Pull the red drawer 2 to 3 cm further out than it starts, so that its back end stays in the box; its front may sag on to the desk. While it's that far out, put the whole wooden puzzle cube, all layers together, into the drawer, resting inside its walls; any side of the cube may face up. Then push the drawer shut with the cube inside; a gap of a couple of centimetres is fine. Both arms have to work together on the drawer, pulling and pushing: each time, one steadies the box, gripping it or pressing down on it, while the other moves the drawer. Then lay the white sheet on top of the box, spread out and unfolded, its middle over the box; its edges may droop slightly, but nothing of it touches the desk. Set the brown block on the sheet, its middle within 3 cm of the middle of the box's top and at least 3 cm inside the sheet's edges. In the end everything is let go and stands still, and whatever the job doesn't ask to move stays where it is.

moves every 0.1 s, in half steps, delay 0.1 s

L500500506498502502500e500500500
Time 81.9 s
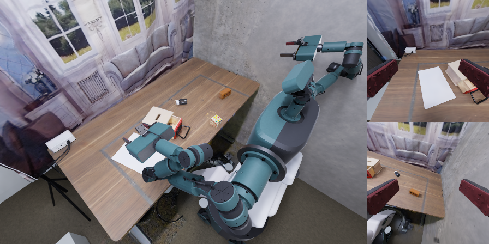C550 R638614479426533559552472581086e737641462 L451632349430537561566501575086e468669322

L497500524490506503500e500502498
L493502548482512507500e500504498
L492508570475518509500e502510498
L489518588472524508500e504512496
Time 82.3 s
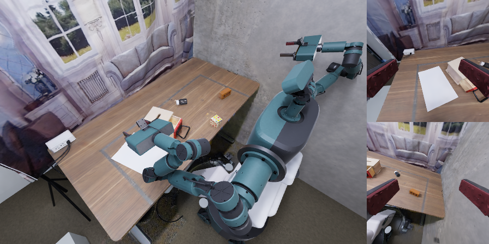C550 R638614479426533559552472581086e737641462 L450633359434541563572513568086e468670321

L488530604468530506500e504512496
L490548616466534504500e504514496
L491564622468540500500e504516494
L493580622472542493500e506518494
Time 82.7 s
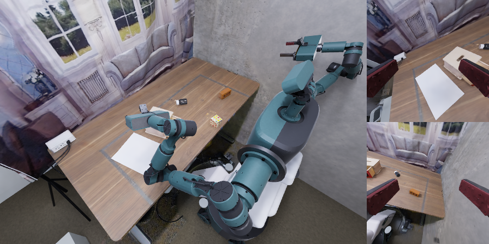C550 R638614479426533559552472581086e737641462 L448642383450555566586530540086e469673321

L498592618479542489500e506518494
L502598610485542485500e506518494
L503600598491538479500e506516494
L503598586497532476500e506514494
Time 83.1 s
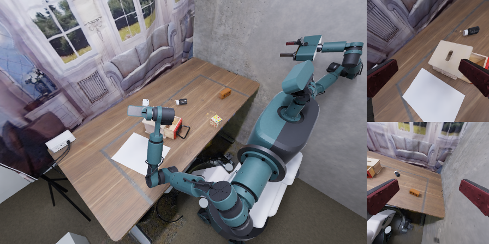C550 R638614479426533559552472581086e737641462 L448662408479567571597523507086e471676319

L504590574501526476500e504514494
L503580562503520478500e504512496
L499568550507514480500e504510496
L496556538507508482500e504510496
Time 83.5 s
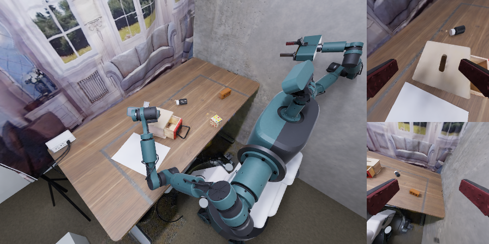C550 R638614479426533559552472581086e737641462 L448679422503566575599506491086e472679318

L495542524505504486500e502506498
L497524512502502494500e502504498
L500510504e500502500
L498506502
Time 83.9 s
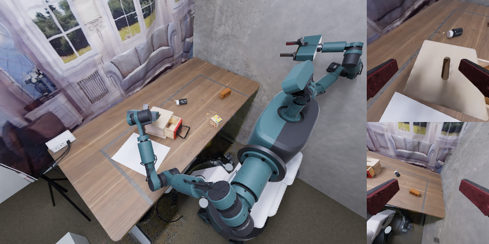C550 R638614479426533559552472581086e737641462 L448685425508564576599501489086e472680318

L498504502
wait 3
Re500498498
R496498500496502500500e502490494
R490496499490502501500e505476486
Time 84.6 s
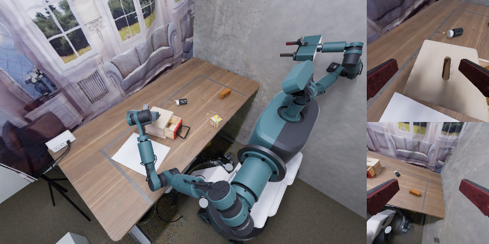C550 R638614479426533559552474581086e738639461 L447685425508564576599500489086e472680318

R486494499486502503500e507470480
R482492501482504503500e507456474
R476490503478506503500e506442470
R470490502476508503500e502428468
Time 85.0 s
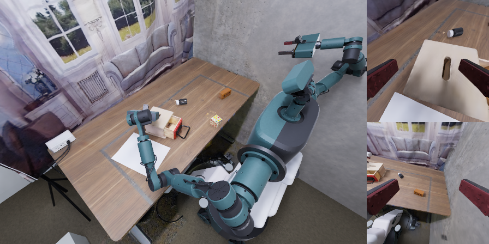C550 R634612479427539556556487582086e738630457 L447685425508564576599500489086e472680318

R460490502474508503500e496418468
R452488505470510502500e488406467
R444490507468512502500e476396469
R431492508468512502500e463392474
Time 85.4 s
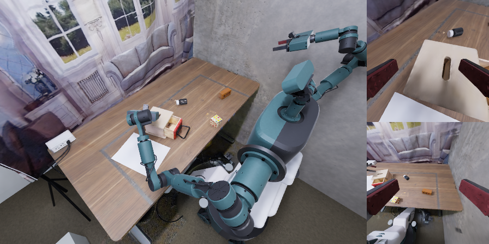C550 R623609480430549551562507578086e735610450 L447685425508564576599500489086e472680318

R421496510468512502500e449386481
R409504511468512502500e433384486
R397512510468514500500e416384493
R389524510466514500500e398386502
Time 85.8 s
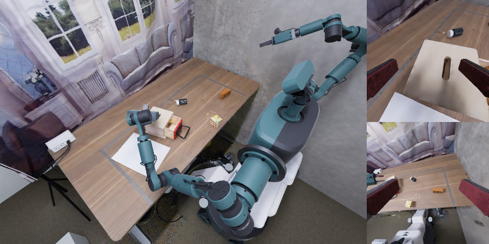C550 R603609482433560544569528567086e721586447 L447685425508564576599500489086e472680318

R380538506466512500500e383398510
R372550499466512500500e367408517
R366566493466512498500e354422524
R363582485464510498500e342438530
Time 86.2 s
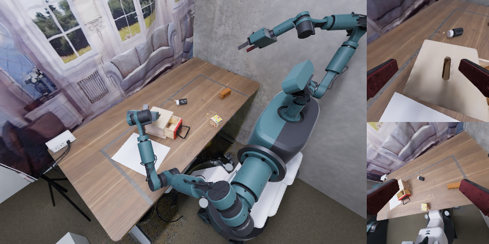C550 R575619482436569534574544550086e693567450 L447685425508564576599500489086e472680318

R363596473462510498500e336458531
R366610461462510496500e332478533
R373624449462508496500e332498533
R383632436460508496500e338516531
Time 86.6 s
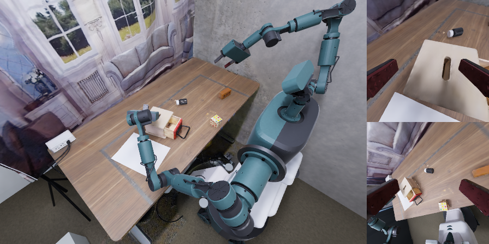C550 R546642474439577516578556529086e659561457 L447685425508564576599500489086e472680318

R394636420460508496500e344534528
R407636409460508496500e353548522
R421634400460506494500e365558519
R434628394460508494500e375568511
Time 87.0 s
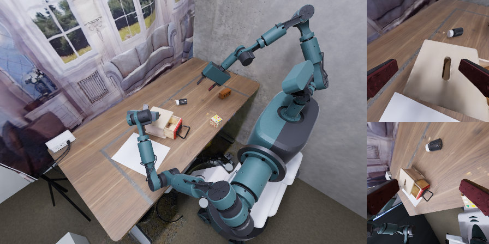C550 R525671454441581495581559505086e627570462 L447685425508564576599500489086e472680318

R446620389460508494500e390572506
R460608388462508494500e404574501
R470594392464508494500e418572498
R479582399468506494500e430568494
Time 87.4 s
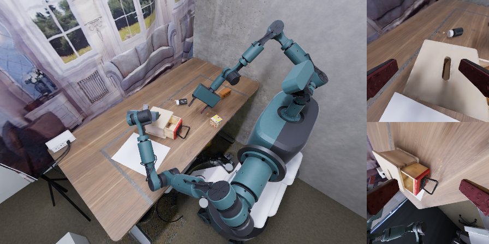C550 R515694431444579476583554483086e605584463 L447685425508564576599500489086e472680318

R485568409470508492500e442560491
R490554421476506495500e454552492
R493540438482504495500e466540490
R498528454486504495500e478530493
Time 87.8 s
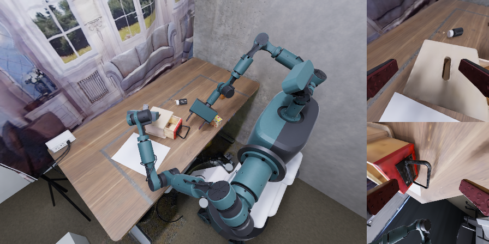C550 R512706413446576464584546470086e595595462 L447685425508564576599500489086e472680318

R499514474492502500500e488516495
R500506492e496504498
hold
hold
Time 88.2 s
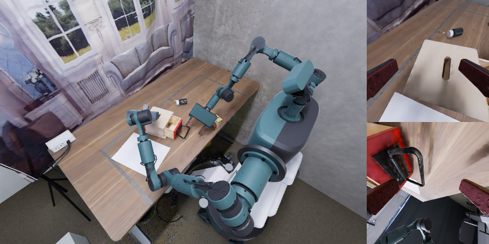C550 R512707410445574462583544467086e593599461 L447685425508564576599500489086e472680318

hold
hold
R492506498500500498460 L500510496500500500460
R484510495500500498460 L498518494500500500460
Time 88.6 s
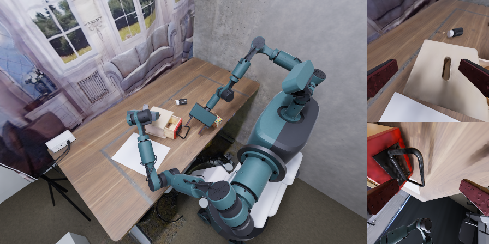C550 R511708410446575462584544467071e592599461 L448686425508564576599500489070e472681318

R484512495500500500466 L498520494500500498471
R488512495500500500484 L498518494500500498489
R488510495500500500493 L498518494
R490510495 L496516496
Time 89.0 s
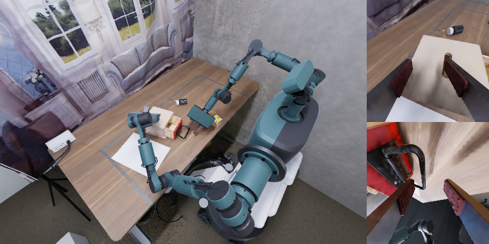C550 R508710409446575462584544467039e590602460 L448690425509564576599500488043e473683317

R492508496 L498512496
R492506498 L498508496
R492506498 L498510498
R494506496 L498510498
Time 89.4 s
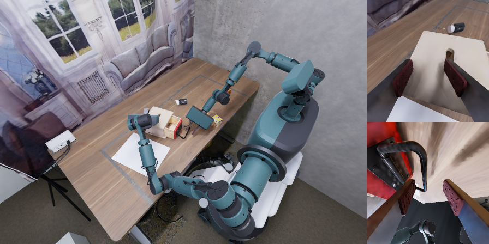C550 R506712408446575462584544467038e589604460 L448692424509564576599500488043e474684316

R494506498 L498510496
R494506498 L500508498
R494506498 L500508498
R494504498 L500506498
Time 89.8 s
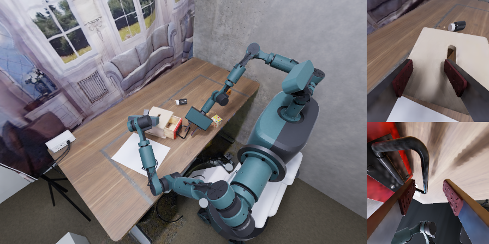C550 R505713408446575462584544467038e588606459 L447694424509564576599500488043e474685315

R496504498 L498506498
R496504500 L498506498
R496502500 L500506498
R498502498 L500504498
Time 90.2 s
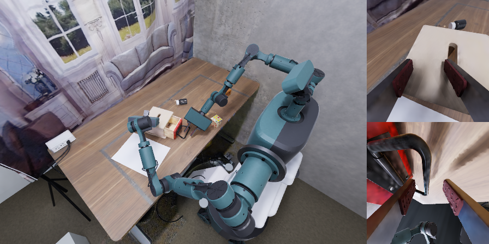C550 R504714407446575462584544467038e587607459 L447695423509564576599500488043e474686314

R498504498 L498504498
R496504500 L498506498
R496502500 L500506498
R498502498 L500506498
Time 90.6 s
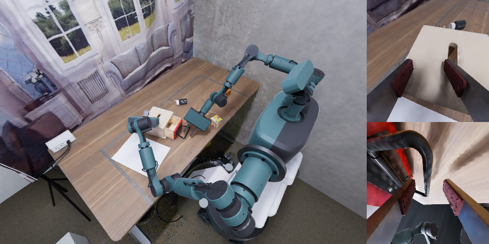C550 R504714407446575462584544467038e587608459 L447695423509563577599500488042e474686314

R496504498 L498506498
R496504500 L498506498
R498504500 L498508498
R498502498 L498508498
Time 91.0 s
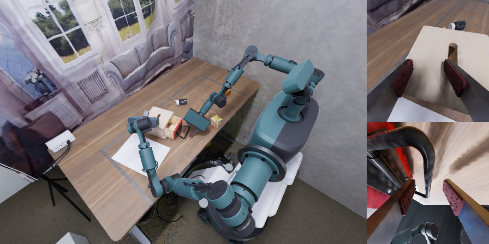C550 R503715407446575462584544467038e586608459 L447695423509562578599500488042e474687314

L500506498
L500506498
L498506496
L498506496
L500504498
L500504498
L498506498
L498506498
L500504498
R498500500500502500463 L500506496
R498500502500502500463 L498506496
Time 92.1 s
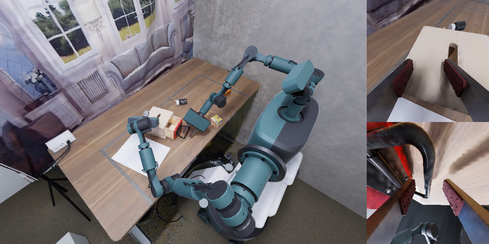C550 R503716406446575462584544467022e586609458 L447695423509562578599500488042e474687314

R500500500500500500479 L498506498
R500500500500500500494 L500506498
R500500500500500500494 L500504498
R500500500500500500494 L498504498
R504500498 L498506498
R508500496 L500506498
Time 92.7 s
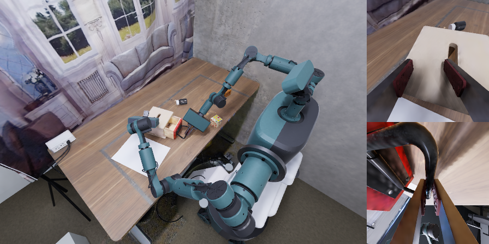C550 R503715407445574462583544466008e586608458 L447695423509562578599500488042e474687314

R508498496 L500506498
R508498498 L498506498
R508500498 L498504496
R506498496 L500504498
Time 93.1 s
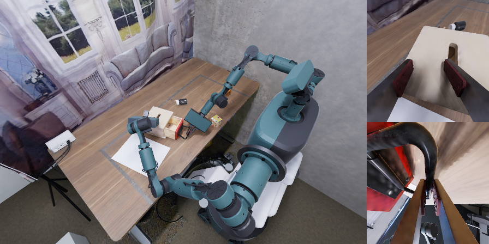C550 R505715406446575462583544466008e586607457 L447695423509562578599500488042e474687314

R504498498 L500506498
R504500498 L500506496
R504498498 L500506498
R504498498 L498506498
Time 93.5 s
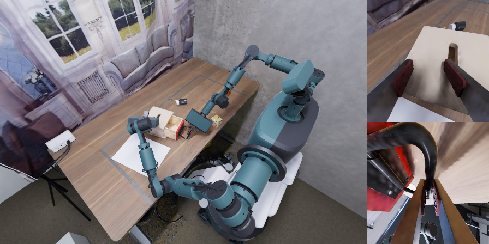C550 R506715406446575462584543466008e587606456 L447695423509562578599500488042e475687314

R504498498 L498504498
R504498498 L500504498
R504498498 L500506498
R504498498 L498506498
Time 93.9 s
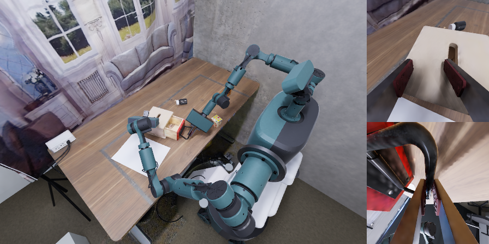C550 R507715405446575462584543466008e587605456 L447695423509562578599500488042e474687314

R504500498 L500506496
R504498498 L500506498
R502498498 L500506498
L500504498
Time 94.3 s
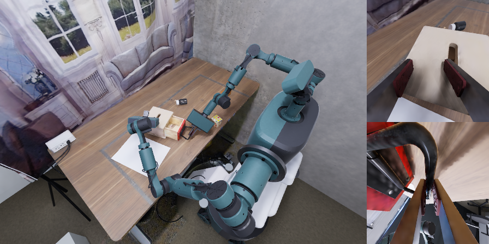C550 R508715405446575462584543466008e587604455 L447695423509562578599500488042e475687314

L498504498
L498506496
L500506498
L500506498
L500504498
L500504498
L498506496
R500500500500500500540 L498506498
R502498500500500500540 L500506498
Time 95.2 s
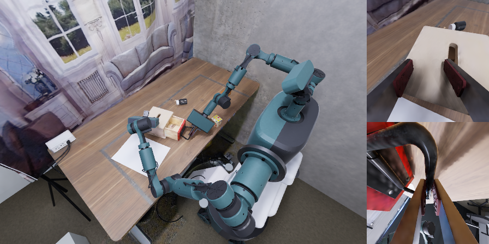C550 R508715405446575462584543466020e588604455 L447695423509562578599500488042e474687314

R510484507500500500540 L500504498
R515470513500500500540 L500504498
R519450515500500500530 L500506496
R521436515500500500513 L498506498
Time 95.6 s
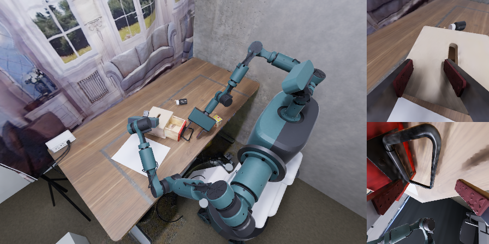C550 R511708406446575461584543466084e592598458 L447695423509562578599500488042e474687314

R525424519 L500506498
R527414521 L500504498
R515448513 L498506498
R502488504 L500506498
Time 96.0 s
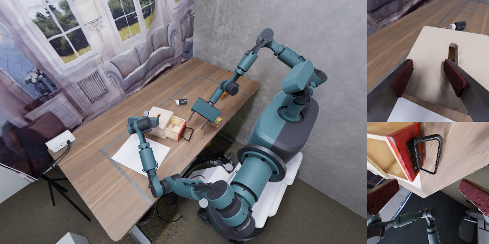C550 R515693410445574462583544466086e599589462 L447695423509562578599500488042e474687314

L500504498
L498506496
L500506496
L500504498
L500506498
L500506498
R520508493512488497500e501488482 L498506498
R573528486543460490500e505462440 L498504498
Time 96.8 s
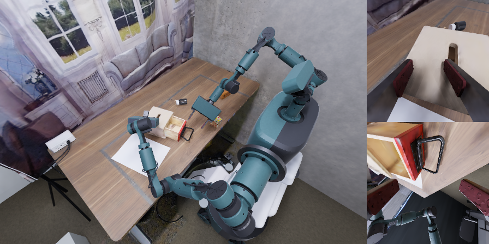C550 R517695410448577463585544472086e601586457 L447695423509562578599500488042e474687314

R628548503577436482500e516438391 L500504498
R653552556601422475500e526434357 L500506498
R642530612608424474500e534446350 L498506496
R607500628593444475500e535466368 L500504496
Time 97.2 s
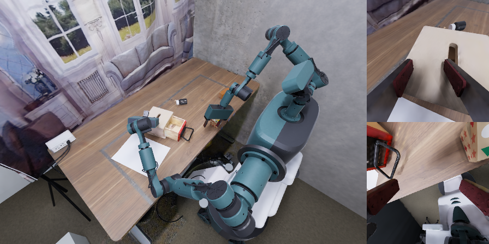C550 R547704421474597505587521546086e605576436 L447695423509562578599500488042e474687314

R561488591561468483500e523486415 L500506498
R520492535522490495500e510496466 L500506498
R502498504 L500504498
L500506498
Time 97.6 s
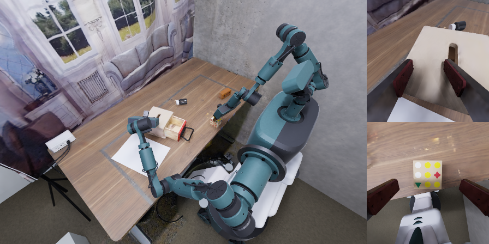C550 R556703432479594527580500561086e607574421 L447695423509562578599500488042e474687314

L500506498
L498506498
L498506496
L500504498
L500506498
L500506496
R494526508e480518493 L500504498
R479572521e447550477 L498506498
R479578521e445558473 L500506498
R493538510e475528487 L500504498
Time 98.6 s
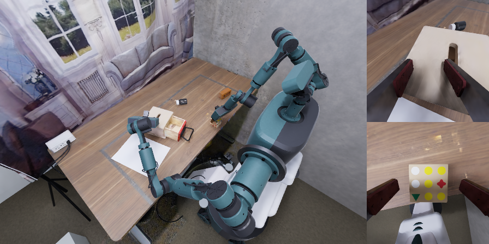C550 R552714436479594527580500560086e602579419 L447695423509562578599500488042e474687314

R500508500 L498506496
L500506498
L500504498
L500506498
L500506498
L498504496
L500506498
L500506498
L498506496
R500500500500500500460 L500506498
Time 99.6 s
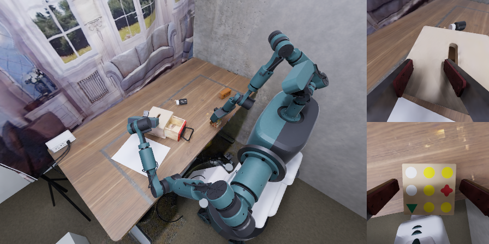C550 R552715436479594527580500560086e600581418 L447695423509562578599500488042e474687314

R500500500500500500460 L500504498
R500500500500500500460 L500504498
R500500500500500500460 L500506498
R500500500500500500460 L498506498
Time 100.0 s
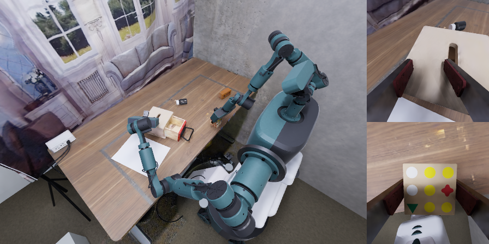C550 R552715436479594527580500560058e600581418 L447695423509562578599500488042e474687314

R500500500500500500460 L500504498
R500476500 L500504496
R500452500 L500506498
R492446500 L500506498
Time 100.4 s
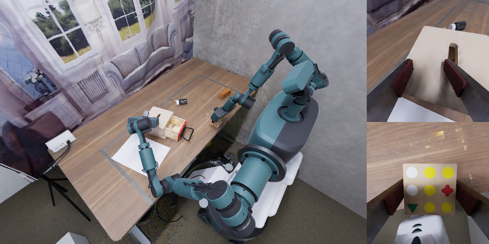C550 R552710436479594527580500561058e602579422 L447695423509562578599500488042e474687314

R488448497 L498506498
R488450497 L500506498
R486450497 L500504496
R478452495 L498506498
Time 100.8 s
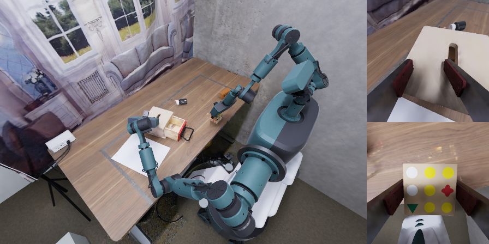C550 R550699435479594527580500561058e607574429 L447695423509562578599500488042e474687314

R472454493 L500506498
R472454491 L500504498
R472454491 L500506498
R466458490 L500506496
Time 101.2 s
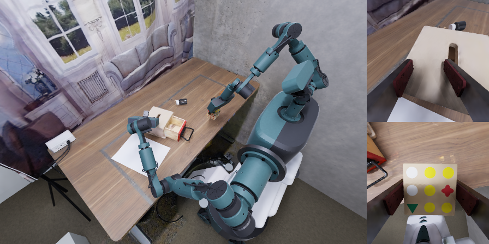C550 R543688433479594527580500561058e608572434 L447695423509562578599500488042e474687314

R464464490 L500506498
R464466490 L500504498
R462464490 L500504496
R478480493 L500506498
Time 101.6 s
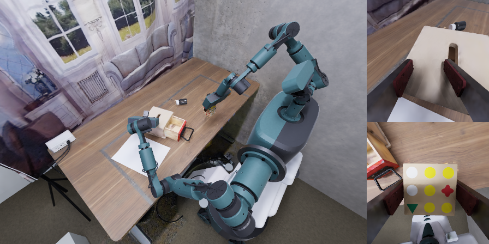C550 R535680431479594527580500560058e607573436 L447695423509562578599500489042e475687314

R496496498 L500506498
L498506498
L500506498
L500504498
L500504498
L500506496
L498506496
R492502498500498500490e494506498 L500506498
R467502488502488500490e480516499 L500504498
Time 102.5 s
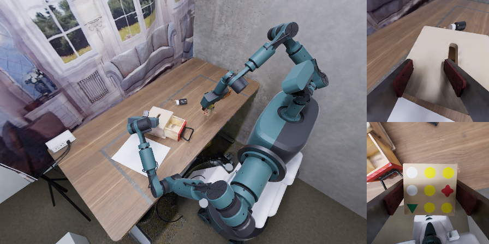C550 R534679431479594527579501561058e605575436 L447695423509562578599500488042e474687314

R435502476502478502490e462532500 L500506498
R410504465502472504490e450546501 L500506498
R396506460502468504490e442558499 L500504498
R392510458502466504490e440566495 L500506496
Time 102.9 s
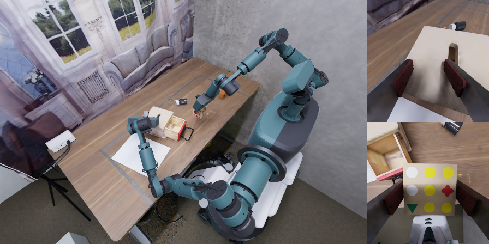C550 R515680424471593524565501576058e597584436 L447695423509562578599500488042e474687314

R394512460502468504490e442572491 L500506496
R404514465502470504490e447574487 L500506498
R417518472500474502490e455572486 L500506498
R433522482500480502490e463568484 L500504498
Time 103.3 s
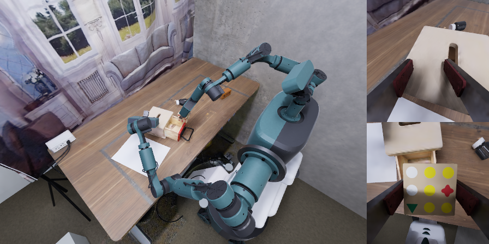C550 R494682417463591517544501590058e586598434 L447695423509562578599500489042e475687314

R451522489502486500490e473556485 L498504498
R466518494502490500490e481544485 L498506498
R482512497e490524493 L500506498
R494504498e496510498 L500506496
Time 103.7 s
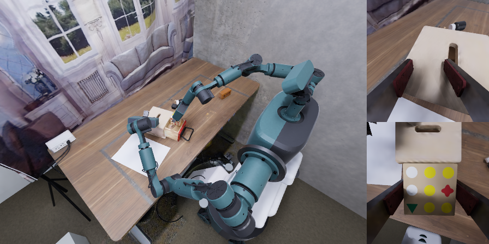C550 R486686416462591516537500593058e581608431 L447695423509562578599500488042e474687314

L500506496
L500504498
L500506498
L500506498
L500504498
L500506498
L500506498
L498504496
R500512502500498498490 L500504498
R500524504 L500506498
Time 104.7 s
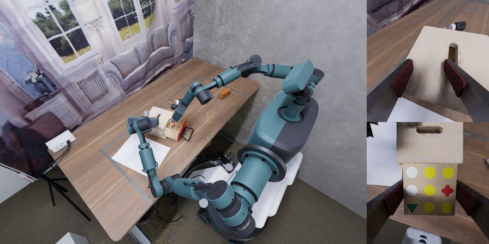C550 R486687416462591515537500593058e580609431 L447695423509562578599500488042e474687314

R502526504 L498506496
R500524504 L500506498
R498526502 L500504498
R498528500e497508490 L500504498
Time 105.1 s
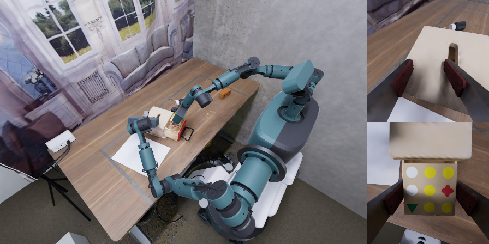C550 R486693416462591515536499593058e579611431 L447695423509562578599500488042e474687314

R500528500e499508490 L500506498
R500526500 L500506496
R498528500 L500506498
R498526500 L500506498
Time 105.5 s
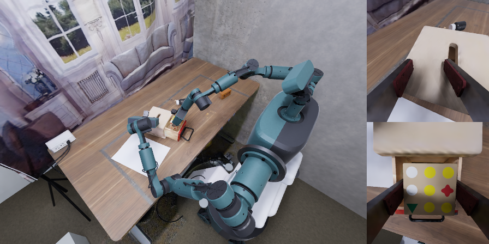C550 R485699417462591515536499593058e579614431 L447695423509562578599500489042e474687314

R500520500 L498504496
R500518500 L500506498
R498520500 L500506498
R498518500 L500504498
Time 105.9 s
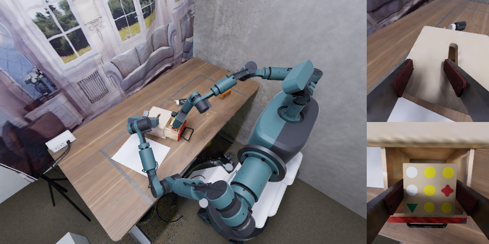C550 R485703417462591515536499593058e578616431 L447695423509562578599500488042e474687314

R500516500 L500504498
R500514500 L498506498
R498512502 L500506498
R498512500 L500504498
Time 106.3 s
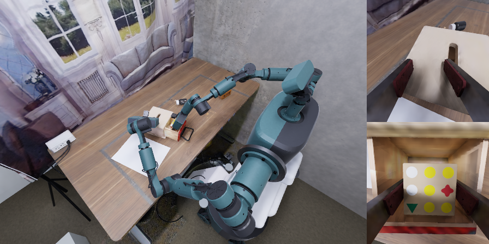C550 R485706417462591515536500593058e577618431 L447695423509562578599500488042e474687314

R500512500 L500506498
R500510500 L500506496
R500508500 L500504496
R500508500 L500504498
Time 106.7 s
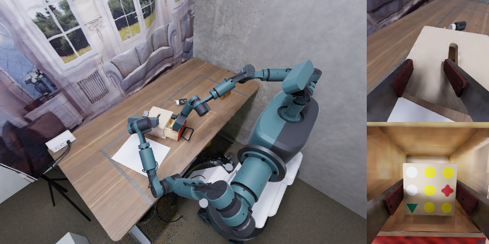C550 R485708417462591515536499593058e577620431 L447695423509562578599500489042e475687314

R500506500 L500506498
R500506500 L500506498
R498506500 L500504498
R500506500 L500506498
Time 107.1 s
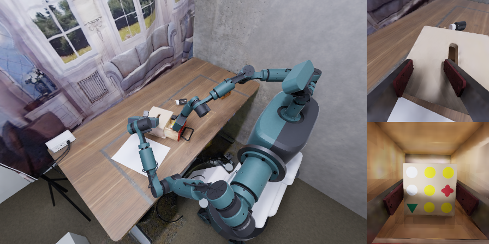C550 R485710417462591515536500593058e577621431 L447695423509562578599500489042e475687314

R500506500 L500506498
R500506500 L500504498
R500506500 L500504498
R500506500 L500506496
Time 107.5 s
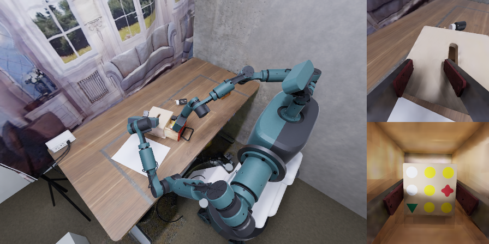C550 R485711417462591515536499593058e577622431 L447695423509562578599500489042e475687314

R500506500 L500506498
R500504502 L500506498
R500506500 L498504496
R500504500 L500504498
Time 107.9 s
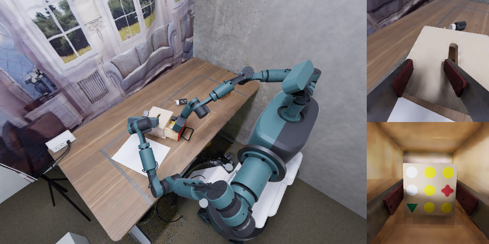C550 R485712417462591515536499593058e577622431 L447695423509562578599500489042e475687314

L500506498
L500506498
L500506498
L500504498
L500504498
L500506496
L500506498
L500506498
L500504496
R500500500500500500514 L500506498
R500500500500500500509 L500506498
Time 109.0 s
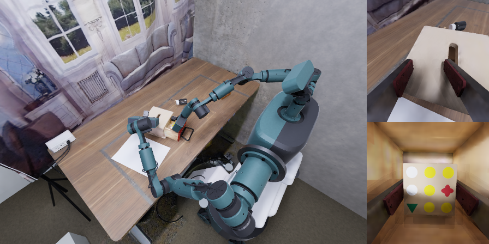C550 R485712417462591515536500593062e577622430 L447695423509562578599500489042e475687314

R502476498 L500504498
R504452498 L500506498
R508430496 L500506498
R512418495 L500504498
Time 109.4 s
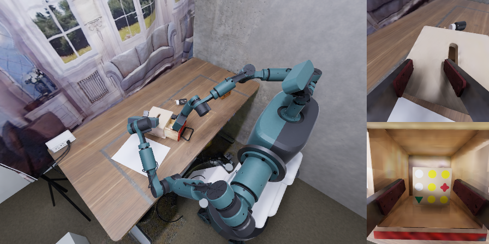C550 R486703416462591515536500593068e579615431 L447695423509562578599500489042e475687314

R533426488 L498504496
R553438481 L500506496
R559440479 L500506498
R559440479 L500506498
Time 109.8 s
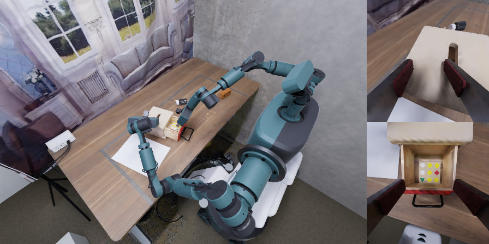C550 R496689412463592515536500593068e584602432 L447695423509562578599500489042e474687314

R531466490 L500504498
R504490498 L500504498
L500506498
L500506498
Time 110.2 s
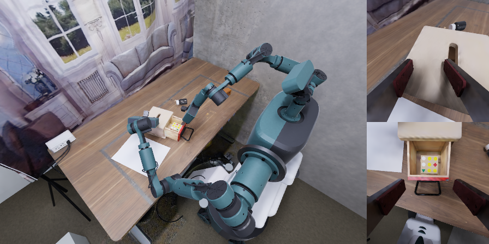C550 R500684410462591515536500593068e588595433 L447695423509562578599500489042e474687314

L500504498
L500506498
L498506496
L500506498
L500506498
L500504496
R502504498498502500500e500500500 L500504498
R506510492492508500500e500500498 L500506498
R513520487486518499500e500498496 L500506498
R517530481482526499500e500498492 L500504498
R521536475478532499500e503498488 L500504498
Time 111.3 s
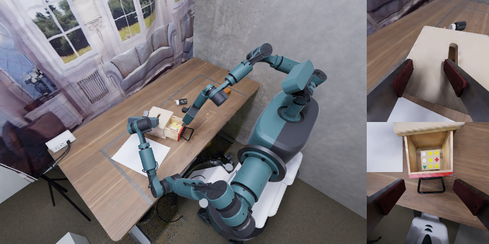C550 R502688408464593511549509587068e588594432 L447695423509562578599500489042e474687314

R523538475472540498500e503496488 L498506498
R525542477470546498500e505494488 L500506498
R527544481470552498500e503496486 L500504498
R527542485470556498500e505496484 L500504498
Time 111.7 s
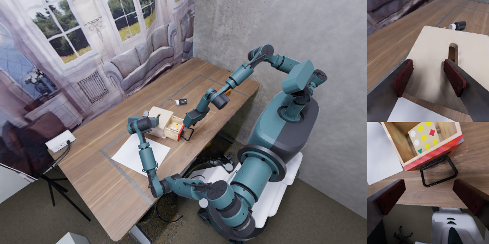C550 R508698403467595501576525560068e588594429 L447695423509562578599500488042e474687314

R523538489470558498500e505496484 L500506498
R520536495470560498500e503498486 L500506496
R516534503472560498500e503498486 L500506498
R512528509474556499500e503498486 L500506498
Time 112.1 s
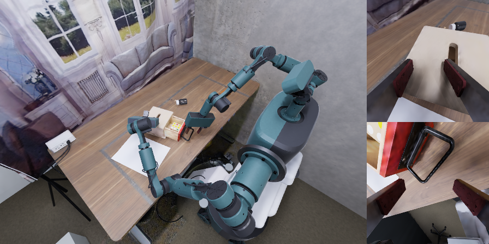C550 R512706402467594494594533512068e589593426 L447695423509562578599500489042e474687314

R509522511476552499500e503498488 L500504496
R507518512480548499500e503498490 L498506498
R503514514486540501500e502498492 L498506498
R501510512490528501500e502498494 L500504498
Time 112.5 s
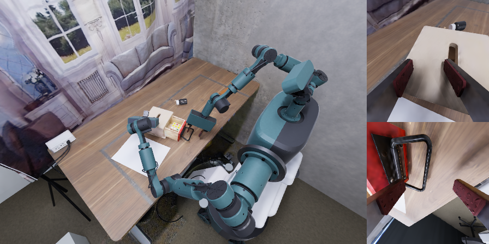C550 R513710404465593492590532472068e590593424 L447695423509562578599500488042e474687314

R502506508494514500500e502500496 L500506498
Re500500498 L500506498
L500504498
L500504498
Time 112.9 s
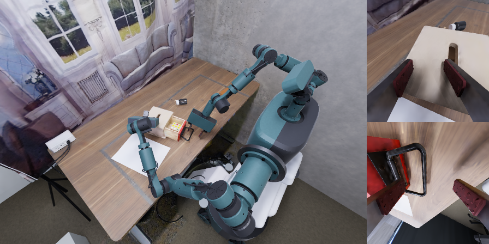C550 R514711405465593492589531465068e590593424 L447695423509562578599500488042e474687314

L500506498
L500506498
L500504496
L500504498
L500506498
L500506498
R496506500500500500467 L500506498
R494510500500502500467 L500506498
R494512500500502500482 L500506498
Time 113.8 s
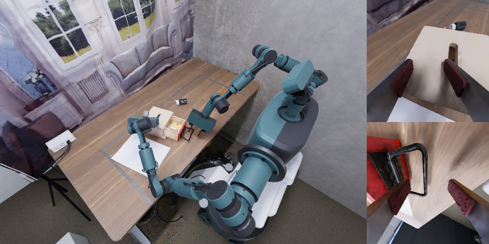C550 R513712406465593492589531465039e589594424 L447695423509562578599500489042e474687314

R492512500500500500495e491512516 L500504496
R494510500e491512520 L500504498
R496510500 L500506498
R494508500 L500504498
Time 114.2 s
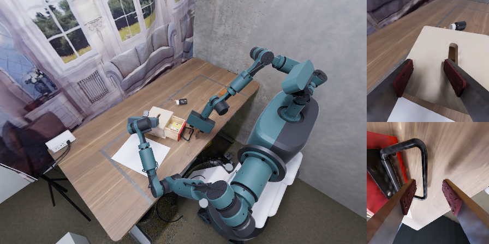C550 R512714405465593492589531465036e588596425 L447695423509562578599500489042e474687314

R494506500 L500506498
R496506500 L500506498
R498506502 L500504498
R498506500 L500504498
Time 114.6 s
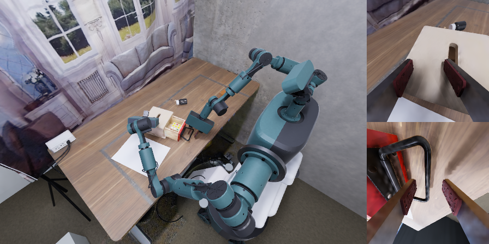C550 R511715406464593492588531465035e587597425 L447695423509562578599500489042e474687314

R496506500 L500506498
R496506500 L500506496
R498504500 L500506498
R498504500 L500506498
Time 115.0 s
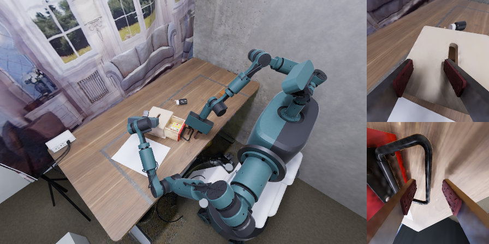C550 R510716405464593492588531465035e586599426 L447695423509562578599500489042e474687314

R496506500 L500504496
R496506500 L500506498
R498504500 L500506498
R498504500 L500506498
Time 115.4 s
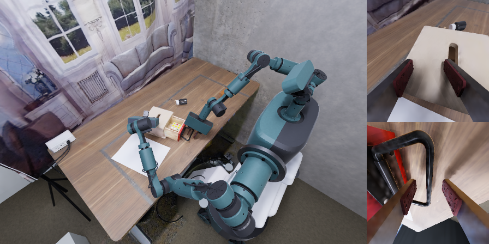C550 R509717405464593492588531465035e585600426 L447695423509562578599500489042e474687314

R498506500 L500506498
R498504500 L500504498
L500504498
L500506496
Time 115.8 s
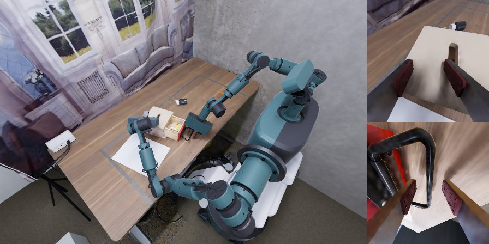C550 R509718405464593492588531465035e585600426 L447695423509562578599500489042e474687314

L500506498
L500506498
L500506498
L500506498
L498504496
L500504498
L500506498
L500506498
L500506498
L500506498
R500500500500500502465 L500504498
R500500500500500502465 L500504496
R500500500500500500481 L500506498
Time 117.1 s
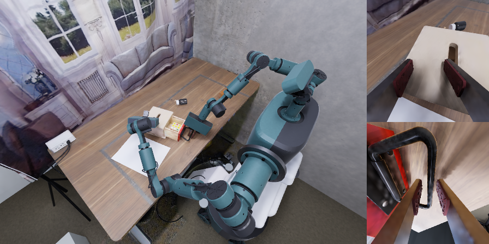C550 R509718405464593492588531464008e585600426 L447695423509562578599500489042e474687314

R500500500500500500494 L500506498
R500500500500500500494 L500504498
R500500500500500500494 L500506498
R500484500496500492494 L500506498
R500466502493500484494 L500504498
R492478504495500490494 L500504498
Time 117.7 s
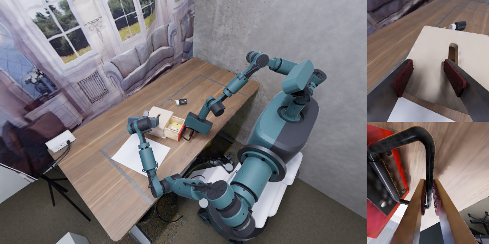C550 R510715405471595490590524464008e585601428 L447695423509562578599500489042e474687314

R488494503 L500506498
R484500507 L500506496
R475500509 L500506498
R475500509 L500506498
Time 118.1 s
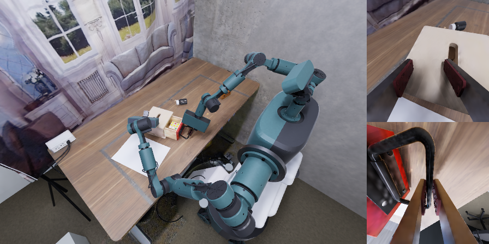C550 R506714407471595489590523464007e583603432 L447695423509562578599500489042e474687314

R475500509 L500504498
R473500509 L500504498
R479502509 L500506498
R479502509 L500506498
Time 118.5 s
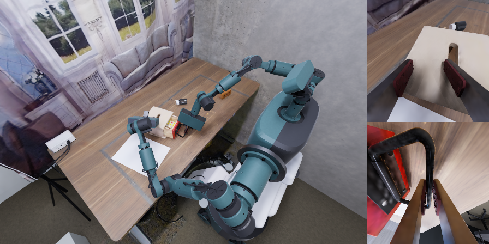C550 R501714409471595489590523464007e581608433 L447695423509562578599500489042e474687314

R475500509 L500506496
R475500509 L500506498
R478500507 L500506498
R480500507 L500504498
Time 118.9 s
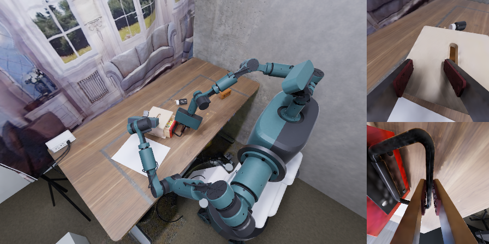C550 R495714411471595489590523464007e580612434 L447695423509562578599500489042e474687314

R484500507 L500504498
R486500505 L500506498
R488500503 L500506498
R488500503 L500504498
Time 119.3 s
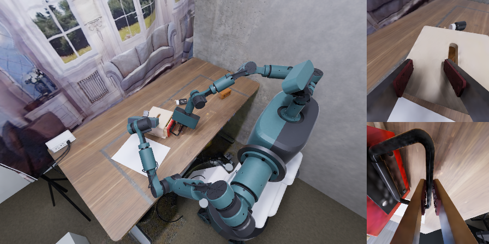C550 R492714412471595489590523464008e578616433 L447695423509562578599500489042e474687314

R488500505 L500504498
R488500505 L500506498
R490502503 L500506498
R492502504 L500504498
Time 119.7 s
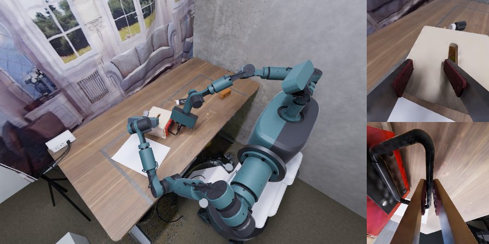C550 R490714413471595489590523464008e577619432 L447695423509562578599500489042e474687314

R492500502 L500504498
R492500502 L500506498
R494500502 L500506498
R496500502 L500504498
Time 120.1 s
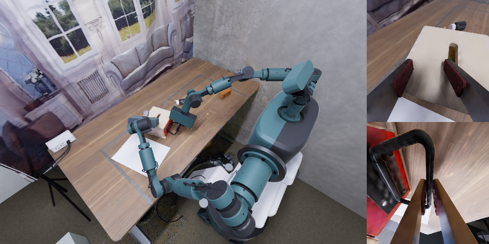C550 R488714414471595489590523464007e577622432 L447695423509562578599500489042e474687314

R494500504 L500506496
R494500502 L500506498
R496500502 L500506498
R496500502 L500506498
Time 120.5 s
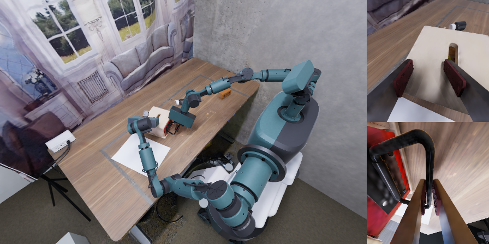C550 R487714414471595489590523464007e576623431 L447695423509562578599500489042e474687314

R494500502 L500504498
R494500502 L500504498
R496500502 L500506498
R496500502 L500506498
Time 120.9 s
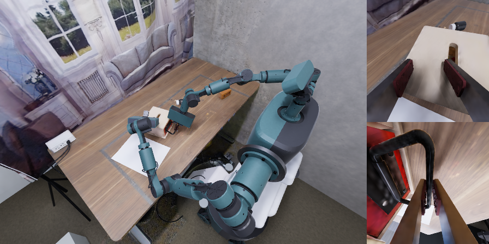C550 R486714415471595489590523464007e576625430 L447695423509562578599500489042e474687314

R494502502 L500506498
R496502502 L500504496
R498500500 L500506498
L500506498
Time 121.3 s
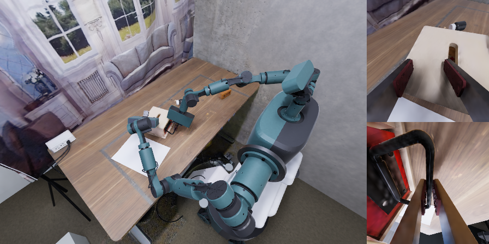C550 R485714415471595489590523464007e576627429 L447695423509562578599500489042e474687314

L500504498
L500506498
L500506498
L500504498
L500506496
L500506498
R500500500500500500540 L500504498
R502498500500500500540
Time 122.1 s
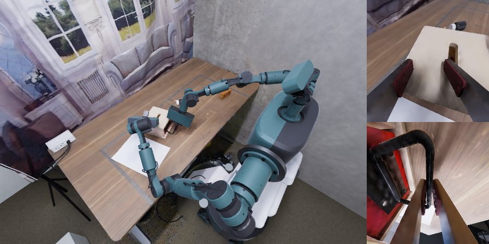C550 R485714415471595489590523464020e576626429 L447695423509562578599500489042e474687314

R506480502500500500540 L500488496
R508464504500500500538 L500470494
R510450507502500502520 L497456480
R510442505 L494444470
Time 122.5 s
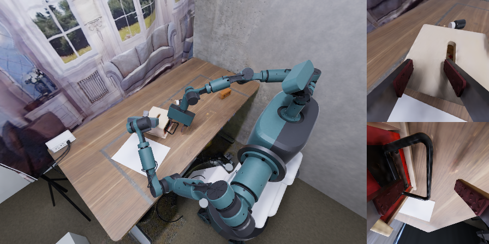C550 R486707415471595489590524464076e577620430 L447691420510564576599499488042e473685313

R510430505 L490436453
R510424507 L489428441
R510424507 L487428439
R510424505 L487428441
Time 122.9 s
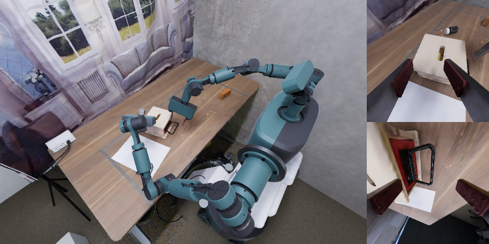C550 R488692416470595490590524464076e580610432 L445676409510564576599500488042e468680309

R506456502 L492458468
R502490500 L496490492
hold
hold
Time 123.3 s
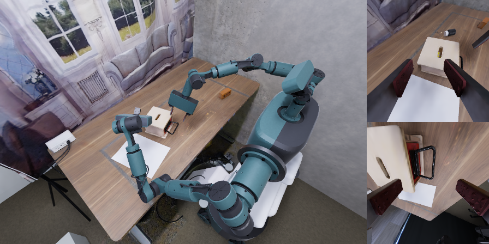C550 R489686416470595490590525464076e582606432 L443671404508564576599500489042e465678306

hold
L511532483492504504500e503514486
L540610430471516510500e508542454
L573684370451530517500e518568419
L593706331441538517500e525574401
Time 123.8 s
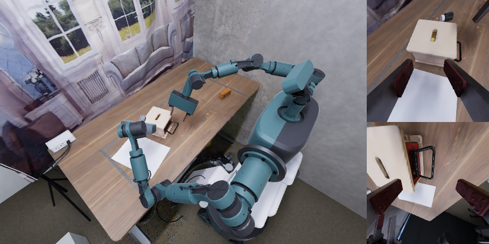C550 R489686416470595490590525464076e582606432 L453692390512579561597504475042e467684298

L593674331445538511500e527560407
L566606383464528504500e519536437
L527540453486510499500e509514474
L504508492
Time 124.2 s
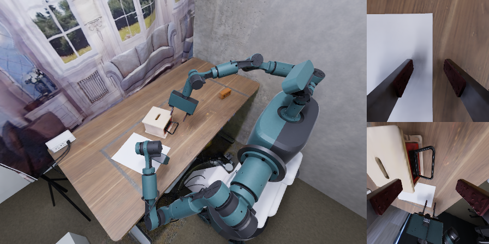C550 R489686416470595490590525464076e582606432 L467717365517593534590499456042e471694285

hold
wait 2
R515516525504504492500e498504508
R559552591515514475500e498510532
R621588671530528456500e501512562
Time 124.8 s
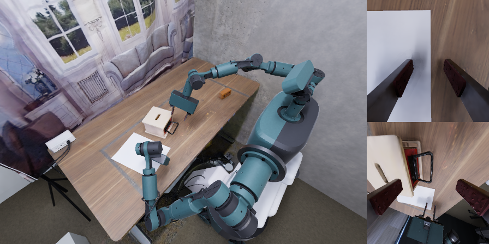C550 R495691425478597496590519461076e582607437 L466717365517592534590499456042e471694284

R678600732545538440500e505516584
R724586760556542433500e511524599
R636542648532524462500e509514559
R645520638534524462500e513516557
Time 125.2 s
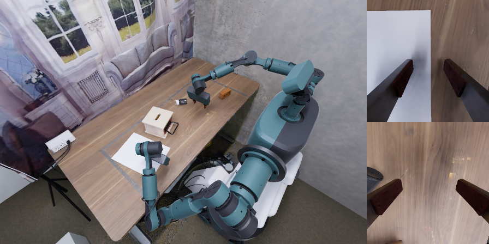C550 R532708470521594527580499440076e584611453 L466717365517592534590499456042e471694284

R722510696557534443500e522526583
R724490688559530443500e527528588
R671478631544520458500e525522565
R600482574525510475500e516512539
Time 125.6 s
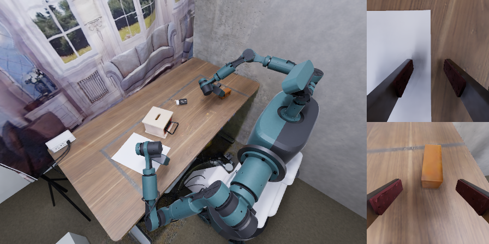C550 R575707506560562551565500424076e587615466 L466717365517592534590499456042e471694284

R535492524509504490500e505506514
R506498504
hold
hold
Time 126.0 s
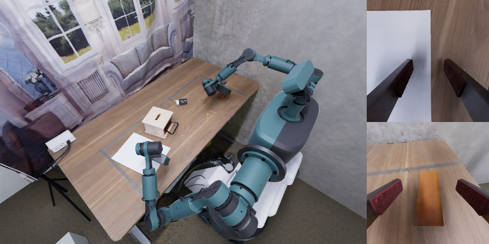C550 R580706509563558552563500423076e589617470 L466717365517592534590499456042e472694284

hold
R500510500 L498504500
R502518502 L498510500
R502520502 L498512500
R502518500 L498510500
R502516500 L500508500
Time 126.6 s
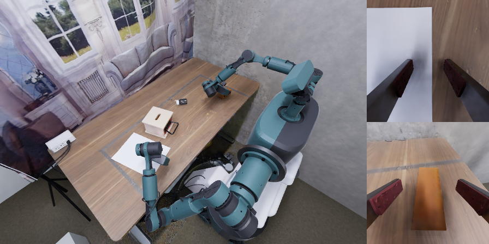C550 R580709510564557552563499423076e588619470 L466719365517592534590500456042e472695284

R502514502 L500508500
R500510502 L498508500
R500510500 L500506500
R502510500 L500506500
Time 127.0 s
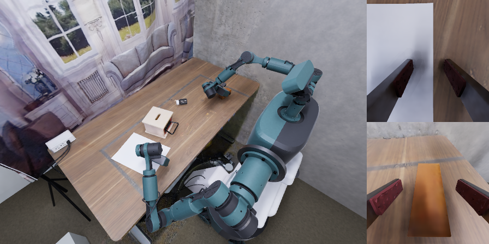C550 R581712510564557552563499423076e588621470 L466720365517592534590500456042e472695283

R502510500 L498506500
R500508502 L498506500
R500508502 L500504500
R502508500 L500504500
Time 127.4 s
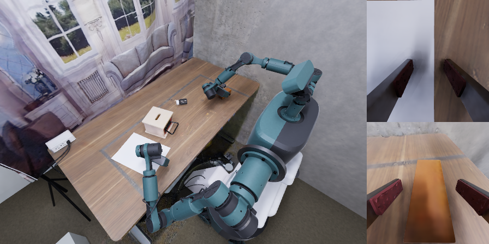C550 R581714510564557552563500423076e588622470 L465721365517592534590500456042e473696283

R502506500
R500506500 L500504500
R500506500 L500504500
R500504500
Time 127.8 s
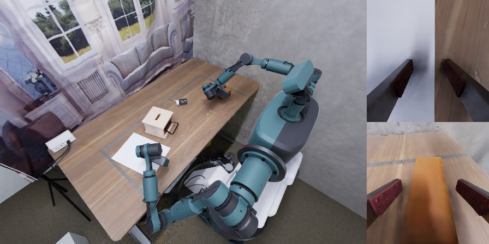C550 R581715510564557552563499423076e588623470 L465722365517592534590500456042e473696283

R500504502 L500504500
R502504502
R502504500
R500506500 L500502500
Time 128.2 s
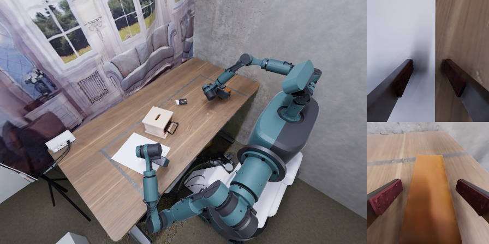C550 R581716510563557552563500423076e587624471 L465723365517592534590500456042e473696283

R500506500 L500504500
R500504500 L500504500500500502500
R500504500 L500504500
R500504500
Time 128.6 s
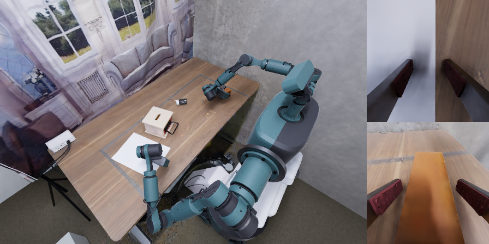C550 R581717510564557552563499423076e587625471 L465723366516592534590501456042e473696283

R500504502
hold
hold
hold
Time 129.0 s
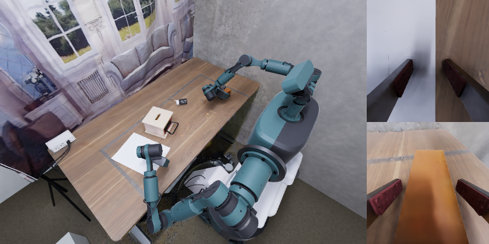C550 R581718510564557552563500423076e587625471 L465723366516592535590501456042e473697283

hold
R500500500502500500460 L500502500500500500460
R502500500502500500460 L498502500500500500460
R500500500500500500460 L500500498500500500474
R500500500500500500460 L500500500500500500489
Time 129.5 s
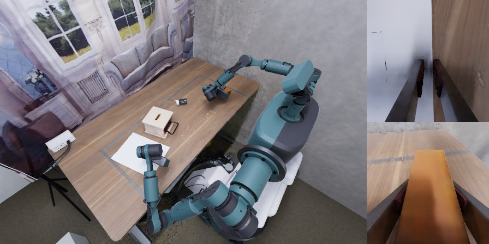C550 R581718511563557552563500423040e587625470 L465723366516592535590501456008e473697283

R500500500500500500461 L498502500500500500492
R500500500500500500462 L498502500500500500492
R502500500500500500461 L500500500500500500492
R500484500 L500478500
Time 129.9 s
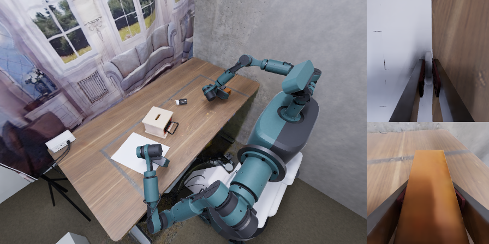C550 R581718511563557552563500423040e587624470 L465723366517592535590501456008e473696283

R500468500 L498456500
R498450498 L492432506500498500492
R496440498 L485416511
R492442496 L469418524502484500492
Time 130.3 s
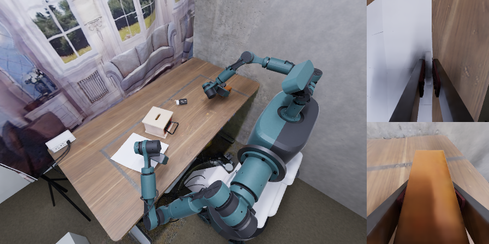C550 R580708510563557552564500423040e589618470 L463711366516593534590500457008e469690287

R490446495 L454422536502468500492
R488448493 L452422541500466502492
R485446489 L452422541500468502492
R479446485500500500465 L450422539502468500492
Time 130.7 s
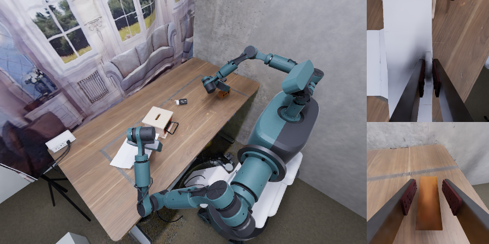C550 R578697508564557552563500423017e590611468 L453694374507593537598500481008e463679297

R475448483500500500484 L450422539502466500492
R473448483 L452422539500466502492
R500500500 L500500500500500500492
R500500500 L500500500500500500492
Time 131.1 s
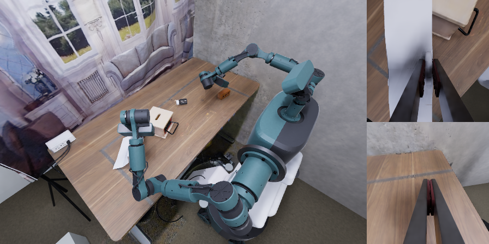C550 R574689506563557553564501423000e590608465 L447683380501592539600501495008e461669305

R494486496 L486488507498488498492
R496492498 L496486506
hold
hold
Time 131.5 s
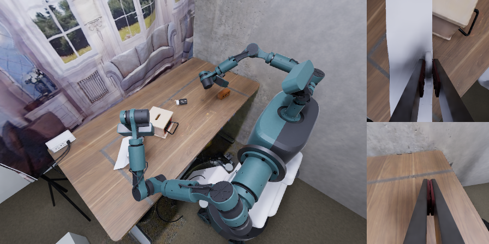C550 R574687505563557552563501423000e590608465 L444682380499593538600500502008e461669306

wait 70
R502512502500500500540 L496494504500496500492
R504524504500498500540 L492488508500494500492
R506528504500498500540 L492484508500494500492
R508526502500500500540 L490484507500494500492
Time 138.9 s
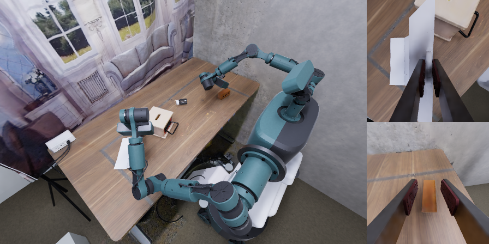C550 R574691506563557553564500423050e589609465 L444680381499593538600499505008e461667307

R504514502500500500527 L494490506
R504514502500500500509 L492486506500494502492
R506522504 L487480509500490500492
R506526504 L487478511500490500492
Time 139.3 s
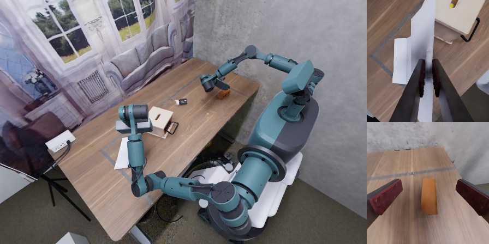C550 R575695507563557553564500423076e589611466 L441677383497593537600500510008e460664309

R506526504500498500500 L487478511500492500492
R504518502 L491484510500494500492
R502510500 L490482507500492500492
R502510502 L487478509500492500492
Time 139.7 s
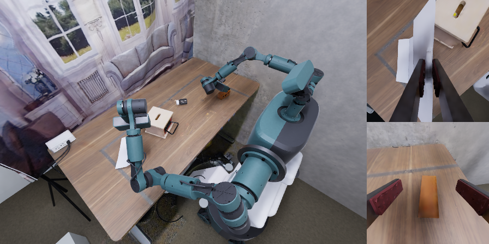C550 R576699507562557553565500424076e589613467 L439673385495593537599499516008e460660312

R502510502 L487478511500492502492e507484522
R502508502 L487480511500492502492e507488522
R502508502 L489482509500492500492
R502508500 L490482507500492500492
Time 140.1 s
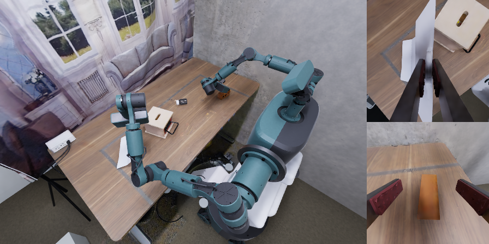C550 R577701507562557553565500424076e588614467 L436669387492593536598500522008e461657315

R502504500 L492484508500494500492
R500504502 L494486508502496500492
R500506502 L494488506502496500492
R502506500 L494490506500494500492
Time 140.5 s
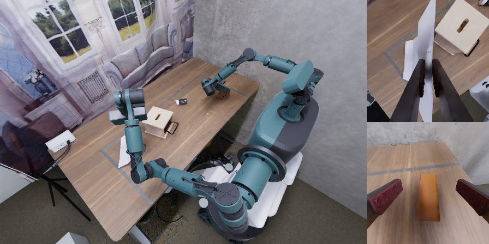C550 R577703507562557553565500424076e588615468 L435666388490593536597500525008e461654317

L494490506e509494519
R500504502 L494490504500496500492e509496519
L496490504
R502502500 L496492504500496500492
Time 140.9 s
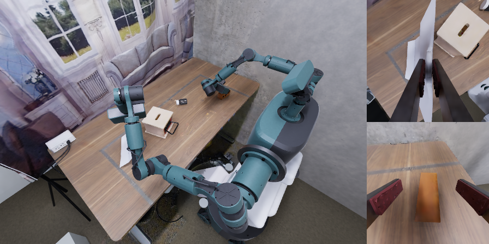C550 R577703507562557553565500424076e588616468 L434664389489593536596500528008e462652319

R502502500 L496492504
R500502500 L496494504
R500502500 L496494504500498500492
R500502502 L498496502
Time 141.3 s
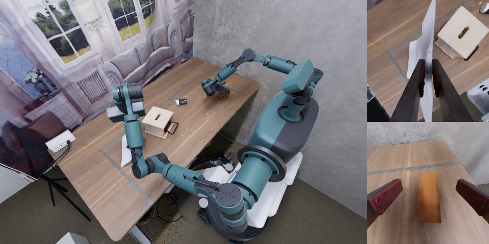C550 R577704508562557553565500424076e588616468 L433663390489593535595500531008e463651321

R500502502 L498496502e509502515
L496496502500498500492e509502515
R500502500500498500500 L498496504
L498496502500498500492
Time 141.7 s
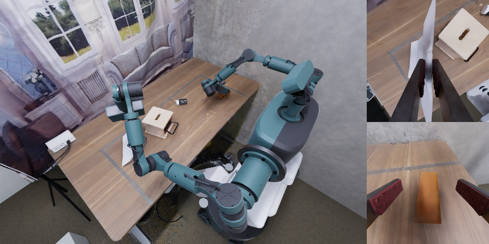C550 R577704508562557553565500424076e588616468 L432662390488593535595500532008e463650322

R502502500 L498496502
L498496502500498500492
R500502500 L498496502
L498496502500498500492
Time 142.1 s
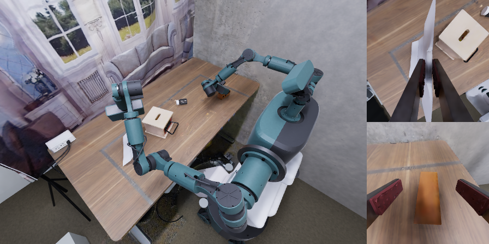C550 R578705508562557553565500424076e588616468 L432661391488593535595500533008e464649323

R500502500 L498494502
R500504500 L498496502e507502512
L498496502500498500492e509502513
hold
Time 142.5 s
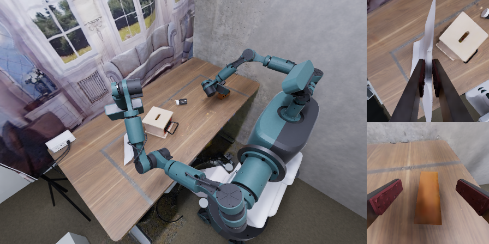C550 R578705508562557554565500424076e588616468 L431660391487593535594500534008e464649324

hold
hold
hold
L519520523e509512513
L570568580494506502492e536538544
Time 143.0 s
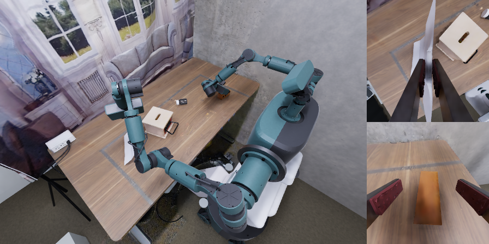C550 R578705508562557554565500424076e588616468 L432661393487593535594500535008e468652328

L641616638492514502492e570564576
L702632663496518500492e597578589
L734620655502522498492e612574584
L718584620506520498492e603558564
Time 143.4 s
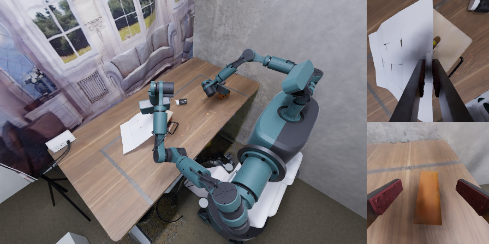C550 R578705508562557554565500424076e588616468 L472687425490594534597501523008e482663341

L648544570506514498492e568534538
L559514525504506498492e527512513
L510504503
hold
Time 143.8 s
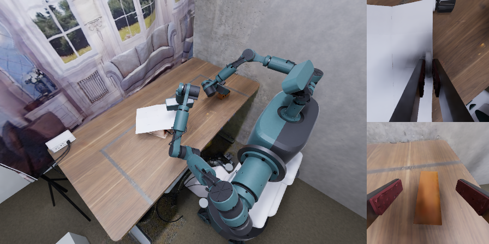C550 R578705508562557554565500424076e588616468 L491692434494592538599500516008e493669348

hold
hold
L498498500500500500522
L498496500500500500522
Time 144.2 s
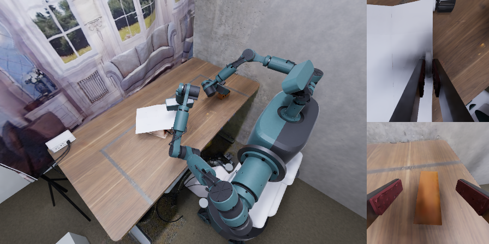C550 R578705508562557554565500424076e588616468 L491692434494592538599500517018e493668348

L500476500500500500512
L500458500
L481450475
L463448448
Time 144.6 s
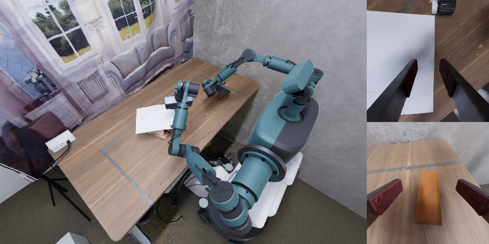C550 R578705508562557554565500424076e588616468 L490684432495592538599499516029e491665348

L449446435
L446444429
L444442427
L446442427
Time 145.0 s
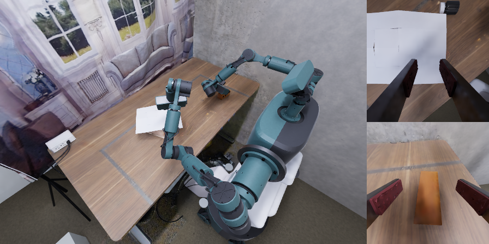C550 R578705508562557554565500424076e588616468 L478673417494593537599500517029e484662343

L446440427
L446442427e473476481
L444442427e475472483
L446440427
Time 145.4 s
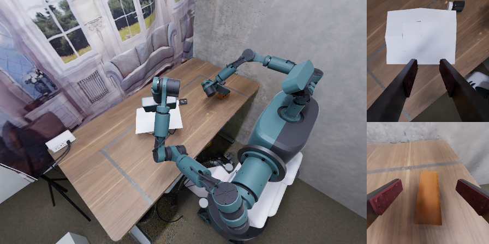C550 R578705508562557554565500424076e588616468 L466660401494593537599500517029e476657337

L446440427
L446440427
L468466458
L492490492
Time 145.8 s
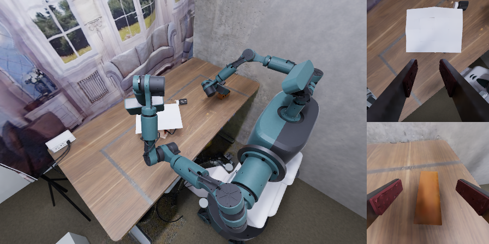C550 R578705508562557554565500424076e588616468 L455649387493592538598500518029e471651332

hold
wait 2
R502510502
R502520502
R502520502
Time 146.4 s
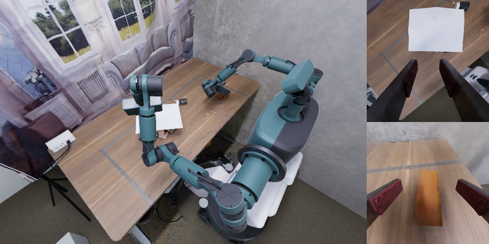C550 R578707508562557554566500425076e588618468 L455650387493592537598500518029e470650332

R502518502500502500500
R502516502
R502514502
R502512500
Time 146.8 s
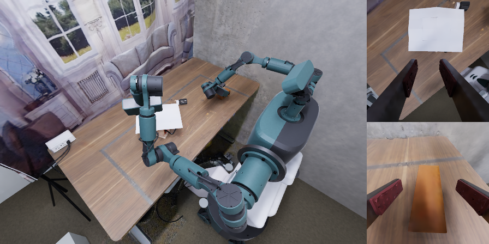C550 R578711508562557553565500424076e587620469 L456650387493592537598500518029e470650332

R502510500
R500510502
R500510502500502500500
R502510500
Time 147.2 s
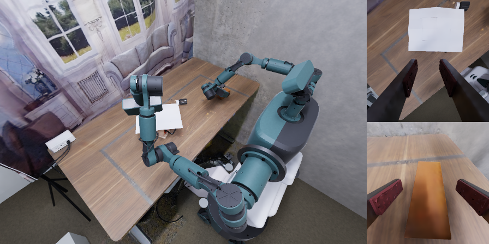C550 R578713509563557553565500424076e587622469 L456650387493592537598500518029e470650332

R502508500
R500508500
R500508500
R502506500
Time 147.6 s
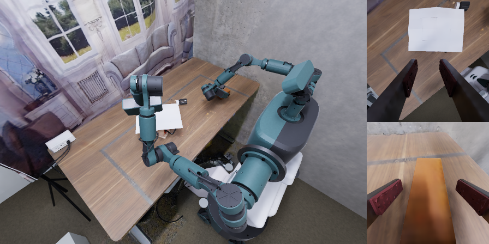C550 R579715509563557552564500423076e587624469 L456650387493592537598500518029e470650332

R502504500
R500504502
R500506502
R500506500
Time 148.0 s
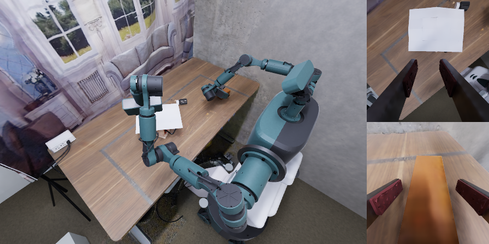C550 R579716509563557552564500423076e587625469 L456650387493592537598500518029e470650332

R500506500500502500500
R502506500
R502506500
R500504500
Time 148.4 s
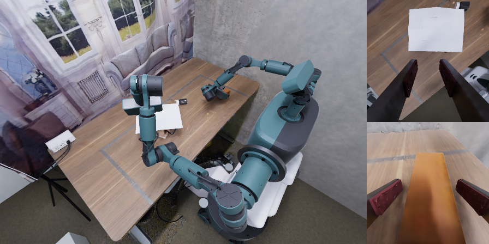C550 R579717509563557552564500423076e586626469 L456650387493592537598500518029e470650332

R500504500
R500504500
hold
hold
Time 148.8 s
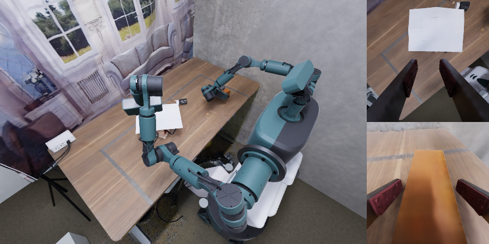C550 R579718509563557552563500423076e586626469 L456650387493592537598500518029e470650332

hold
hold
R500500500500500500460
R500500502500500500460
R500500502500500500460
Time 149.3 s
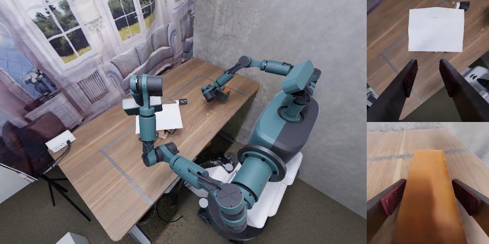C550 R579718509563557552563500423043e586626469 L456650387493592537598500518029e470650332

R500500500500500500460
R500500500500500500461
R500500500500500500461
R500500500500500500461
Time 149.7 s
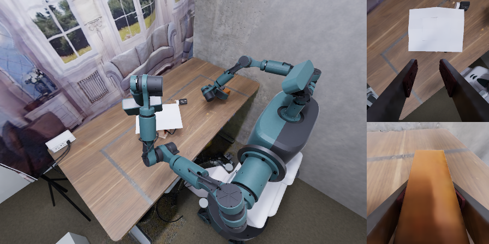C550 R579718509563557552563500423040e587625469 L456650387493592537598500518029e470650332

R500480500
R500460500
R496438500
R494426498
R485414489
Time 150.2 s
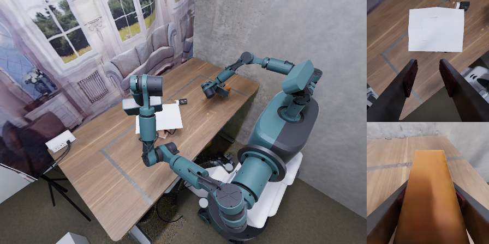C550 R578706509563557552564500423040e588618468 L456650387493592537598500518029e470650332

R475408483
R465410478
R455414472
R450420467
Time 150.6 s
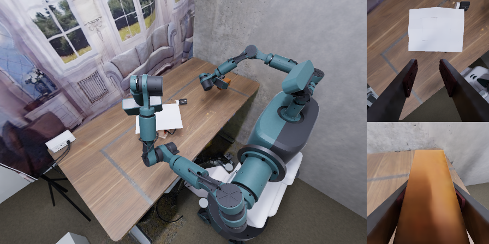C550 R571687504564557552563500423040e588610463 L456650387493592537598500518029e470650332

R448424465
R471460478
R494492494
hold
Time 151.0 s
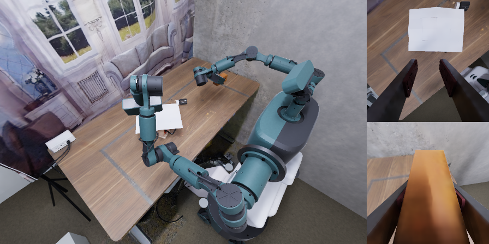C550 R564677499563558552564500423040e586608457 L456650387493592537598500518029e470650332

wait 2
R494502502500498500490e498502498
R478510505498490504490e496504496
R454518506496478506490e494504492
R432524506494468508490e491508485
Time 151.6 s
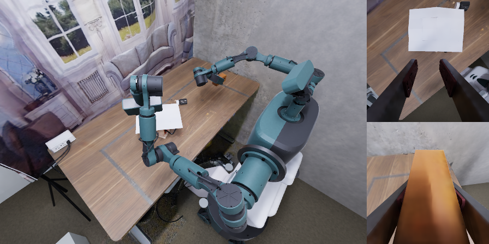C550 R560679501557560556570500428040e586609457 L456650387493592537598500518029e470650332

R410530505493458510490e489508481
R390530500493450510490e489510477
R370530489493442510490e487512473
R355526474493434510490e488510471
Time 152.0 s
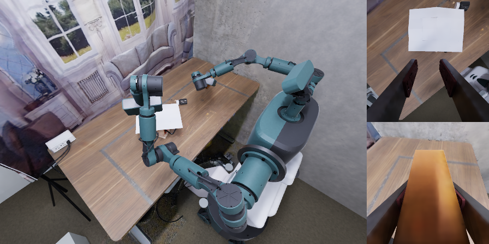C550 R536685501528566569591503460040e583611452 L456650387493592537598500518029e470650332

R344520458496428508490e488510471
R339514439500424508490e488512469
R338508417502422506490e488512467
R341500399504420504490e488514465
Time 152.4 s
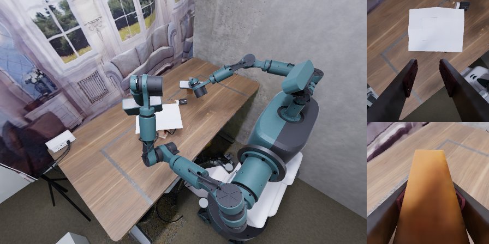C550 R500689487483568571598507517040e581614445 L456650387493592537598500518029e470650332

R352496382506420502490e490512467
R369492369508424502490e492512468
R385490360508428504490e494510470
R405486359510432505490e496508472
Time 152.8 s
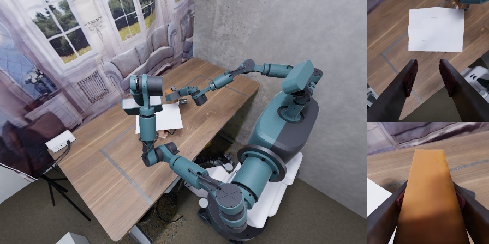C550 R470687459443563552571506570040e579616438 L456650387493592537598500518029e470650332

R425486366512438505490e495508476
R444488381510448505490e495508478
R461490400508458502490e497506482
R474492426508470502490e497506486
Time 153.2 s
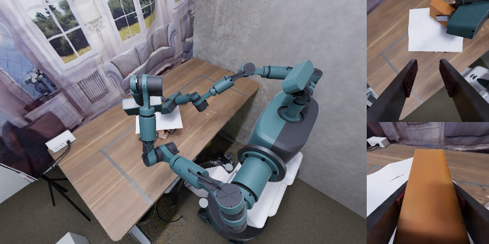C550 R457684433424559529537501593040e578618434 L456650387493592537598500518029e470650332

R486494459504484502490e498504492
R497498486e500500498
hold
hold
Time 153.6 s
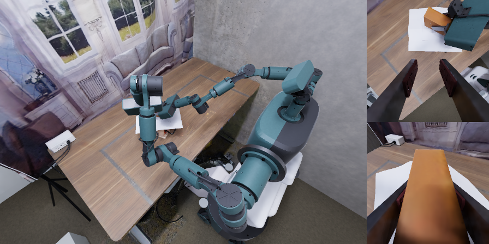C550 R456684427422558524530500596040e578618432 L456650387493592537598500518029e470650332

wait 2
R500504500
R500510498
R500510498
R500510500
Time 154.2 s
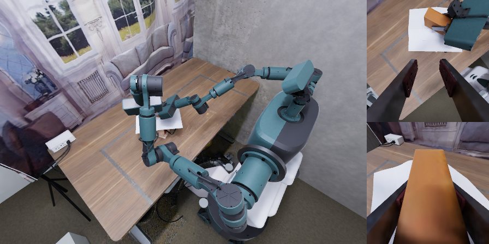C550 R456685428422557525530500595040e578619432 L456650387493592537598500518029e470650332

R498508502
R500506500
R500506498
R500506500
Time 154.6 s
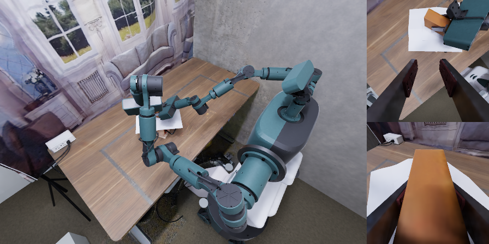C550 R456687428422557525530500595040e577620432 L456650387493592537598500518029e470650332

R500506500
R500506500
R500506500
R500506500
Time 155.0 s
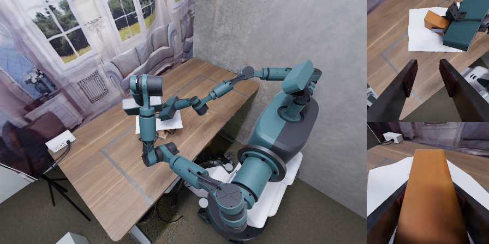C550 R456688428422557525530500595040e577621432 L456650387493592537598500518029e470650332

R500506500
R500506500
R500504500
R500506500
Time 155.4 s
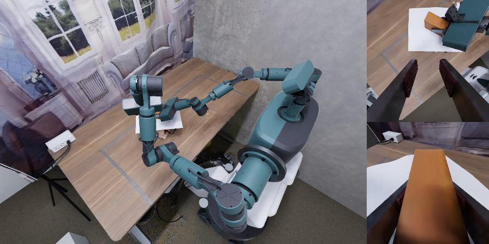C550 R456689428422557525530500595040e577622432 L456650387493592537598500518029e470650332

R500506500
hold
hold
hold
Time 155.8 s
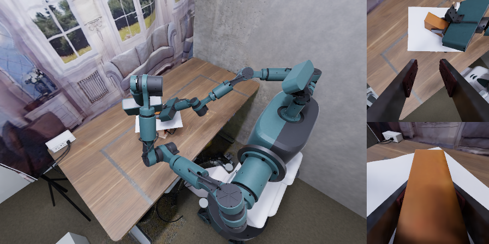C550 R456690428422557525530500595040e577622432 L456650387493592537598500518029e470650332

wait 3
R500500500500500500527
R500500500500500500527
R506478498500500500521
R514456495
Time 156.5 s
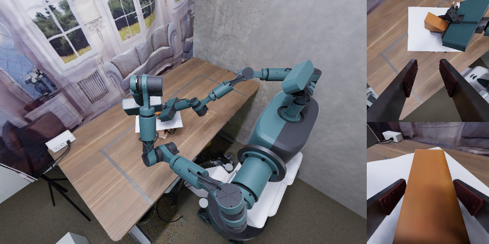C550 R456689427422558524530500596066e578619432 L456650387493592537598500518029e470650332

R533436490
R547426487
R557426485
R563428481
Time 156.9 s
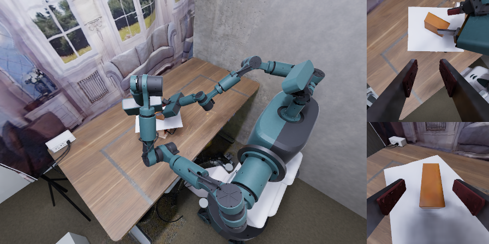C550 R466675423422558524530500595066e583605433 L456650387493592537598500518029e470650332

R535458490
R506488500
hold
hold
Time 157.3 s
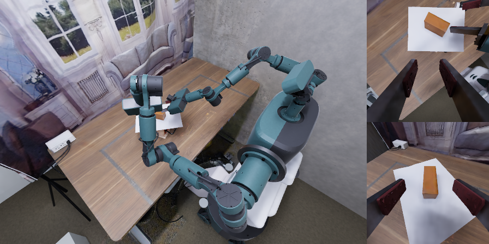C550 R470669422422557524529500596066e587596432 L456650387493592537598500518029e470650332

hold
hold
hold
hold
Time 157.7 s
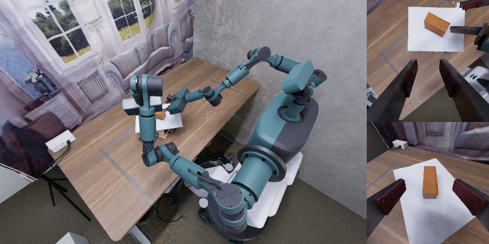C550 R470669422422557524529500596066e587596432 L456650387493592537598500518029e470650332

hold
hold
hold
hold
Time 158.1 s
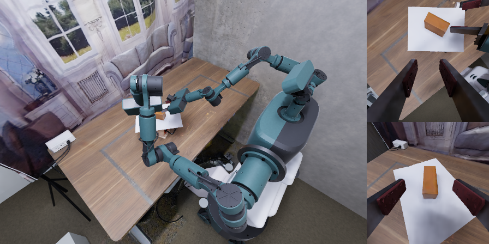C550 R470669422422557524529500596066e587596432 L456650387493592537598500518029e470650332

hold
hold
hold
hold
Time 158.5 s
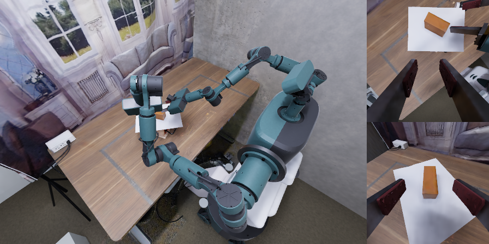C550 R470669422422557524529500596066e587596432 L456650387493592537598500518029e470650332

done
